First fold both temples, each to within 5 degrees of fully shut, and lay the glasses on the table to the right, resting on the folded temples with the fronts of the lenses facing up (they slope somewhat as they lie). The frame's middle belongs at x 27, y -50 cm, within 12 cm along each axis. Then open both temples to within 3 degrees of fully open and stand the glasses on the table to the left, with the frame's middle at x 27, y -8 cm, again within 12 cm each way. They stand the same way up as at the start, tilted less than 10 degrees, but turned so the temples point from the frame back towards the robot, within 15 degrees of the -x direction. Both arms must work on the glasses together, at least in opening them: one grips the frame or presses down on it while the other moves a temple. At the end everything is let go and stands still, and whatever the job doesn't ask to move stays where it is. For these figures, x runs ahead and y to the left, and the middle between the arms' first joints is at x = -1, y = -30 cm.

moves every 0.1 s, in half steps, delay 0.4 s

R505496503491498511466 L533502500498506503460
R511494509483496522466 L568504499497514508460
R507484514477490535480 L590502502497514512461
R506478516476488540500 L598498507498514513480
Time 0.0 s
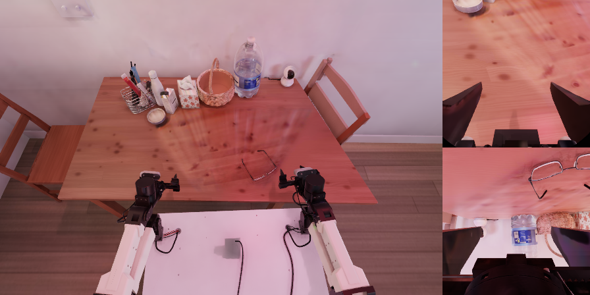C560 R570721358480548585402496480088 L437724353514554583401510510088

R507476519475486541500 L604496509500514512492
R508480517474486543500 L610496508500516512500
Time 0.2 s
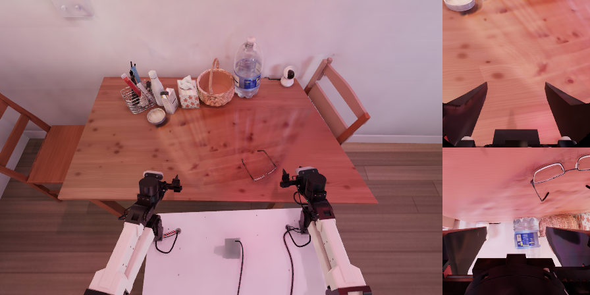C560 R572722358480552583402491482066 L443725352519555581402509516064

R508482513473486545500 L614500508500520512500
R509484511471488543500 L615502507497522512500
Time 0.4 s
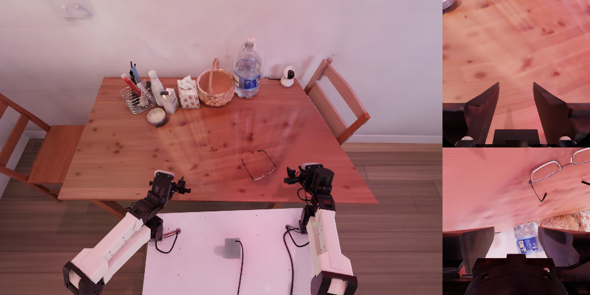C560 R574721359473557578404477483055 L452726351522559578403505524040

R509484511471488543500 L615506507496524514500
R509484511470490545500 L617508505495528516500
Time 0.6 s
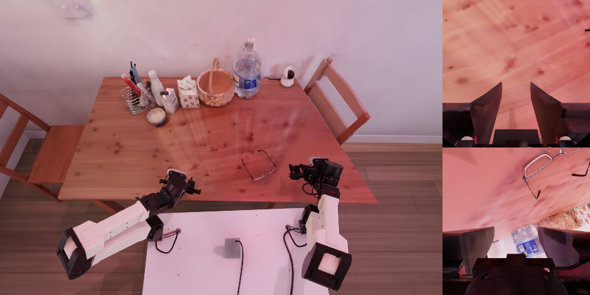C560 R575719361463559572409463483055 L463727351524562575405500531035

R509482511470490545500 L615512504495530518500
R511482509470490545500 L617516500494534520500
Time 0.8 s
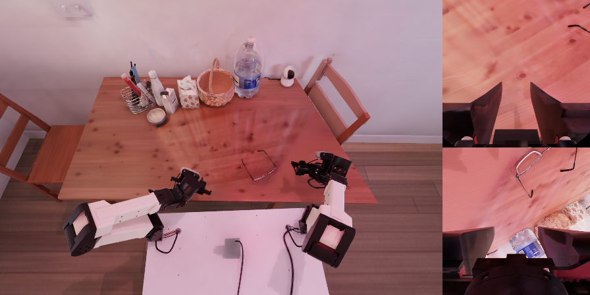C560 R577718363452560564415449485055 L474727351527564572408496538035

R511480509470490545500 L615522499493538522500
R511478509469492547500 L614524501489540524500
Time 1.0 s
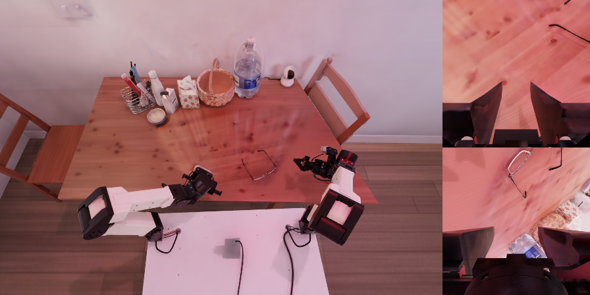C560 R579716365443559557424436489055 L485728352530567568411493546035

R509478508470492545500 L613528500489544528500
R509478508472494542500 L609534498487548530500
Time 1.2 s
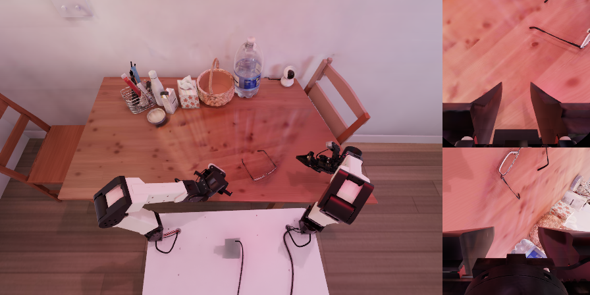C560 R581715367433556549433426494055 L497729352532570563417489554035

R506480506478496533500 L593538497487548530500
R504482505481498528500 L579540497489546528500
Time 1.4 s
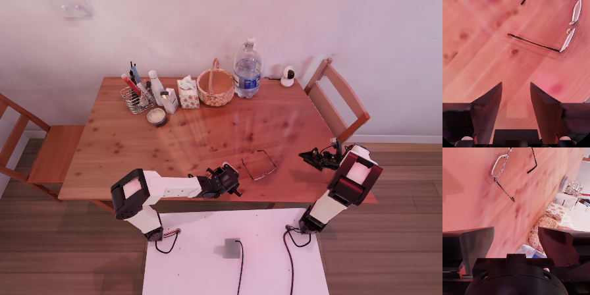C560 R583714368425551541444417501055 L509731353535574557424486564035

R502486501490500519500 L554534497491538525500
R500490500495502511500 L534530496493530522500
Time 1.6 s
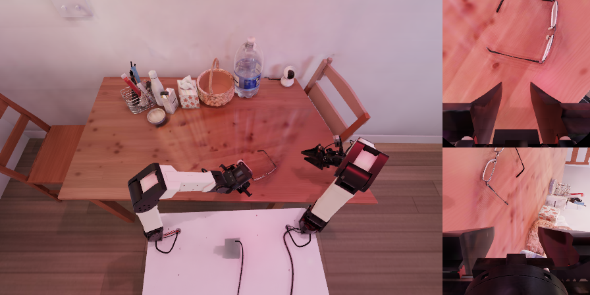C560 R584713370417545534455411508055 L520733354537579550435484574035

R500492500498502506500 L512520496496516514500
R501494503 L501514496497508508500
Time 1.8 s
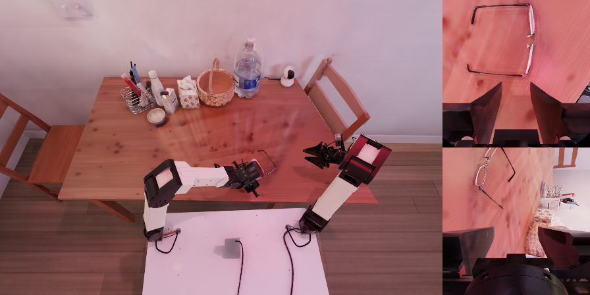C560 R585712370413539530463408513055 L530735354537583541448482583035

R501494503 L497512498
R499496502 L500510500
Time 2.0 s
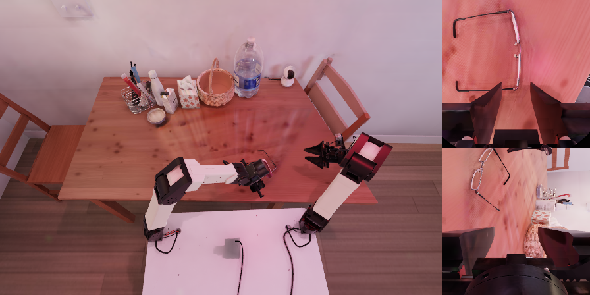C560 R585712370411537528467407516055 L535738354536587535458481589035

L500510500
L498510499
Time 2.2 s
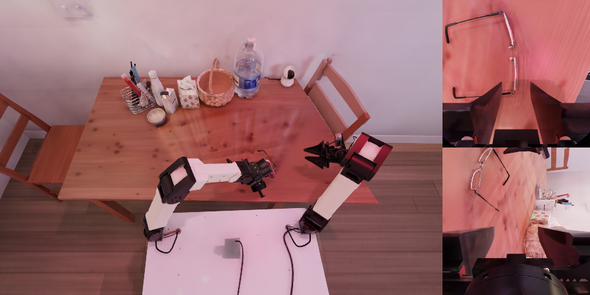C560 R585711370411536528467407515055 L536738354534588533462481591035

L498508499
hold
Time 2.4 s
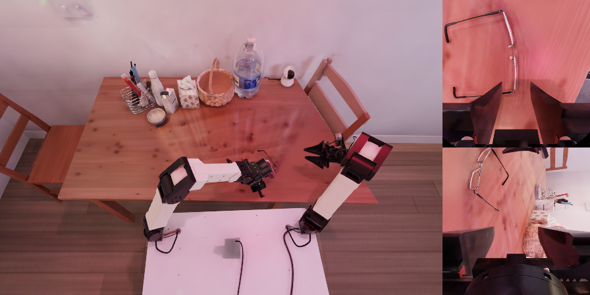C560 R585711370411536528468407516055 L536739354534588533463481591035

hold
hold
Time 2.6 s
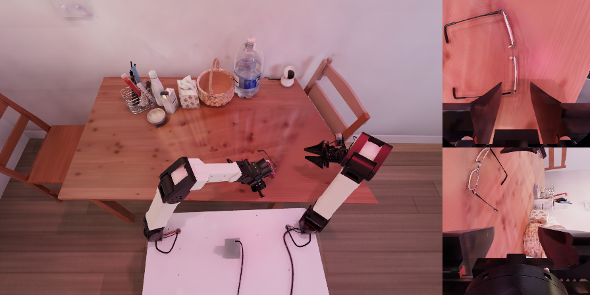C560 R585711371411535528469406516055 L536739354534588533463480591035

hold
L506516506
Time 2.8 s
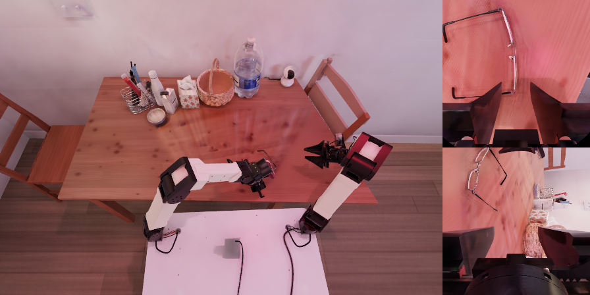C560 R585711371411535529469406517055 L536740354533589532464480591035

L511532512
L515536514
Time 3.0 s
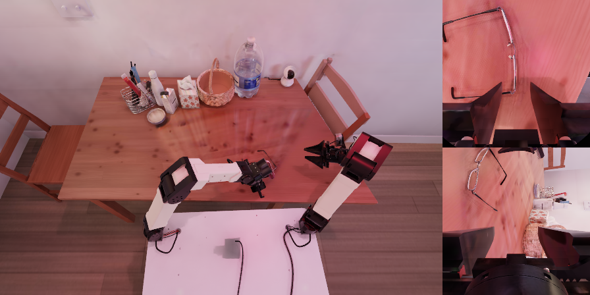C560 R585711371411535529469406517055 L536740354533589532464480591035

L516530513
L514522512
L511518509
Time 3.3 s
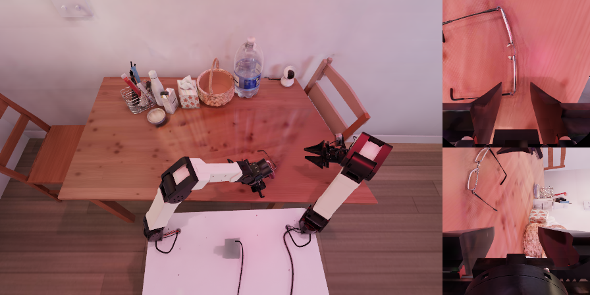C560 R585711371411535529469406517055 L536742354533589532464480591035

L508508506501500496464
L505502503501500496464
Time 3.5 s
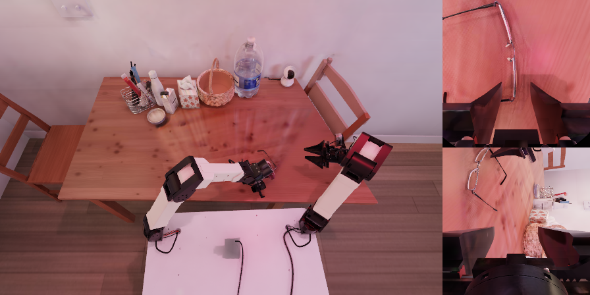C560 R585711371411535529469406517055 L537746356532589532464480591035

L503500502501500498479
hold
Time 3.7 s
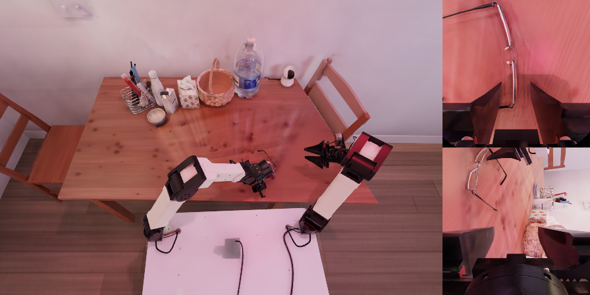C560 R585711371411535529469406517055 L538748357532589532464480591035

hold
hold
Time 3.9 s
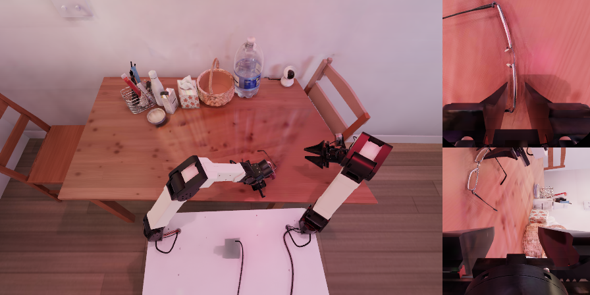C560 R585711371411535529469406517055 L539749357533589532464481591012

L497478501
L494456501
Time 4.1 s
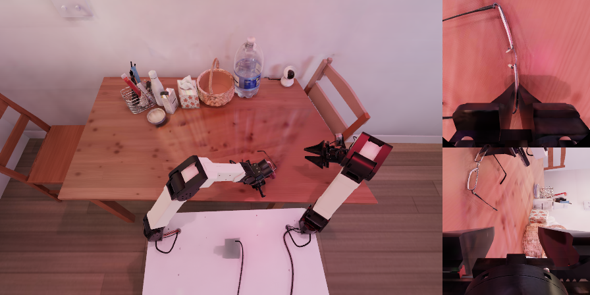C560 R585711371411535529469406517055 L539749357534589532464481591002

R472500506 L486438507492488490498
R443500513 L480432513483476482498
R414500522 L463436519477464477498
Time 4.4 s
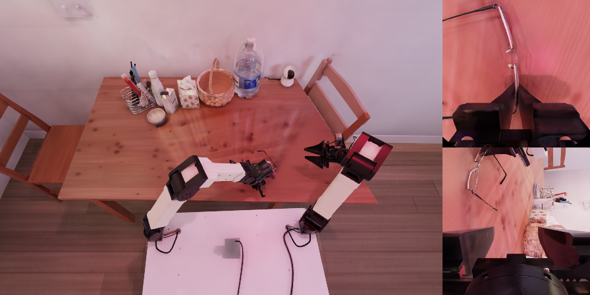C560 R585711371411535529469406517055 L539748357533589532464481591002

R400500528 L452438521473460475498
R391500534 L439440527473460472498
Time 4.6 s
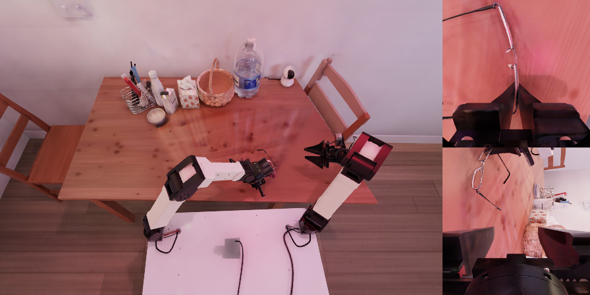C560 R584711371411535529469406517055 L538744357534589532463482591002

R391500538 L430442533473460472498
R392498541 L424448536474462474498
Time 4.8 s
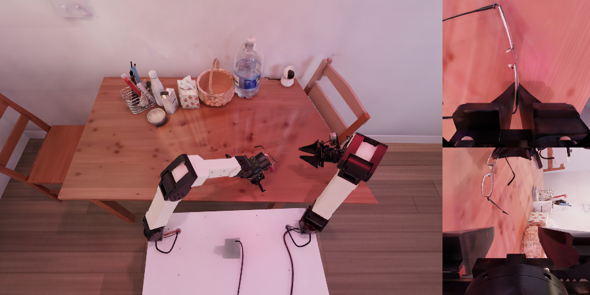C560 R577711371410535528469406516055 L536737359537588530455489588002

R392494544500506500500 L420454538475464476498
R393494547501508498500 L424462536480470480498
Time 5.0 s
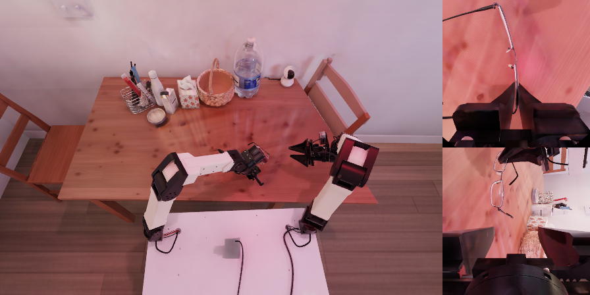C560 R567711373410535527468407516055 L531732361541587528443500582002

R391494546501508498500 L430468533483474482498
R398492543503508499500 L446476524489486488498
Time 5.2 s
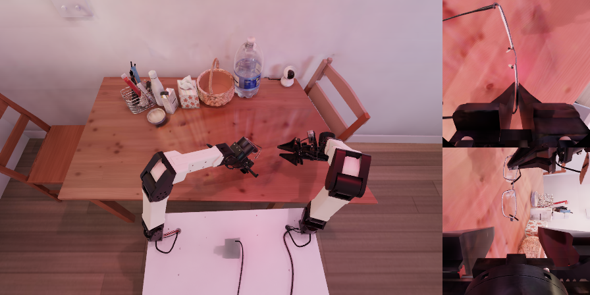C560 R555712374410535526468407516055 L524726365545586526433512574002

R407492539504508501500 L459482519494494494498
R429488535506508502500 L480490506
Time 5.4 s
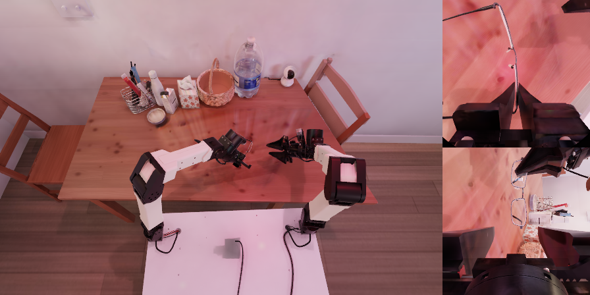C560 R544712377410536525468407517055 L516722369548584525427522564002

R447486530506508502500 L493494500
R471488522506506502500 L499494497
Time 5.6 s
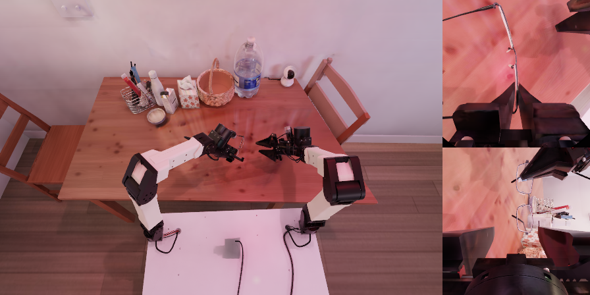C560 R534712379410537525467407518055 L509719372550583525423529557002

R489488517506504502500 L500496500
R497490515506504502500 L500496500
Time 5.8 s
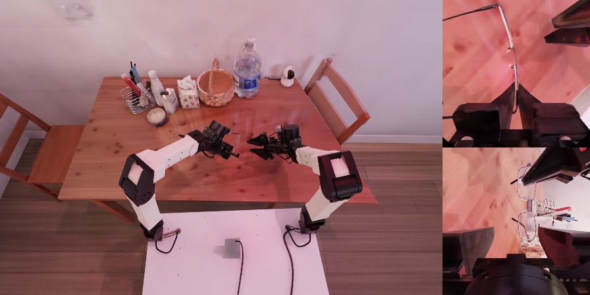C560 R525713381411537526467407519055 L506718374551582525422531555002

R498488513507504500500
R498488513507504500500
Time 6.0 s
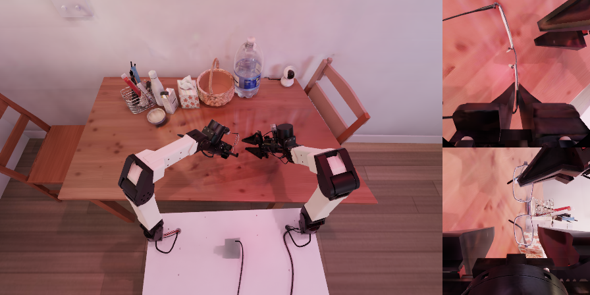C560 R521713383411537527468407519055 L506718374551582525423532555002

R498490511507502500500
R497492508
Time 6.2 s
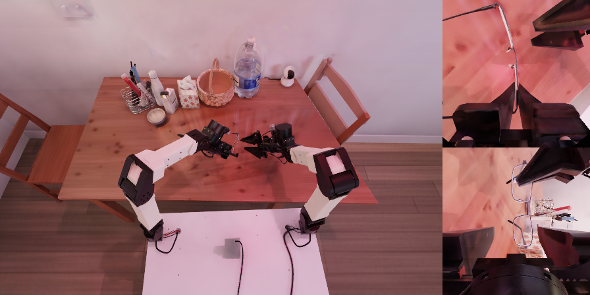C560 R520713383411537527468407520055 L506718374551582524423532555002

R499494504
R501496503
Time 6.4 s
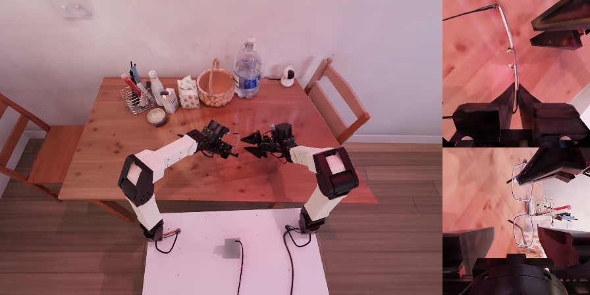C560 R520713384411537527468407520055 L506718374551582525423532555002

hold
hold
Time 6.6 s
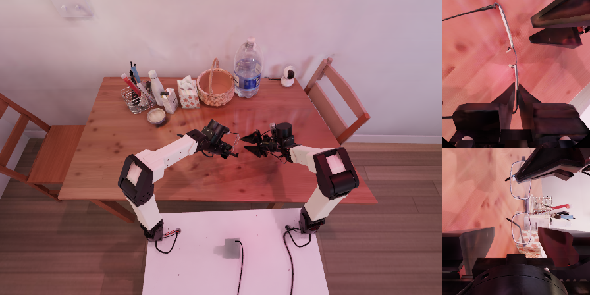C560 R520712384411536528468407518055 L506717374551582525423532555002

hold
hold
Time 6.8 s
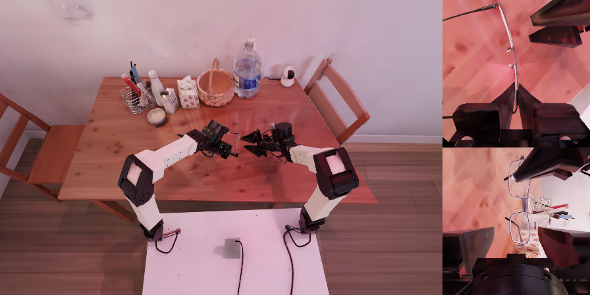C560 R520712385411536529468407517055 L506717374551582525423532555002

R488504507
R475508512498500499500
R468512512
R471512512497502498500
R477510509
R481510507
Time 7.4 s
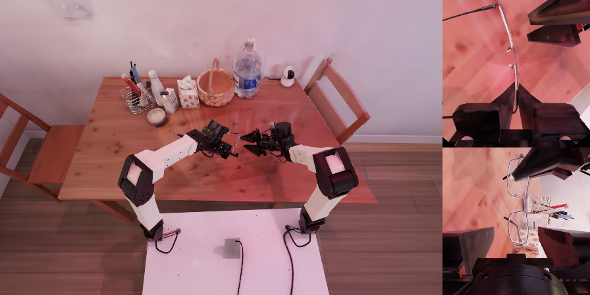C560 R519712386411536529468407517055 L506717374551582525423532555002

R491508503498500499460
R496504502498500499460
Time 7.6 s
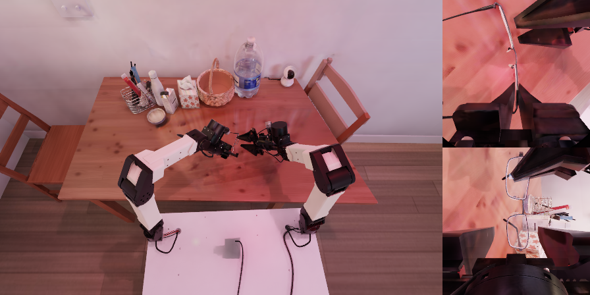C560 R516713387411537529467407517055 L506717374551582525423532555002

R500502500498500499460
R500504500498500499470
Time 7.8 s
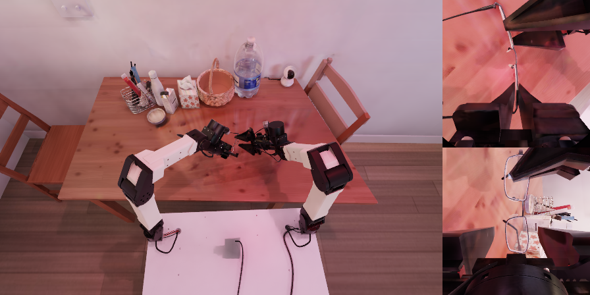C560 R513713387412537529466407517055 L506717374551582525423532555002

R500504500497500501470
R501504498497500501470
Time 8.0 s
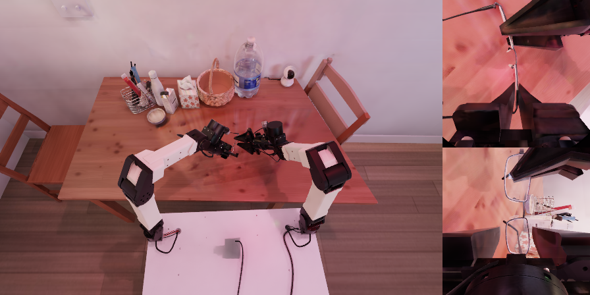C560 R513714388412537529466407517035 L506717374551582525423532555002

R501504498
R501504498
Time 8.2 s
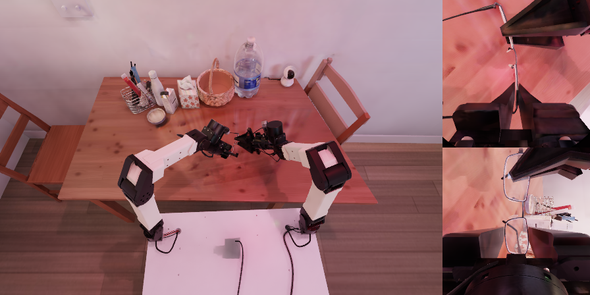C560 R513714388412537529466407517030 L506717374551582525423532555002

hold
hold
L501500498500500500514
L501500498500500500512
L500500500500500500508
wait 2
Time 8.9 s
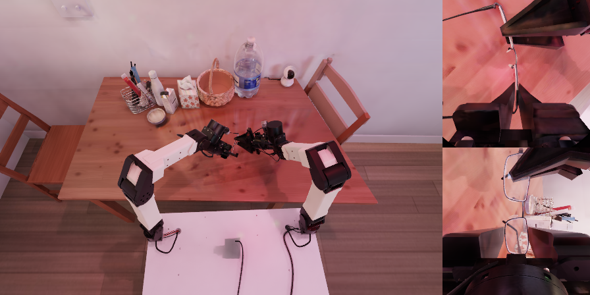C560 R512714388412537528466407518030 L505717374551582525423531555004

hold
L491484496
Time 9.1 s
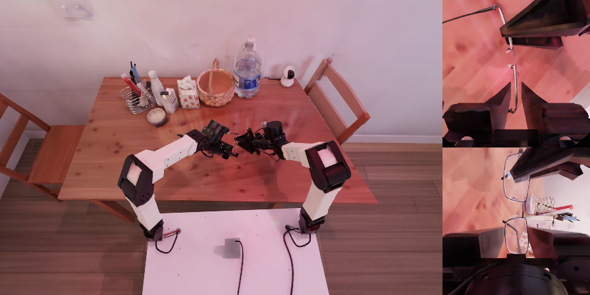C560 R513714388412538528466408519030 L506717374551582525423531555013

L483470493
L468470491489496495500
L457480489477494492500
L449500483466492490486
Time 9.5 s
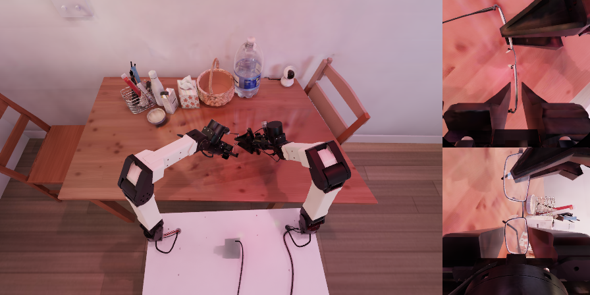C560 R513714388412538528466408519030 L505717374551582525423531555013

L445512478463492487486
L443532477462496489500
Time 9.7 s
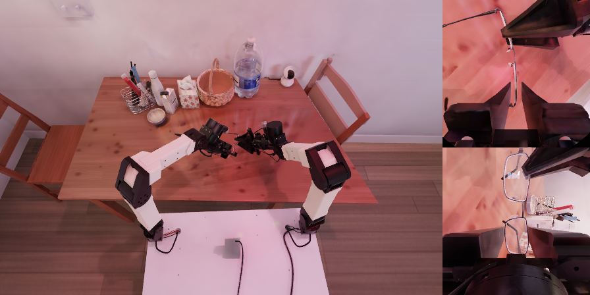C560 R513714388412538528466408519030 L504714373552582525423532555013

L444546475465500491500
L465556491476504493500
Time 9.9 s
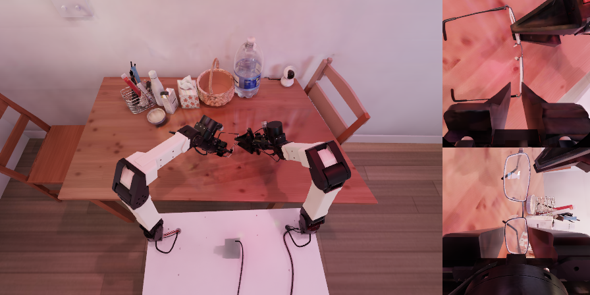C560 R513714388412538528466408519030 L499712373554582520423539550008

L486560510484506495500
L516536537493504496500
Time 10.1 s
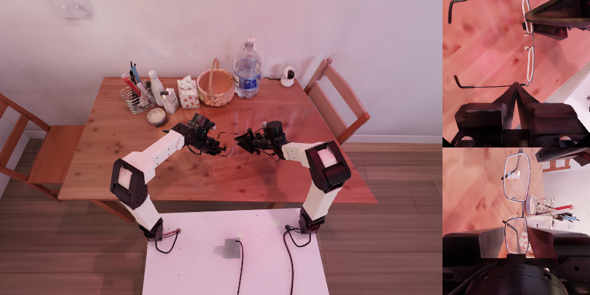C560 R513714388412538528466408518030 L494713372557581512423547543000

L535510556
L553490554503500495500
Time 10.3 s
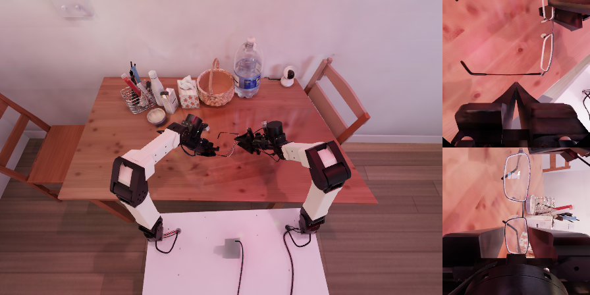C560 R513714388412538528466408518030 L489718370559581504424553537000

L558488539502496497500
L554486516
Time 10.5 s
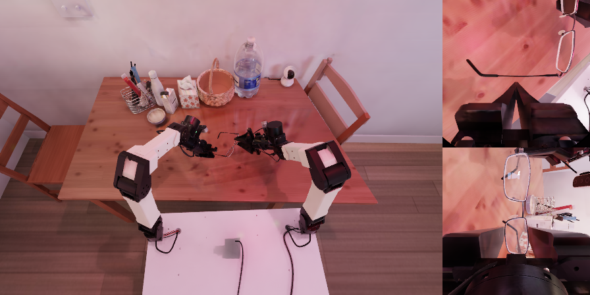C560 R513714388412538528466408518030 L488723372560580500425556536000

L544486505503494499500
L518490519503494499500
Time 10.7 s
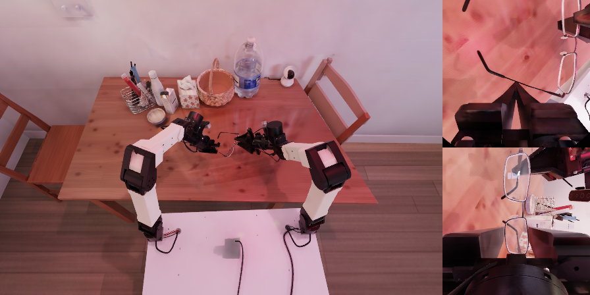C560 R513714388412538528466408518030 L492724378561579501426556537000

L500490540504492498500
L485490562507492497500
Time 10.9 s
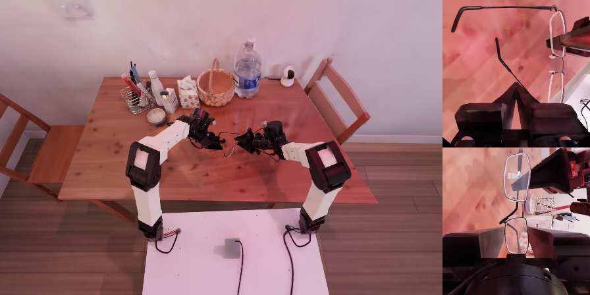C560 R513714388412538528466408518030 L498722381562578502427557538000

L485488569507492497500
L497494577505494496500
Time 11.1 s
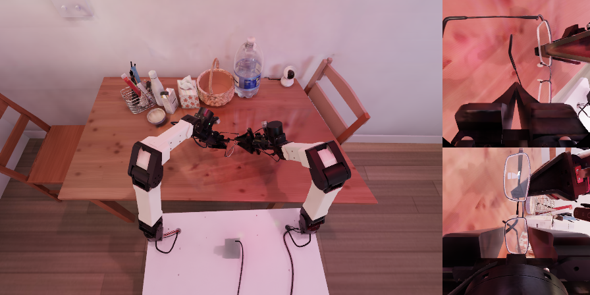C560 R513714388412538528466408518030 L502721382563578503427557538000

L509502578504496498500
L521522569
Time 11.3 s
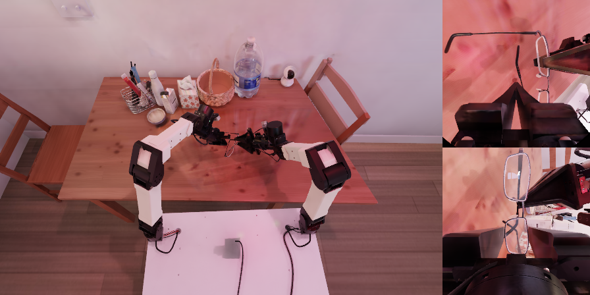C560 R513714388412538528466408518030 L502719387563577507427557537000

L529534562
L511542509
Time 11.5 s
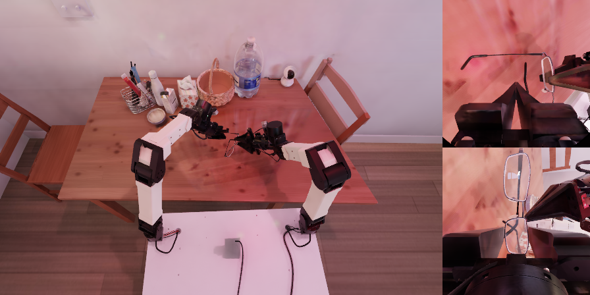C560 R513714388412538528466408518030 L501717395564576511426557537000

L493544460493502503500
L485518432493504503500
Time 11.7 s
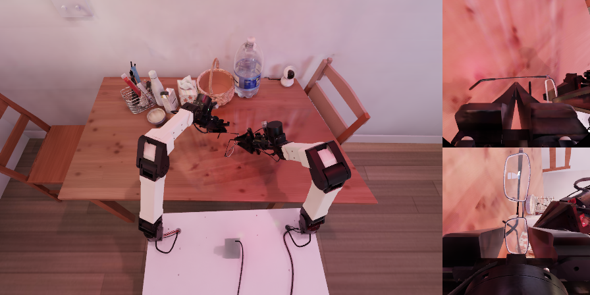C560 R513714388412538528466408518030 L502718403565575514426557537000

L483496424493506503500
L494486422492508504500
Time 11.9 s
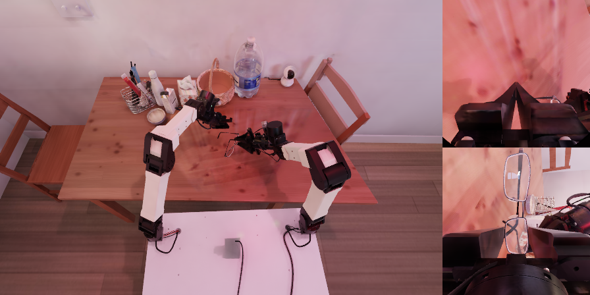C560 R513714388412538528466408518030 L505721408565575513426557537000

L507484423491508503500
L519486436492506504500
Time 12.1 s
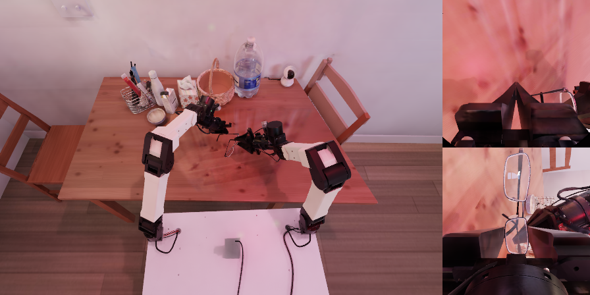C560 R513714388412538528466408518030 L503725402564576511426557536000

L523486451493502503500
L518492469
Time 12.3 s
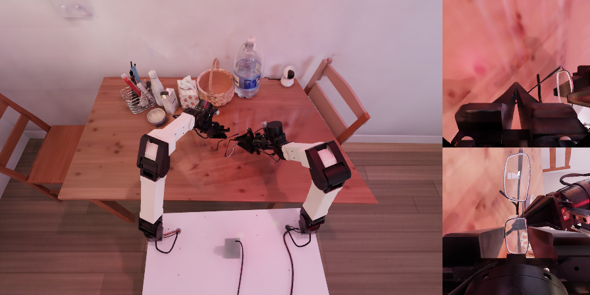C560 R513714388412538528466408518030 L502724395563577509426557536000

L514494478
L507500490
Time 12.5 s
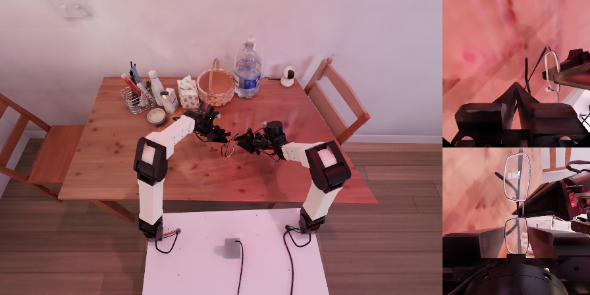C560 R513714388412538528466408518030 L503722389563577505427557537000

L504500493
L488500497
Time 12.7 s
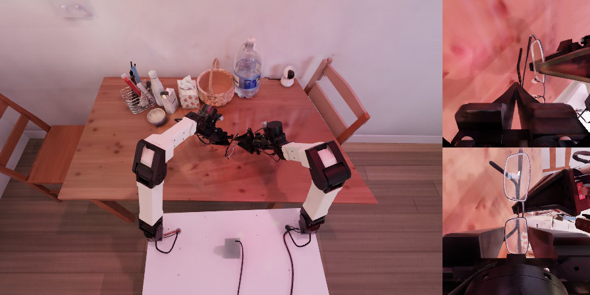C560 R513714388412538528466408518030 L506720385563578504427557538000

L472498498496502502500
L455490499494502501500
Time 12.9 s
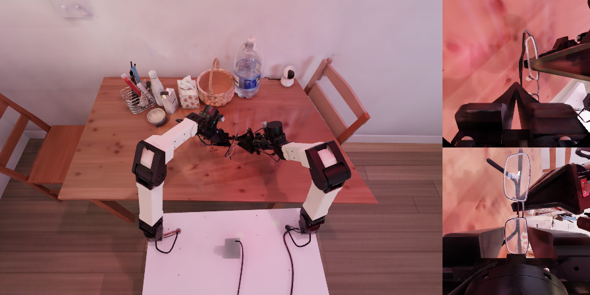C560 R513714388412538528466408518030 L506719383562578504426557537000

L450484496494504501500
L459480492496504499500
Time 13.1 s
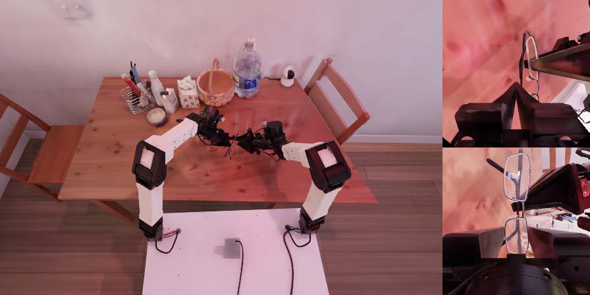C560 R513714388412538528466408518030 L506719383562578504426557537000

L469480492494504498500
L484488492
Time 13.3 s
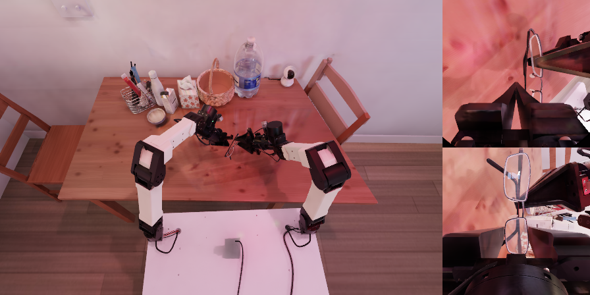C560 R513714388412538528466408518030 L503719384562578503426557536000

L493496493
L499500494
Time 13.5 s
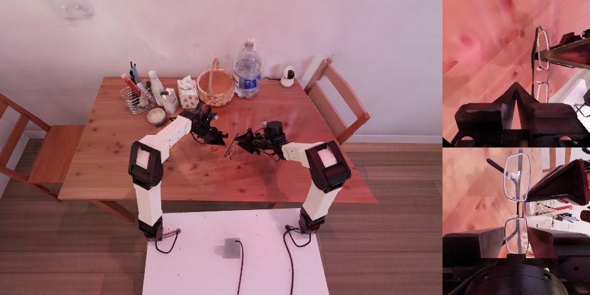C560 R513714388412538528466408518030 L499717384562579502426557536000

hold
hold
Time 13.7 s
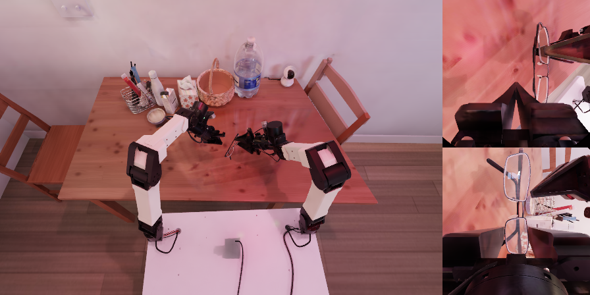C560 R513714388412538528466408518030 L496715384562578501427558536000

hold
hold
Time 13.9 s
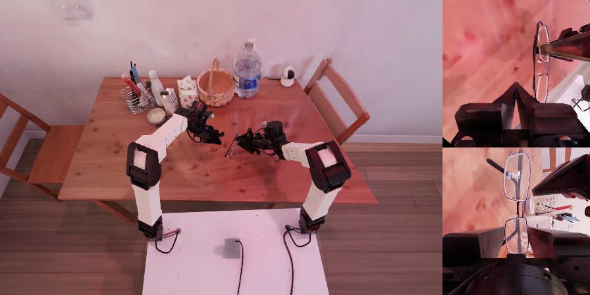C560 R513714388412538528466408518030 L496715383562578500427558535000

hold
hold
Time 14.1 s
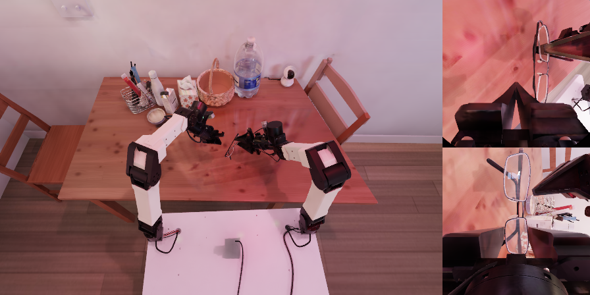C560 R513714388412538528466408518030 L496715383562578500427558535000

R522502495497500491490
R545506489494498484490
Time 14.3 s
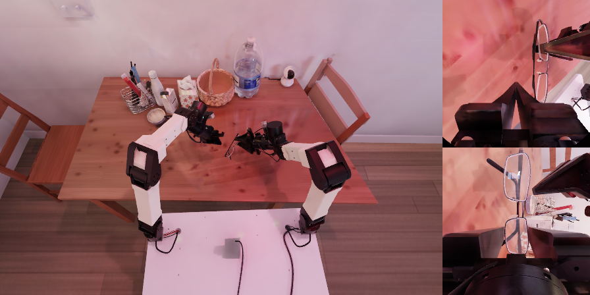C560 R513714388412538528466408518030 L496715383562578500427559535000

R568514485488496475490
R576522476485494471490
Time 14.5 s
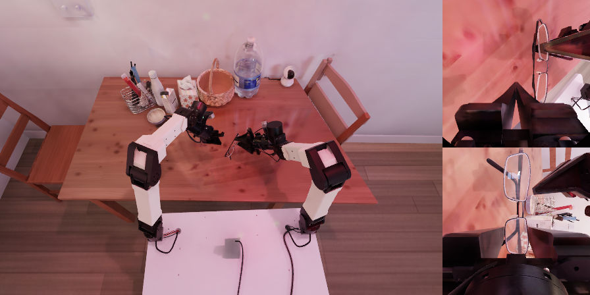C560 R513714388412538528466408518030 L496715383562578499427559535000

R589530467481492463490
R596538463477490459490
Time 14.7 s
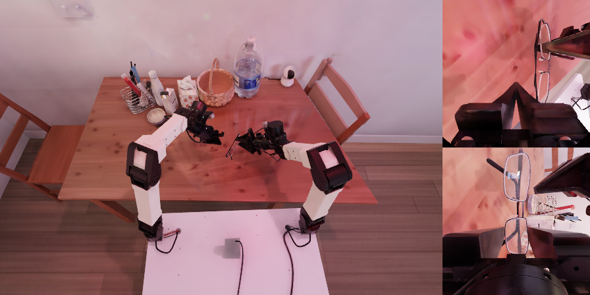C560 R515714388413541528464409519030 L496715383562578499427559535000

R597550458474490452490
R594558456475488447490
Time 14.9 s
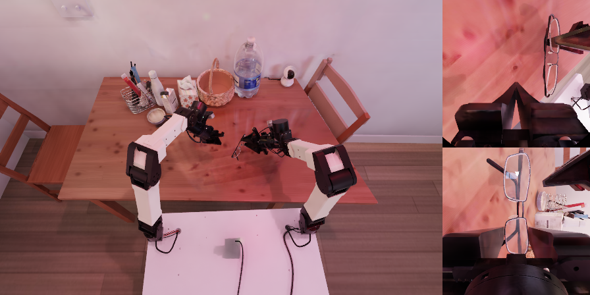C560 R522715387417548527456413522030 L496715383562578499427559535000

R582564459473488446490
R573564462475490447490
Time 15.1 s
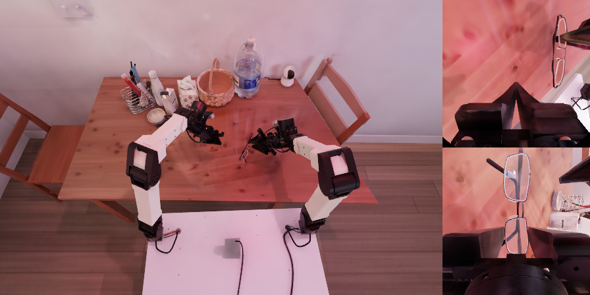C560 R530717385422559522446420526030 L496715383562578499427559535000

R557560468476492453490
R545556475476492456490
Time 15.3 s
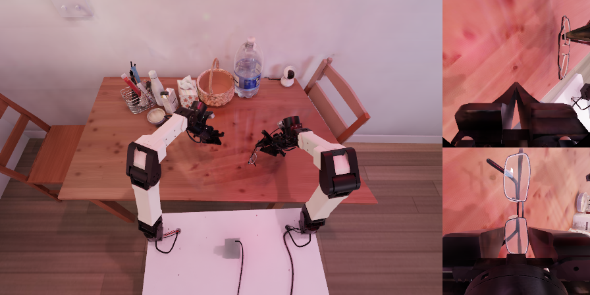C560 R539721382432572516434431529030 L496715383562578499427559535000

R530548479479494462490
R525542480482494466490
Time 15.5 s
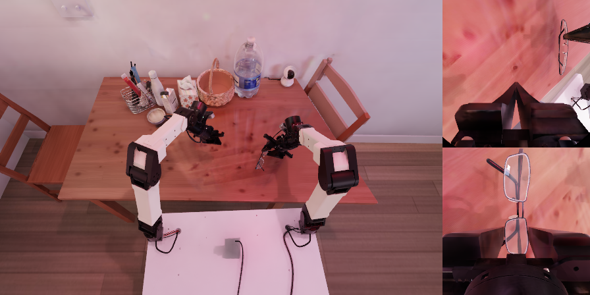C560 R546727379445583508422446532030 L496715383562578499427559535000

R518540483487498480490
R514542485492500490490
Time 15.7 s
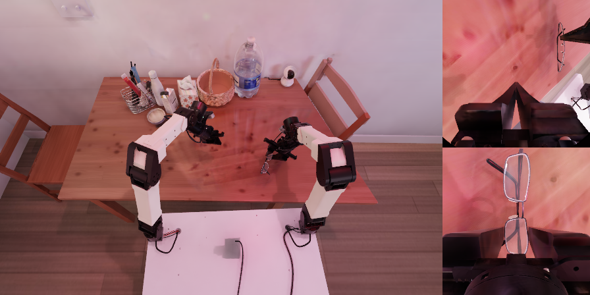C560 R551732377458591501414460533030 L496715383562578499427559535000

R508534488495502497490
R504526493
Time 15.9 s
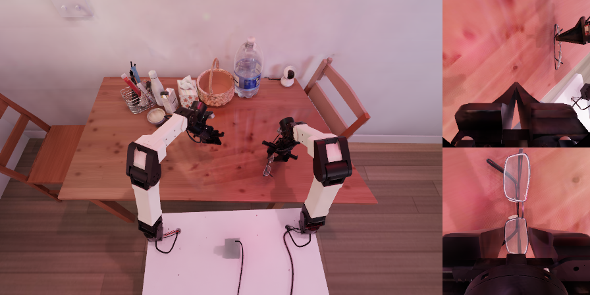C560 R553737377469595495409472532030 L496715383562578499427559535000

R503514495497502498518
R503508492497502498518
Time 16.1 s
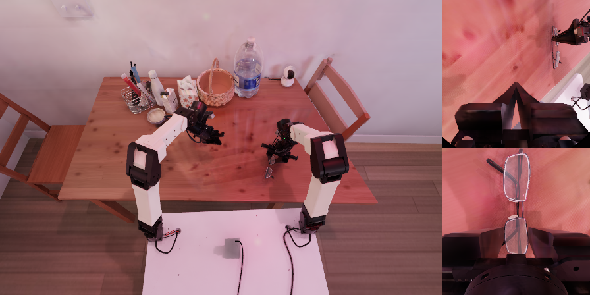C560 R555740376475596492408478531030 L496715383562578499427559535000

R504502491496502499514
R502502489
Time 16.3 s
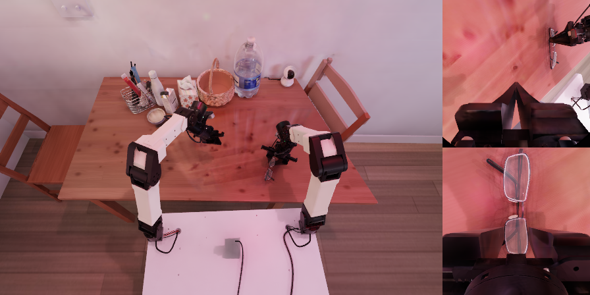C560 R555743375475597492407479531030 L496715383562578499427559535000

R502502489
R503502492
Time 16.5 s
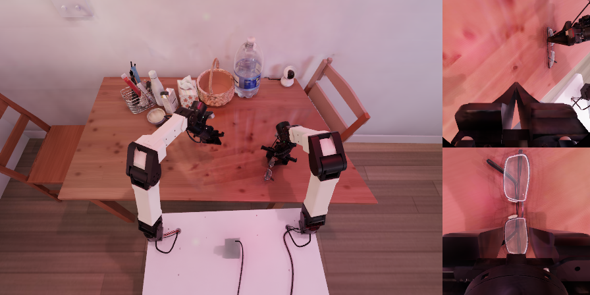C560 R555744376475597493407479531038 L496715383562578499427559535000

R503502492
R506488494
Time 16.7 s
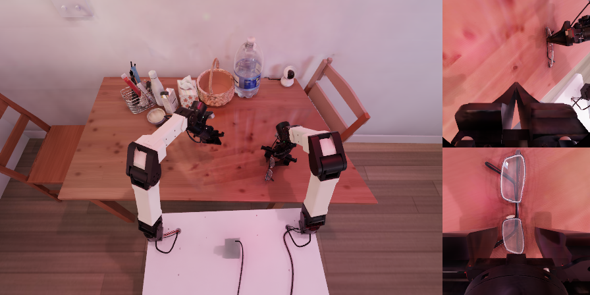C560 R555744376475597493407479531046 L496715383562578499427559535000

R508476498
R508462503
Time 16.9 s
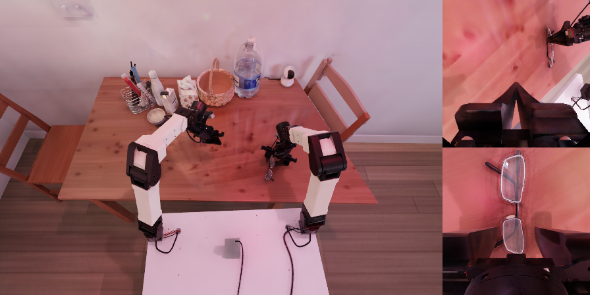C560 R555744375475597492407479531046 L496715383562578499427559535000

R508456506
R509460501
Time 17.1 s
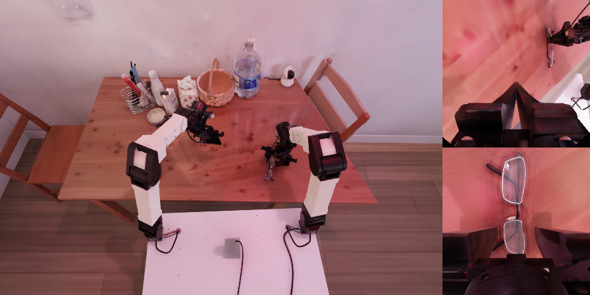C560 R556744375475597491408479532046 L496715383562578499427559535000

R509466501
R504480501
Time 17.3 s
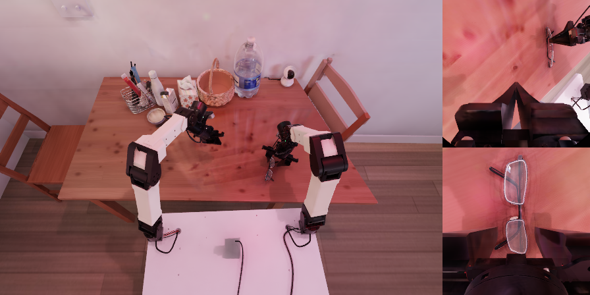C560 R556742375475597491408480533046 L496715383562578499427559535000

R502490501
hold
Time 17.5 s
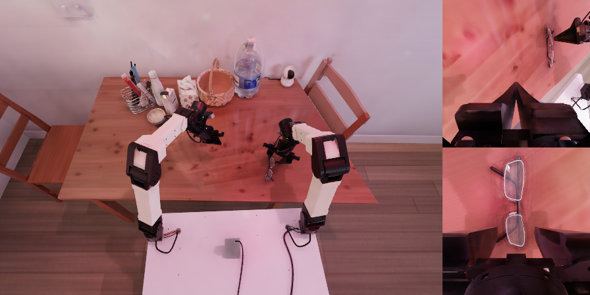C560 R557738375475597491408480533046 L496715383562578499427559535000

R499496502
R501496503
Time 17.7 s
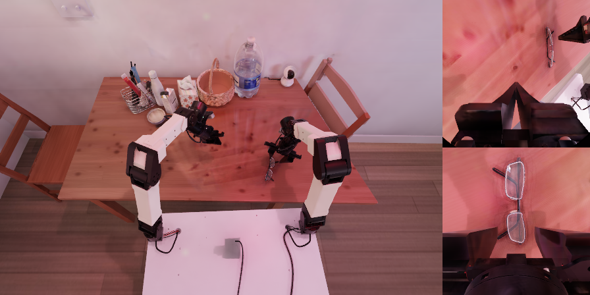C560 R558735375475597491408480533046 L496715383562578499427559535000

R501496503
hold
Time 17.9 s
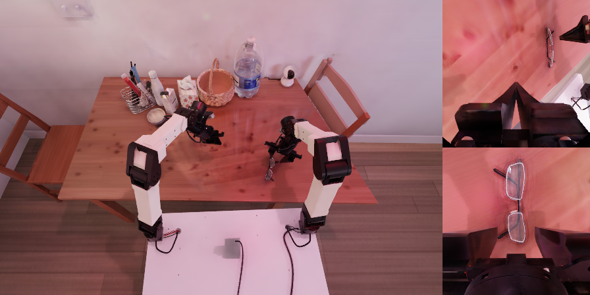C560 R558735375476596490408480533046 L496715383562578499427559535000

hold
hold
hold
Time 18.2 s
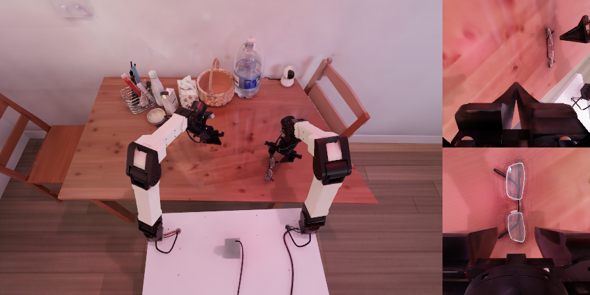C560 R558735375476596491408480533046 L496715383562578499427559535000

R496518499503500499500
R493534500504498498500
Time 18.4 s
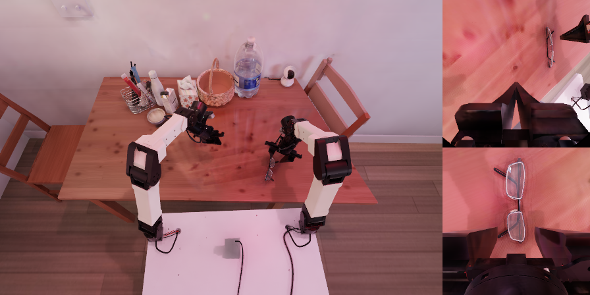C560 R558735375475597491408480533046 L496715383562578499427559535000

R490544501506498499500
R489544502506500499500
R491538503506500499500
R492534502
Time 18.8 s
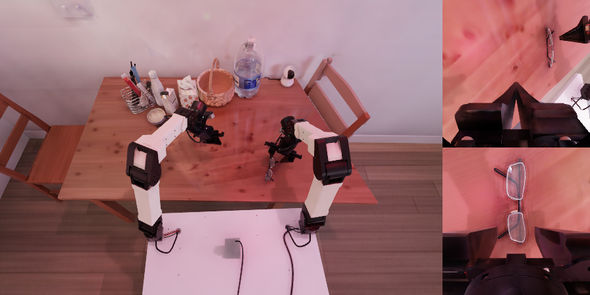C560 R558736375475597491408479532046 L496715383562578499427559535000

R494526501504500498500
R496522499
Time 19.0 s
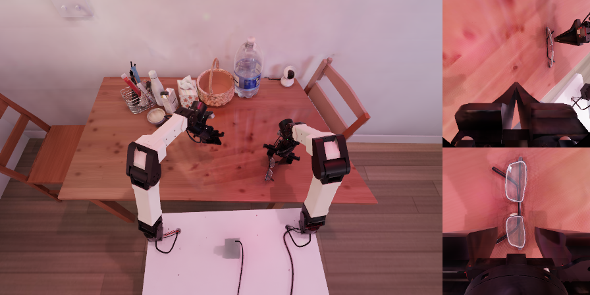C560 R557740375475597492407479531046 L496715383562578499427559535000

R497514501503502499489
R498510499501502498489
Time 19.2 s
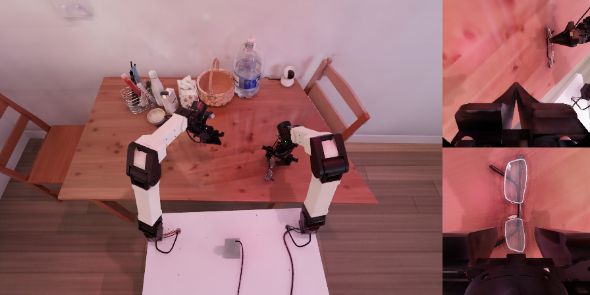C560 R556743375475597494407478530046 L496715383562578499427559535000

R498506499501502498460
R499506497501500498463
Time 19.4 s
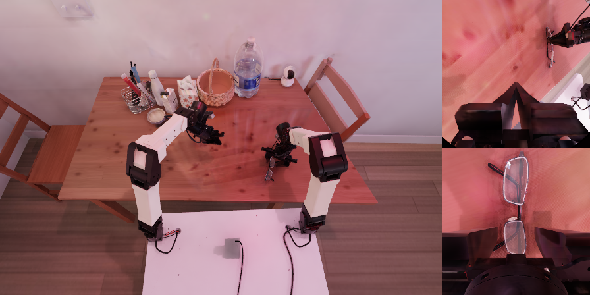C560 R555745375476597495407478530046 L496715383562578499427559535000

R501506498498500499472
R499506497498500499472
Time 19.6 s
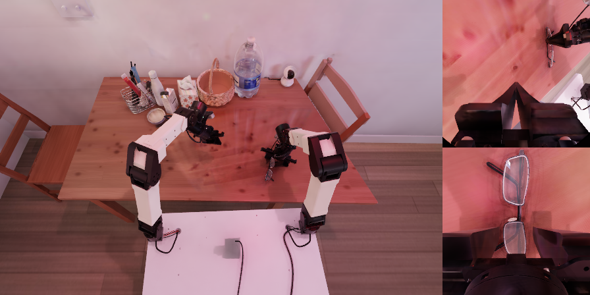C560 R555746375476597495407478530039 L496715383562578499427559535000

R499504497498500499472
R496482499500500500490
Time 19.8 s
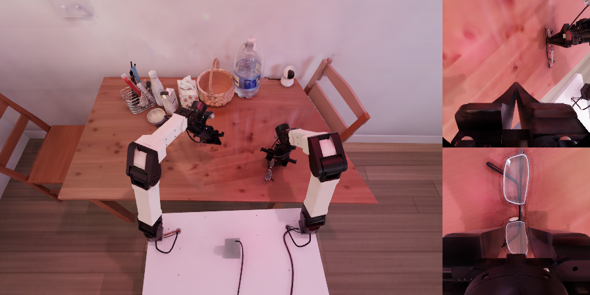C560 R555746375476597496407478530029 L496715383562578499427559535000

R490460501501502503490
R467432507508506520490
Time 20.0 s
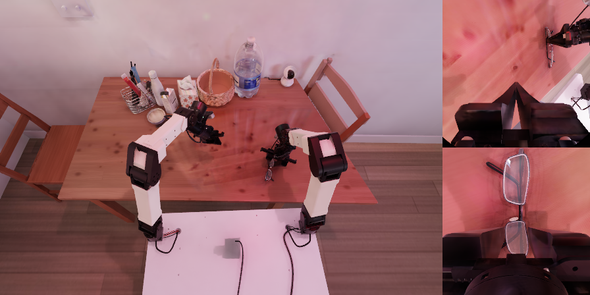C560 R555746375476597496407478530029 L496715383562578499427559535000

R449416512516510534490
R426414514519510541490
R417420517516510542490
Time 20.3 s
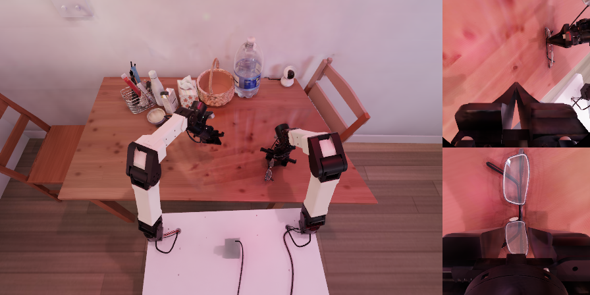C560 R555745375476597496407479530029 L496715383562578499427559535000

R406426522517510543490
R403430527519512541490
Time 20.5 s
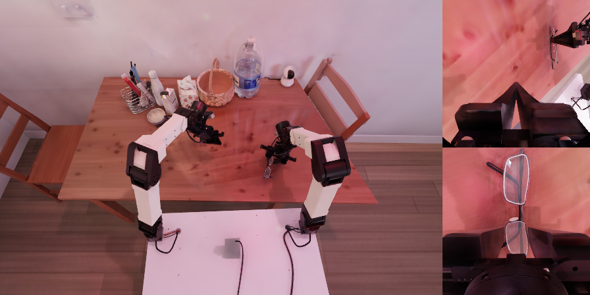C560 R552738376470596500409472531029 L496715383562578499427559535000

R398434531519512541490 L509494494499502502500
R398438536519512544490 L515488488496504502500
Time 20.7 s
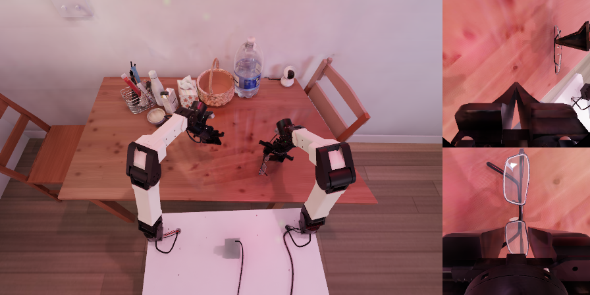C560 R545731377459591507414459531029 L496715383562578499427559535000

R405450535519512544490 L521486483495504504500
R414460537519512541490 L520486480494504506500
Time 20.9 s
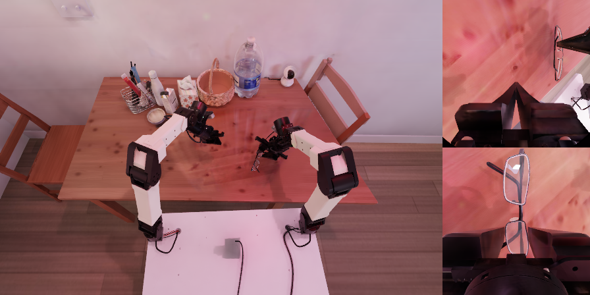C560 R537725379448585513421447531029 L496715383562578499427559535000

R433472533515508529490 L518490483494502506500
R450480529511504519490 L513492487494502506500
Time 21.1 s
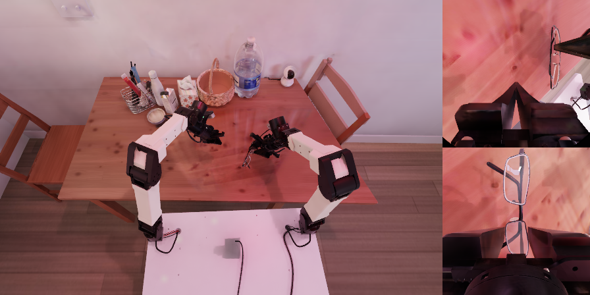C560 R527720381439577519429436531029 L497714382562578499427559536000

R473486518508502510490 L504498493497500505500
R490486512506502506490 L501502496
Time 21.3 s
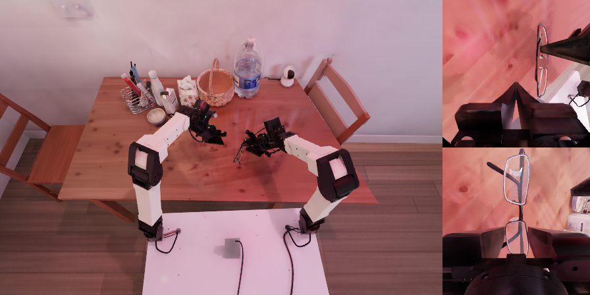C560 R519717383431568526439427530029 L499712381562578496428559537000

R496484509
R497486508
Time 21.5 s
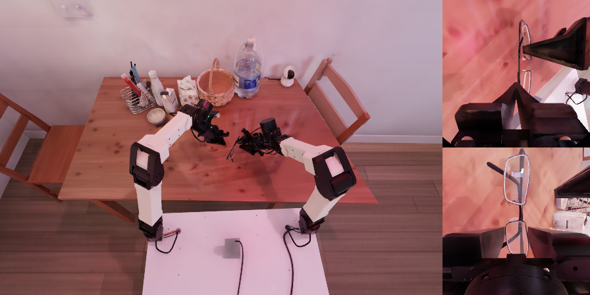C560 R513716386427561529446421529029 L501711380561579494428559537000

R498488506
R498488506
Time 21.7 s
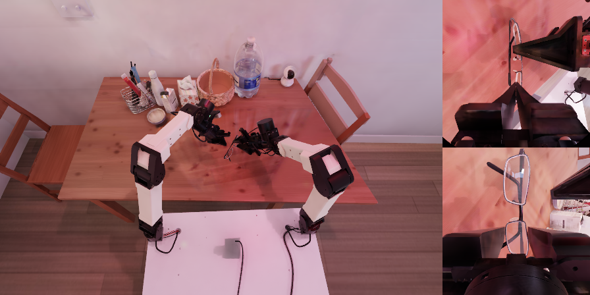C560 R511716387426559530448420529029 L501711379561579493427558537000

R498490506
R499492504
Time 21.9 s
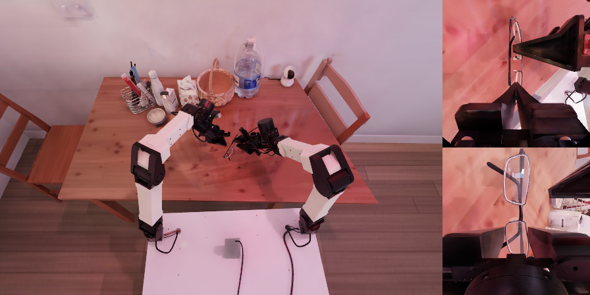C560 R511716387425559531448419529029 L501711379560579493427558537000

R499496502
hold
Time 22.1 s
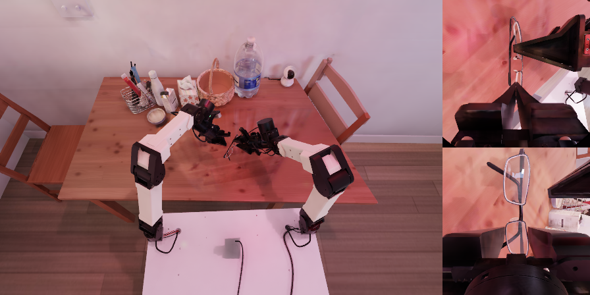C560 R511716387425559531448419528029 L501711379560580493427558536000

hold
hold
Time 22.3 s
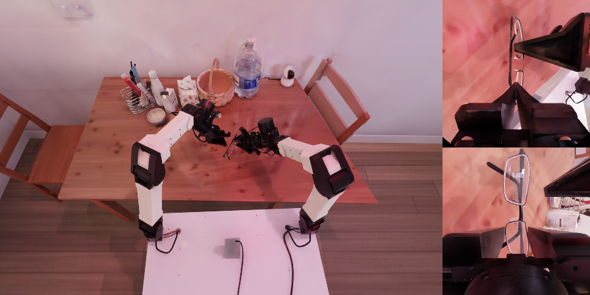C560 R511715387425558532449419528029 L501711379560580493427558536000

L508506498
L514514497498502499500
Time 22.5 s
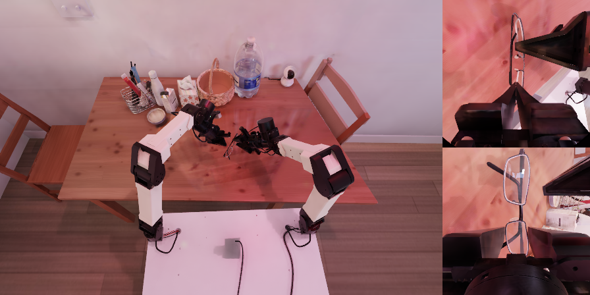C560 R511715387425558532449419528029 L501711379560580494427558536000

L517518497
L516520498
L516520498
L513520499
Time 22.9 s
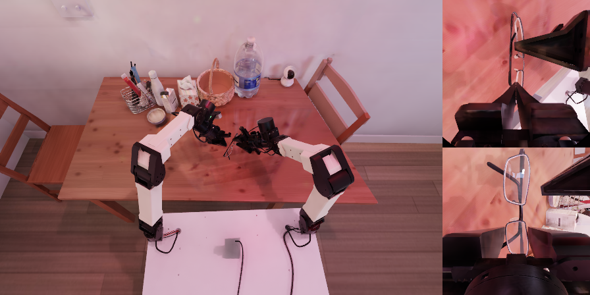C560 R511715388425558532449419527029 L502712378560580493427558536000

L509520501
L509520501
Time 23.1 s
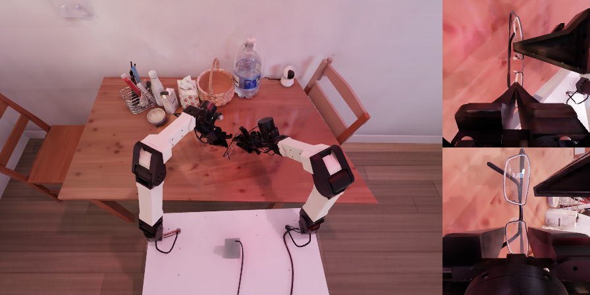C560 R511715388425558532449418527029 L503713378559580493427558536000

L504518505
L500518507
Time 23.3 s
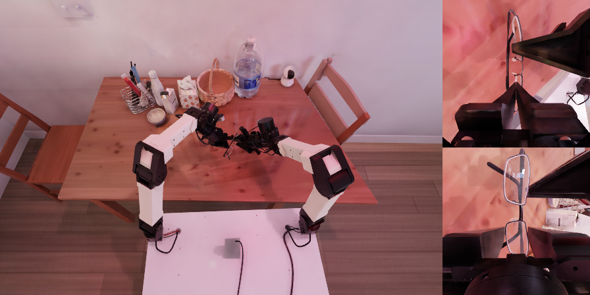C560 R511715387425558532449418527029 L504715378560580493427558536000

L491518518502498497500
L482518527505498496500
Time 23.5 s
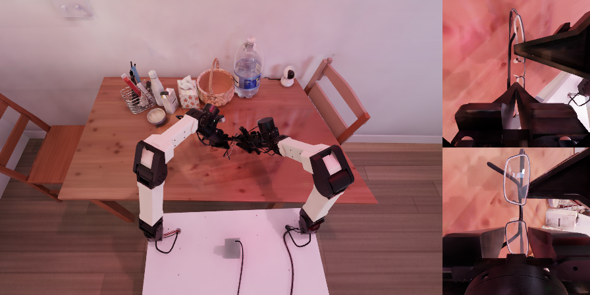C560 R511715387425558532449418527029 L505717378560580493427558536000

L475520538506496494500
L471522543508496496500
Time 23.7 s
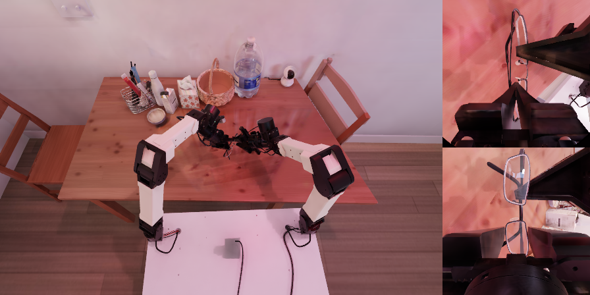C560 R511715387425558532449418527029 L505718378560580493427558536000

L475524556508496496500
L484522561509498494500
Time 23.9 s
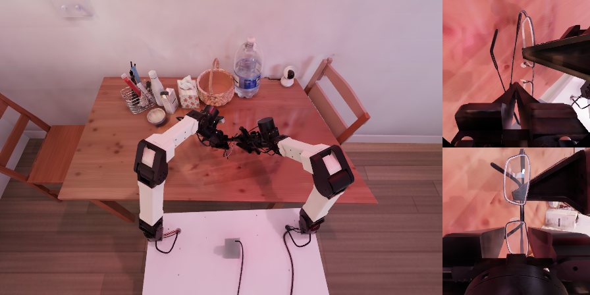C560 R511715387425558532449418527029 L504720380560580494427558536000

L499514564509498494500
L509508563508498496500
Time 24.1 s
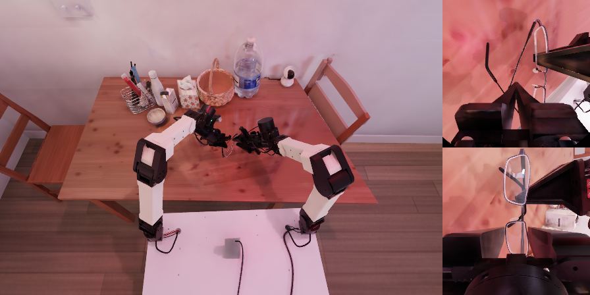C560 R511715387425558532449418527029 L501722383561579497427558535000

L514504552506498494500
L513504542
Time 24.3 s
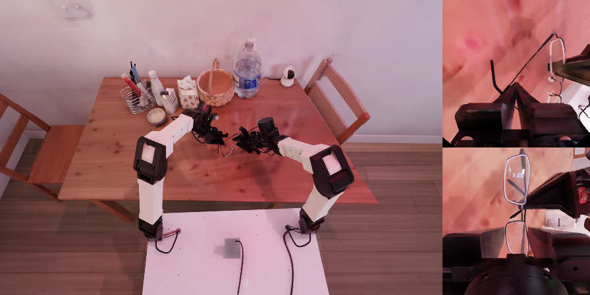C560 R511715387425558532449418527029 L499724388562579500426558535000

L511502531
L508502520499498497500
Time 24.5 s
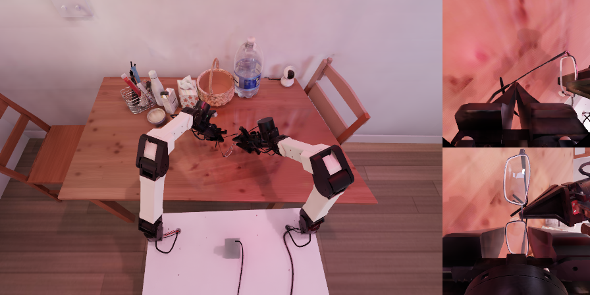C560 R511715387425558532449418527029 L499725395563578503427558536000

L504502508
L503502507
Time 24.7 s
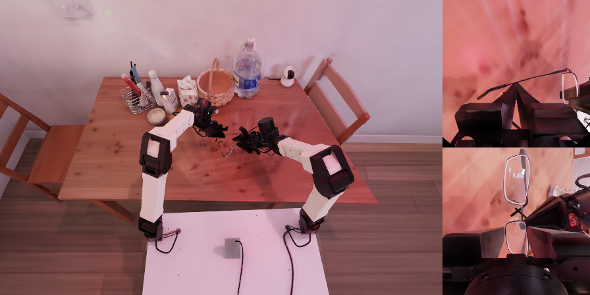C560 R511715387425558532449418527029 L500726400563577505427558536000

L499500490500502500500
L496498473497504501500
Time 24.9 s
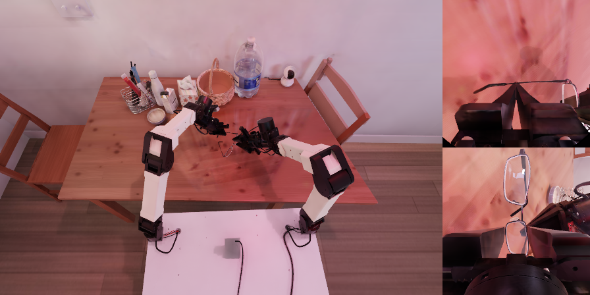C560 R511715388425558532449419527029 L501726402564577505427558536000

L488494453493508503500
L482492443492510504500
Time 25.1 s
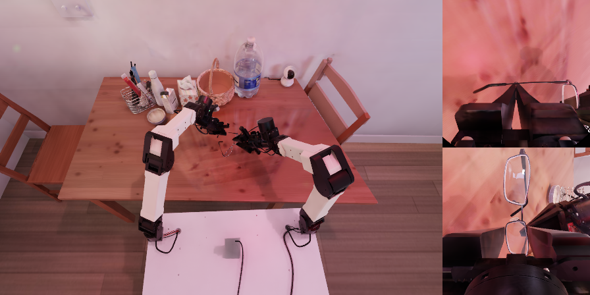C560 R511715388425558532449419527029 L501726402564577505427558536000

R503502502 L472496434487512506500
L467500430486514507500
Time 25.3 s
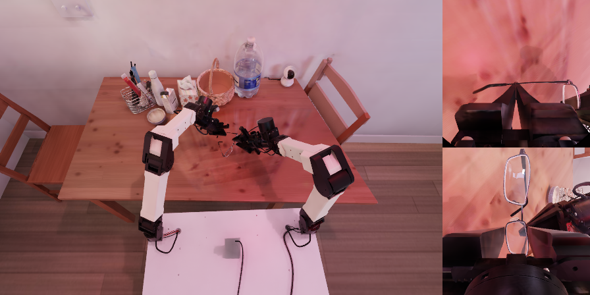C560 R511715387425557532449418527029 L501726401564577504427558535000

L464502435487512506500
L461502443488510504500
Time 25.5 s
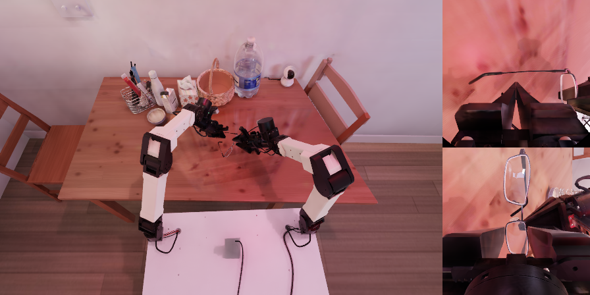C560 R511715387424557531449418527029 L500725396563578501427558535000

L466502456492508502500
L472502462493508500500
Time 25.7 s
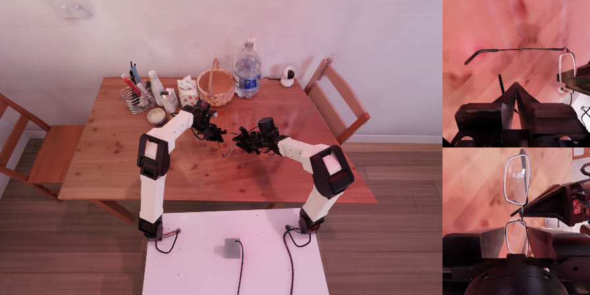C560 R511715387424557531449418527029 L497725390561579496427558536000

L482500473496506499500
L485500478
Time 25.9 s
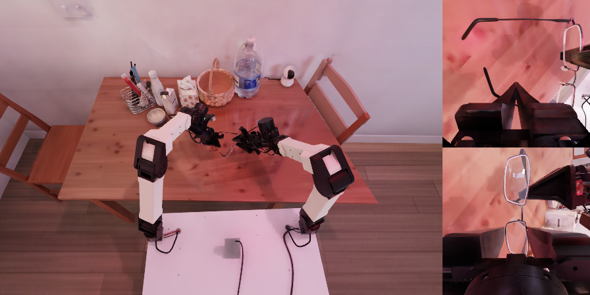C560 R511715387425558532449418527029 L493725384558581491426557535000

L493500488
L496500495
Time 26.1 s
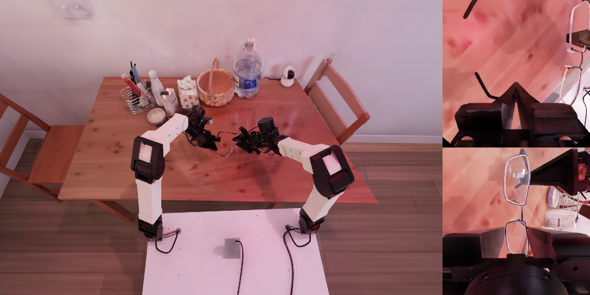C560 R511715387425558532449418527029 L490726380557581488426557535000

L506496506
L513494516501500498500
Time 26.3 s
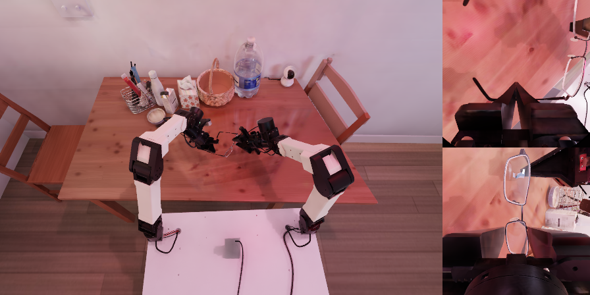C560 R511715387425558531449418527029 L488726378557581486427558536000

L512496510
L506500502
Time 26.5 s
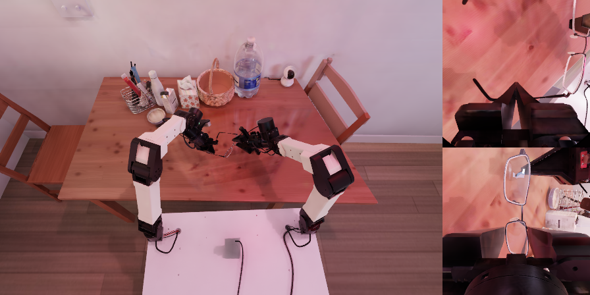C560 R511715387424558531449418527029 L488725377557581486427558536000

hold
hold
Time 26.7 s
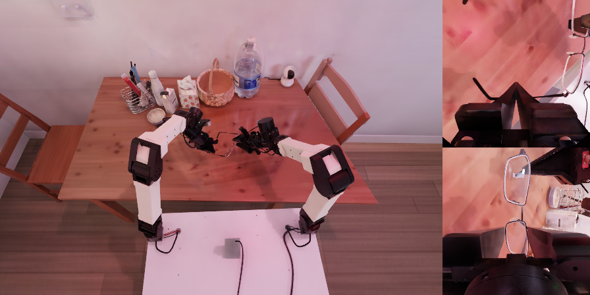C560 R511715387425558532449419527029 L488725378557581486427558536000

hold
L508484503506500502528
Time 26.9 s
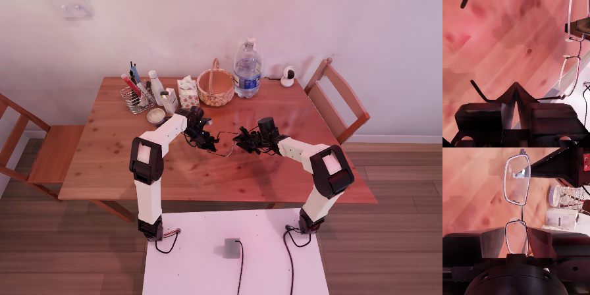C560 R511715388425558532449419527029 L489725379557581487427558537000

L514468504511502505528
L523454498521504509519
L525450490526506512500
L532452485528508516500
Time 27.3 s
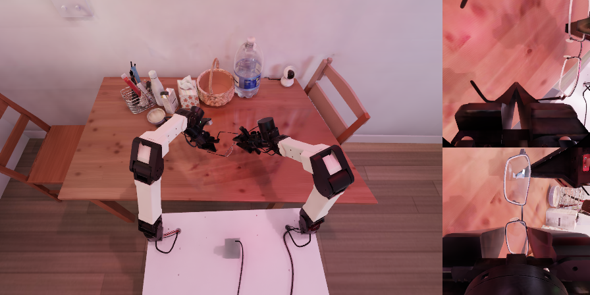C560 R511715388425558532449419527029 L490725379557581487427558537004

L537456484531508518500
L540478483525506517500
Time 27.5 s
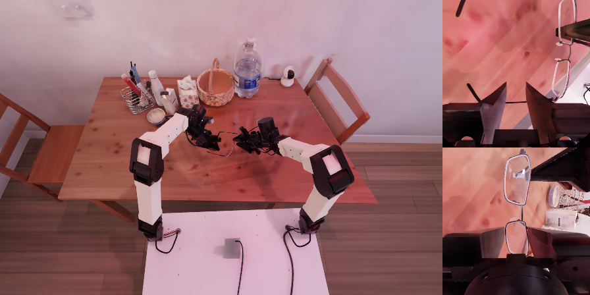C560 R511715388425558532449418527029 L492721379556582490426555540025

L539498485519504515500
L528518494511500509500
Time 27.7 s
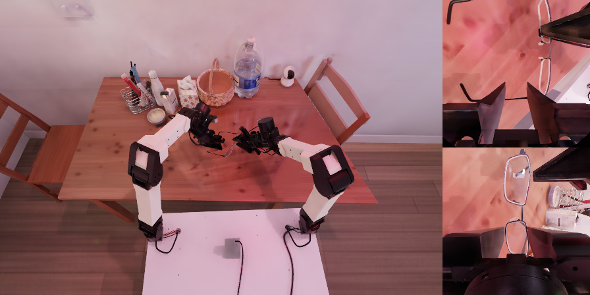C560 R511715388425558532449418527029 L495716378552585496426548547026

L519530503505498503500
L512530508
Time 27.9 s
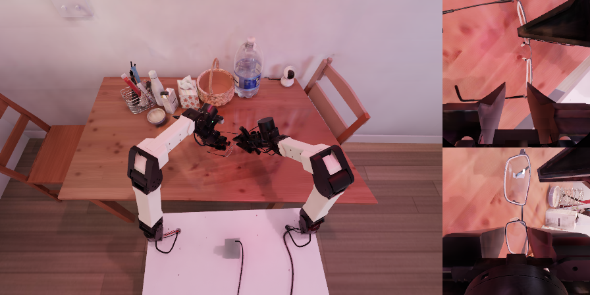C560 R511715388425558532449418527029 L499713376547588502425539553026

L510522507
L507510504502498501473
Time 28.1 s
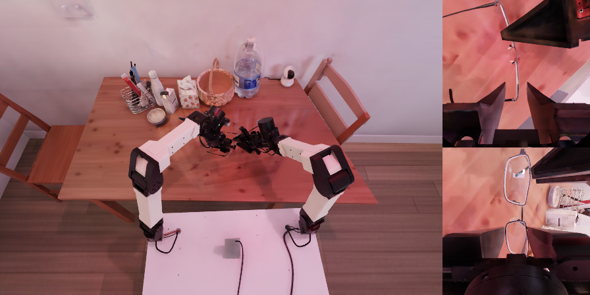C560 R511715388425558532449418527029 L502713374544590506425533557026

L502504504502498501473
L499502502502500501486
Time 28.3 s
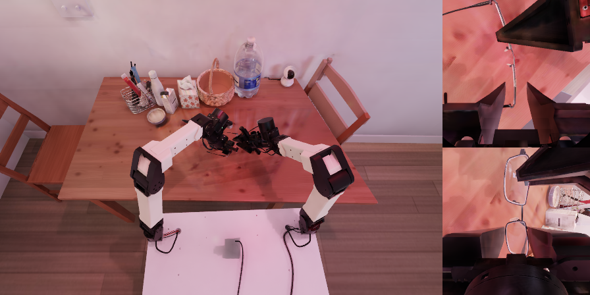C560 R511715388425558532449418527029 L504716374543590506424532557026

hold
hold
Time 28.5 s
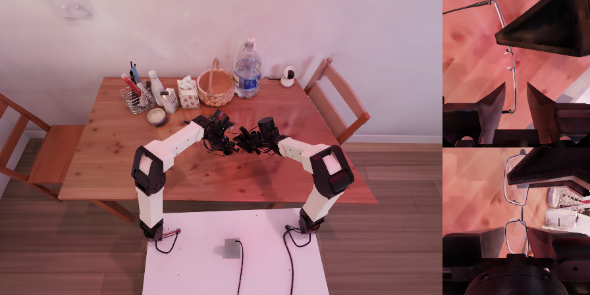C560 R511715388425558532449418527029 L505718374543590507424532556020

hold
hold
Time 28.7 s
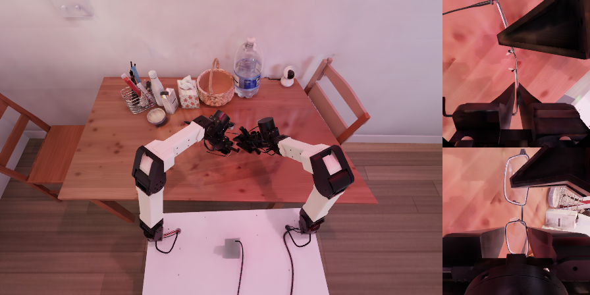C560 R511715388425558532449418527029 L504718375542590507423531556003

hold
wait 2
R500498500500500500525
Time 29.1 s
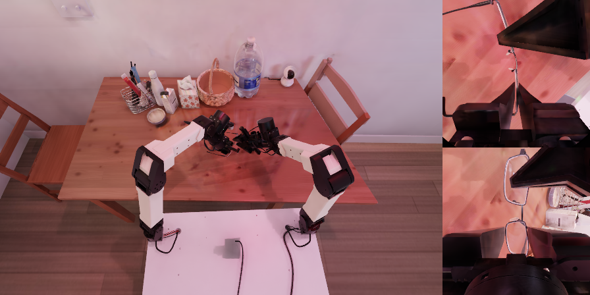C560 R511715388425558532449418527029 L505718375542590507423531556002

R500500500500500500525
R500500500500500500520
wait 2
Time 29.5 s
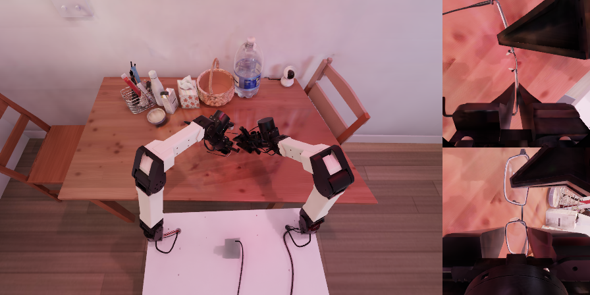C560 R511715388425558532449418527030 L505718375542590507423531556002

hold
hold
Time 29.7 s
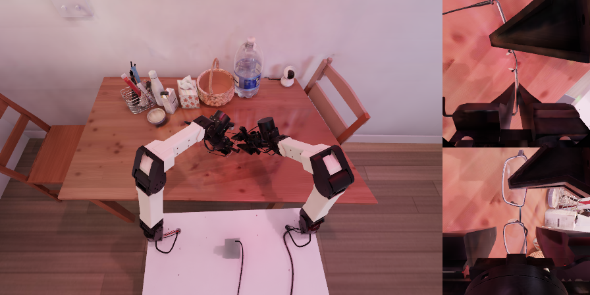C560 R511714387425557532449418527051 L505718375543590507424531557002

R520488492
R540476483
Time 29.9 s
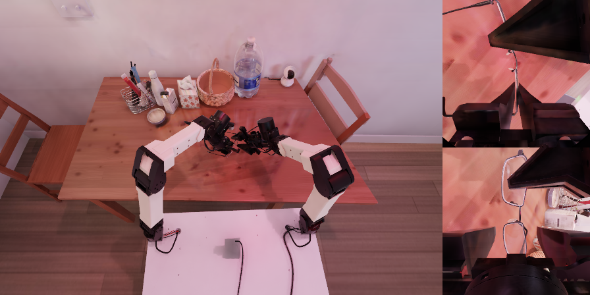C560 R511714387425557532449418527052 L505718375543590507424531557002

R560472475 L484500506499490502498
R567478467 L470500513497484505498
R571482465498498499535 L460502517494470508498
R569484464498496499535 L458506513493462510498
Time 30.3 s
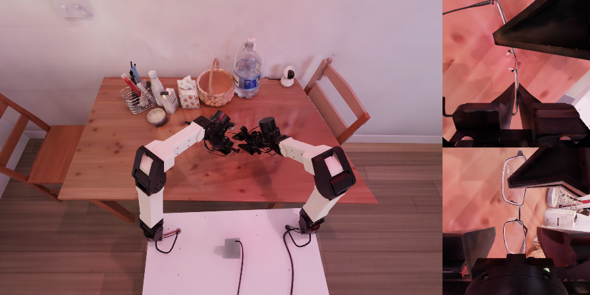C560 R513713387425557532449418527052 L505718375543590507424531557002

R570486462498496499522 L453508510493454514498
R571488461 L448512509492448516498
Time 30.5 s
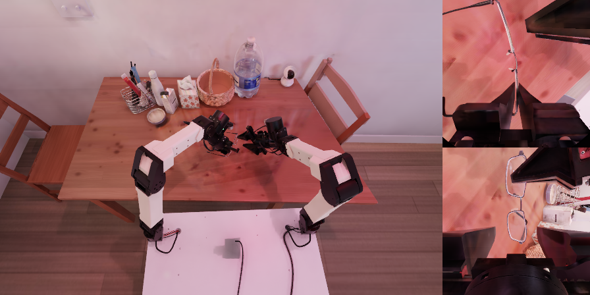C560 R519709385425557533450418527052 L503718375542590508422531555002

R564492465 L443514506491442518498
R553496470 L443516503491440518498
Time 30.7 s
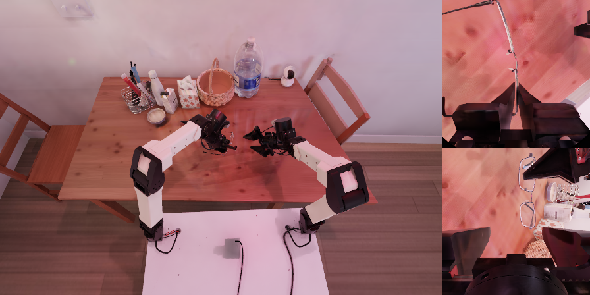C560 R526707382425557533450418527074 L500718377539591510417530547002

R528500480 L443520499491440518498
R508502488 L445522497491440518498
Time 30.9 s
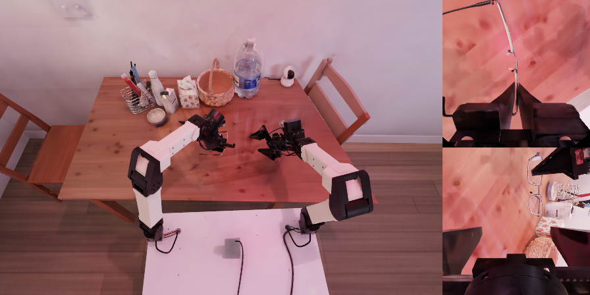C560 R533705379425557533450418527086 L496719377534593513410528534002

R500500493 L446524495491440518498
R501500496 L447524494492440519498
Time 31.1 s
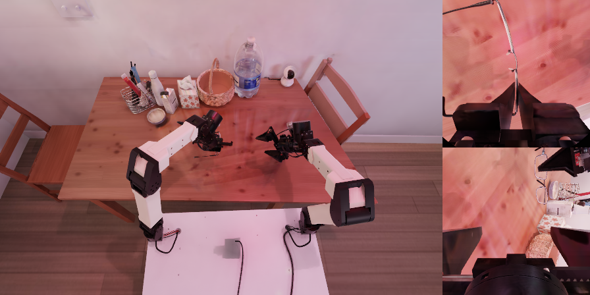C560 R539704377425557533450418528087 L491720378527595515404524516002

L448526492491438521498
L451530491491438521498
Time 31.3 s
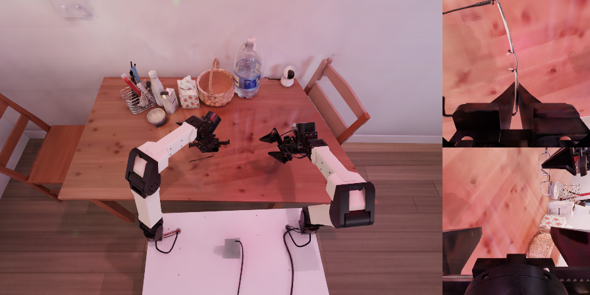C560 R541704375425558532449418528087 L486722377519597516402519498002

L452532490491440521498
L454532489491440521498
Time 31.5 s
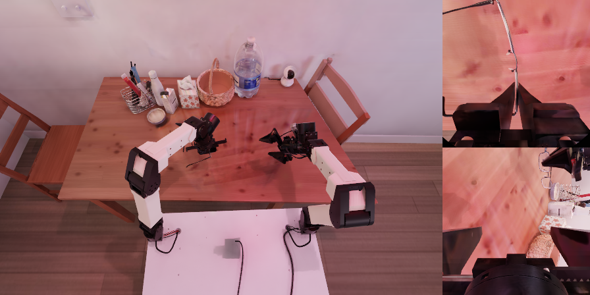C560 R541704375425558532449418527087 L482724377511598516403515480002

L456534490491440521498
L459534490491440521498
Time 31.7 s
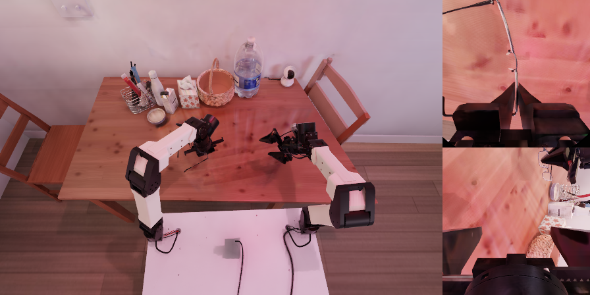C560 R541704375425557532449418527087 L478726376503599515408509462002

L464532493491440521498
L467532492490440522498
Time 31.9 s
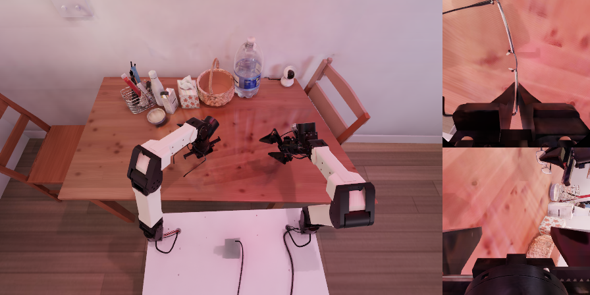C560 R541704375425557532449418527087 L475729375496599511416503446002

L469530492492444523498
L473528490493448522498
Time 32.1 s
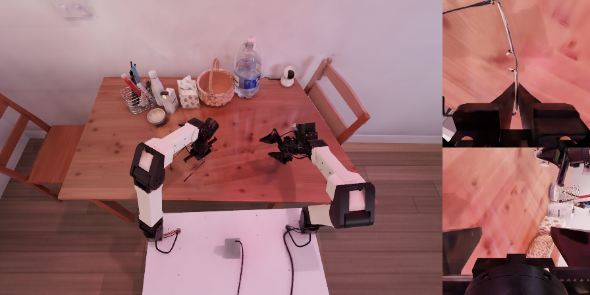C560 R541704375424557532449418527087 L472732374489599506427497431002

L477524492492454519498
L478522493493458517498
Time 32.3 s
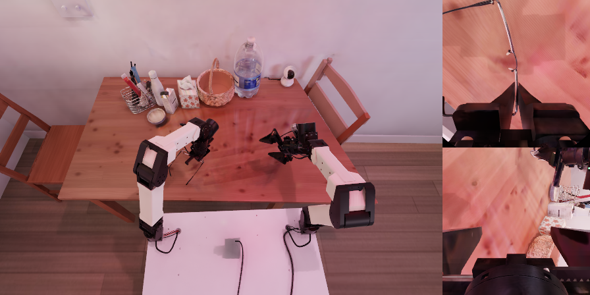C560 R541704374424557532449418527087 L470736374484599501441491420002

L481524492494470513498
L485528490495480511498
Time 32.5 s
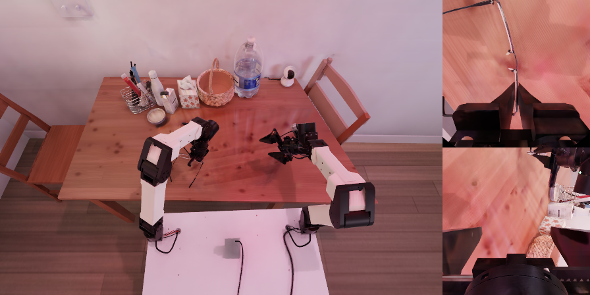C560 R541704374424557532449418527087 L468739373479598495456486411002

L488530492496490509498
L490530493498494506498
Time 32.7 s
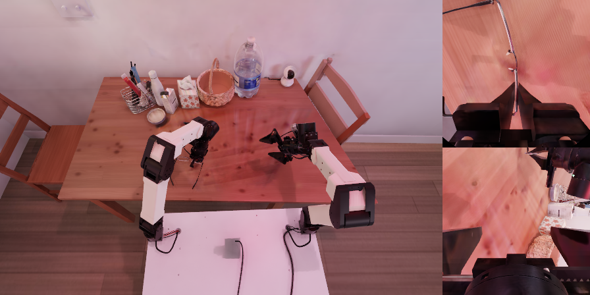C560 R541704374424557532449418527087 L467741373476597490469483406002

L489518495
L491506496
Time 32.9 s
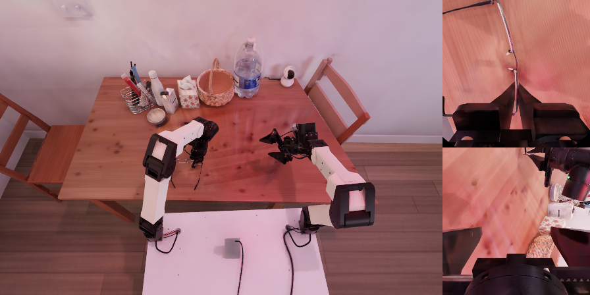C560 R541704374424557532449418527087 L466743373475596487478481404002

L492502494497500505498
L492502494497500505498
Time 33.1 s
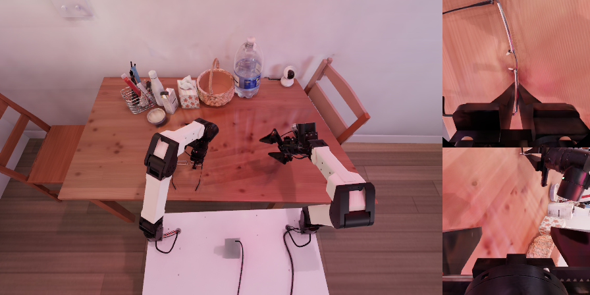C560 R541704374424557532449418527087 L466746373474595485481480404002

L492500494497500505498
L492500494497498505498
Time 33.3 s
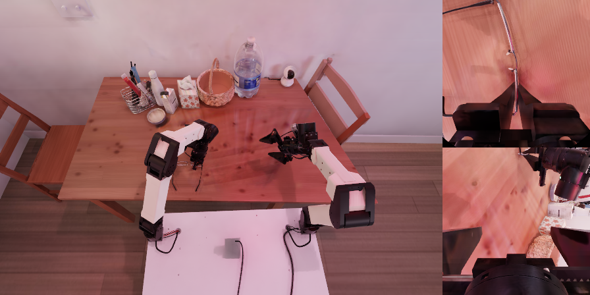C560 R541704374424557532449418527087 L465747373474596486481481404002

L492500494
L493500496
L496500499
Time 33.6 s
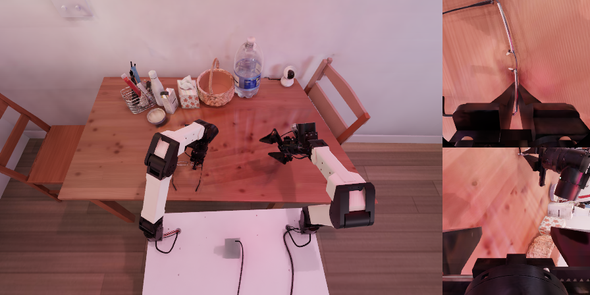C560 R541704374424557532449418527087 L465748373474596486481480404002

hold
hold
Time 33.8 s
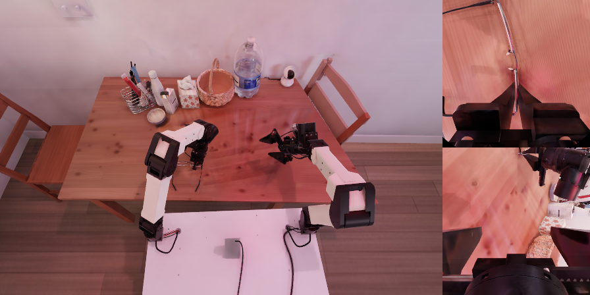C560 R541704374424557532449418527087 L465748373474595485482479404002

hold
hold
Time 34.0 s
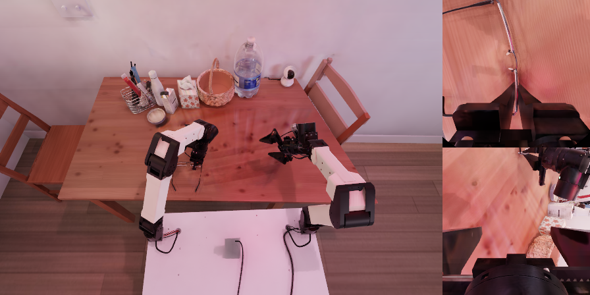C560 R541704374424557532449418527087 L465748372473595484482479404002

L500500500500500500529
L500500500500500500529
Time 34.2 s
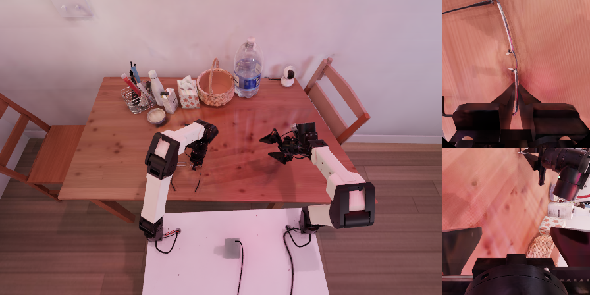C560 R541704374424557532449418527087 L464748372473595484482479404002

L500500500500500500520
hold
hold
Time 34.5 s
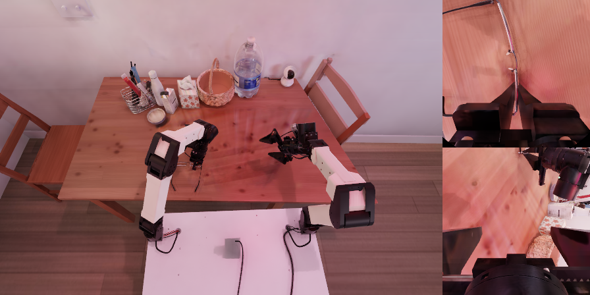C560 R541704374424557532449418527087 L464748372473595484482479404006

hold
hold
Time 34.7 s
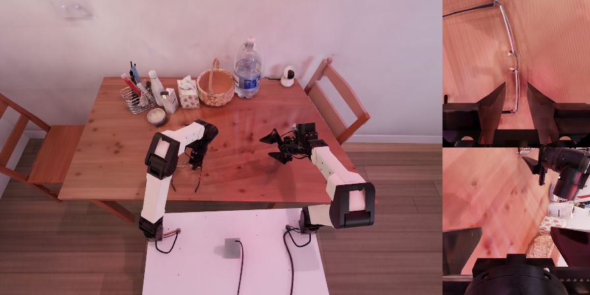C560 R541704374424557532449418527087 L464748372472595484482479404028

L505478503
L508454506
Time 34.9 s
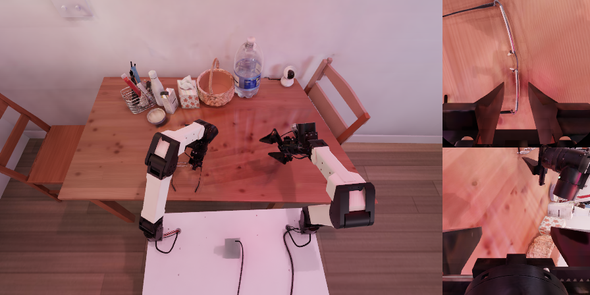C560 R541704374424557532449418527087 L464748372472595484482479404030

L502424501507500497500
L492404497512500493500
L462404489522500488540
L435416479526498486540
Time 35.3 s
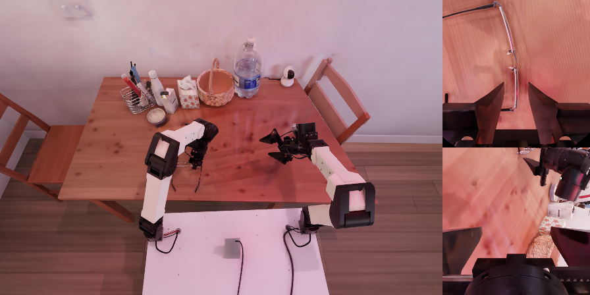C560 R541704374424557532449418527087 L465745373473595484483479404030

L414440474528500487540
L406460472526502486524
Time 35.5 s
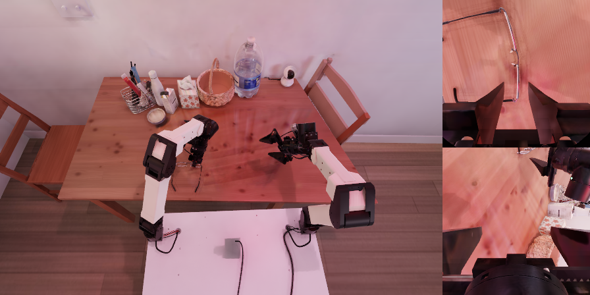C560 R541704374424557532449418527087 L465738374474596487482482403030

L406478472522502488512
L413486472519504489500
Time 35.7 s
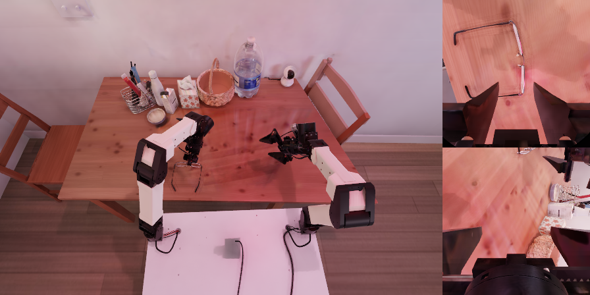C560 R541704374424557532449418527087 L460728372478597494483490402053

L435494479515506491500
L452496485513506492500
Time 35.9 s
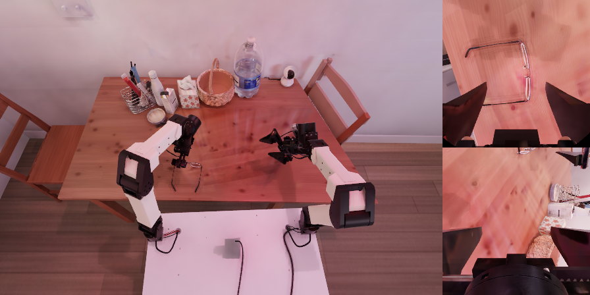C560 R541704374424557532449418527087 L451723368482598501485499401079

L479498496509506494500
L498498503505506496500
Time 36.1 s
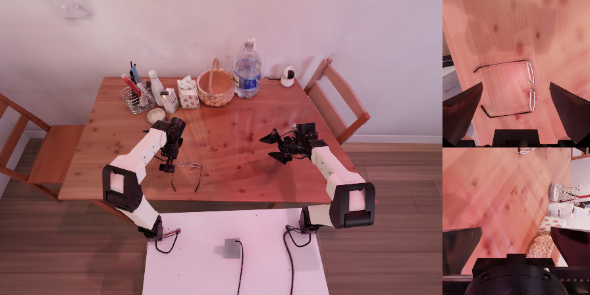C560 R541704374424557532449418527087 L441721365485599508486505401086

L504498508505504496500
L506498506
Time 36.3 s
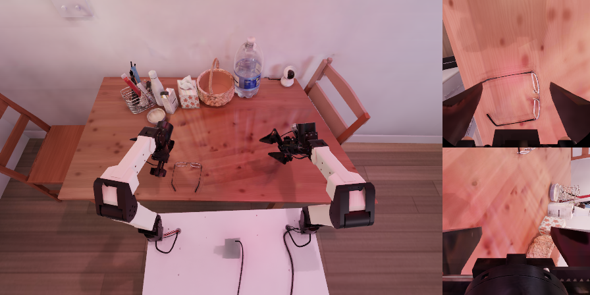C560 R541704374424557532449418527087 L434720362487598511486510401086

L504498505
L504498505
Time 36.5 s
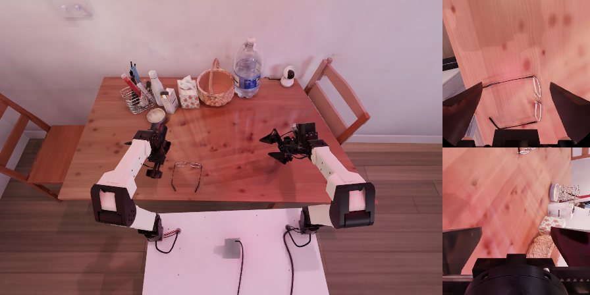C560 R541704374424557532449418527087 L432720361488598513486511402086

L504498505
hold
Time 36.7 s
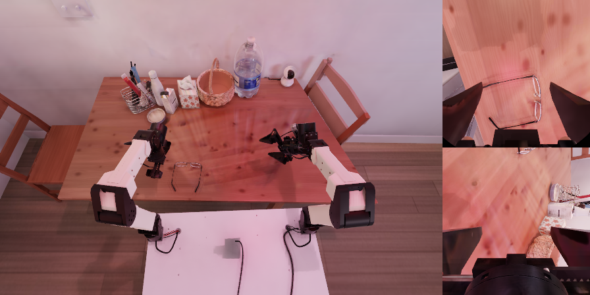C560 R541704374424557532449418527087 L432720361488598513485512402086

hold
hold
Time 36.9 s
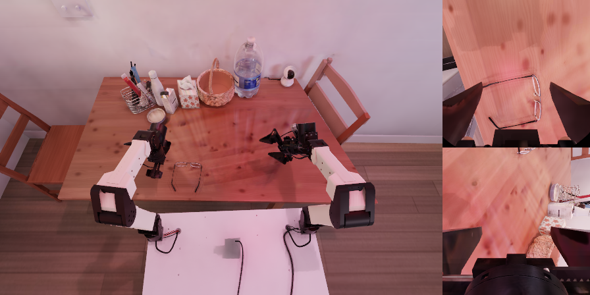C560 R541704374424557532449418527087 L433720362489598514485512402086

hold
hold
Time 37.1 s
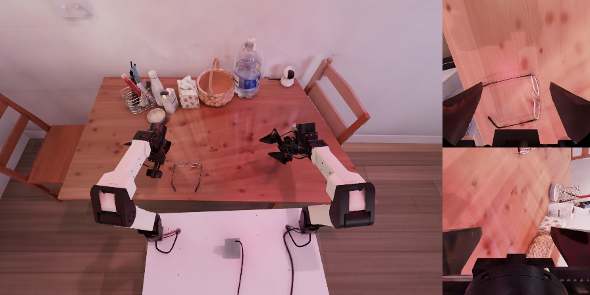C560 R541704374424557532449418527087 L433720362489598515485513402086

hold
hold
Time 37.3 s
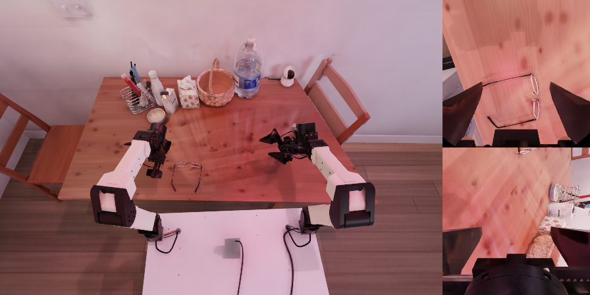C560 R541704374424557532449418527087 L433720362489598515485513402086

hold
hold
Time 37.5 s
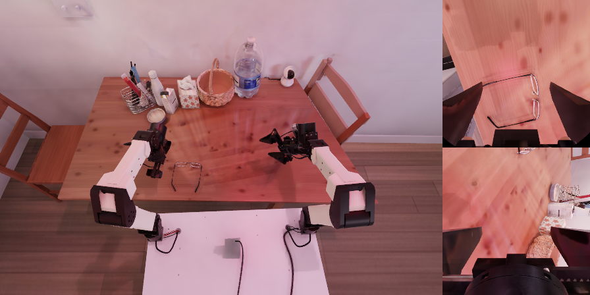C560 R541704374424557532449418527087 L433720362489598515485513402086

hold
hold
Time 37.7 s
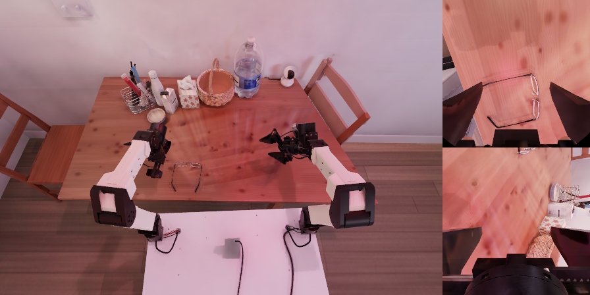C560 R541704374424557532449418527087 L433720362489598515485513402086

hold
hold
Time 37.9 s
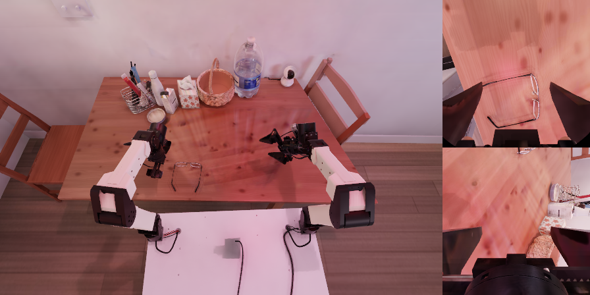C560 R541704374424557532449418527087 L433720362489598515485513402086

hold
hold
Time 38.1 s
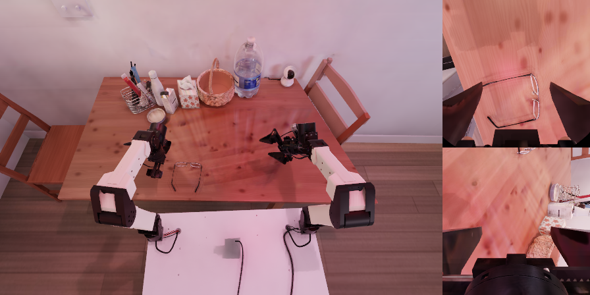C560 R541704374424557532449418527087 L433720362489598515485513402086

done
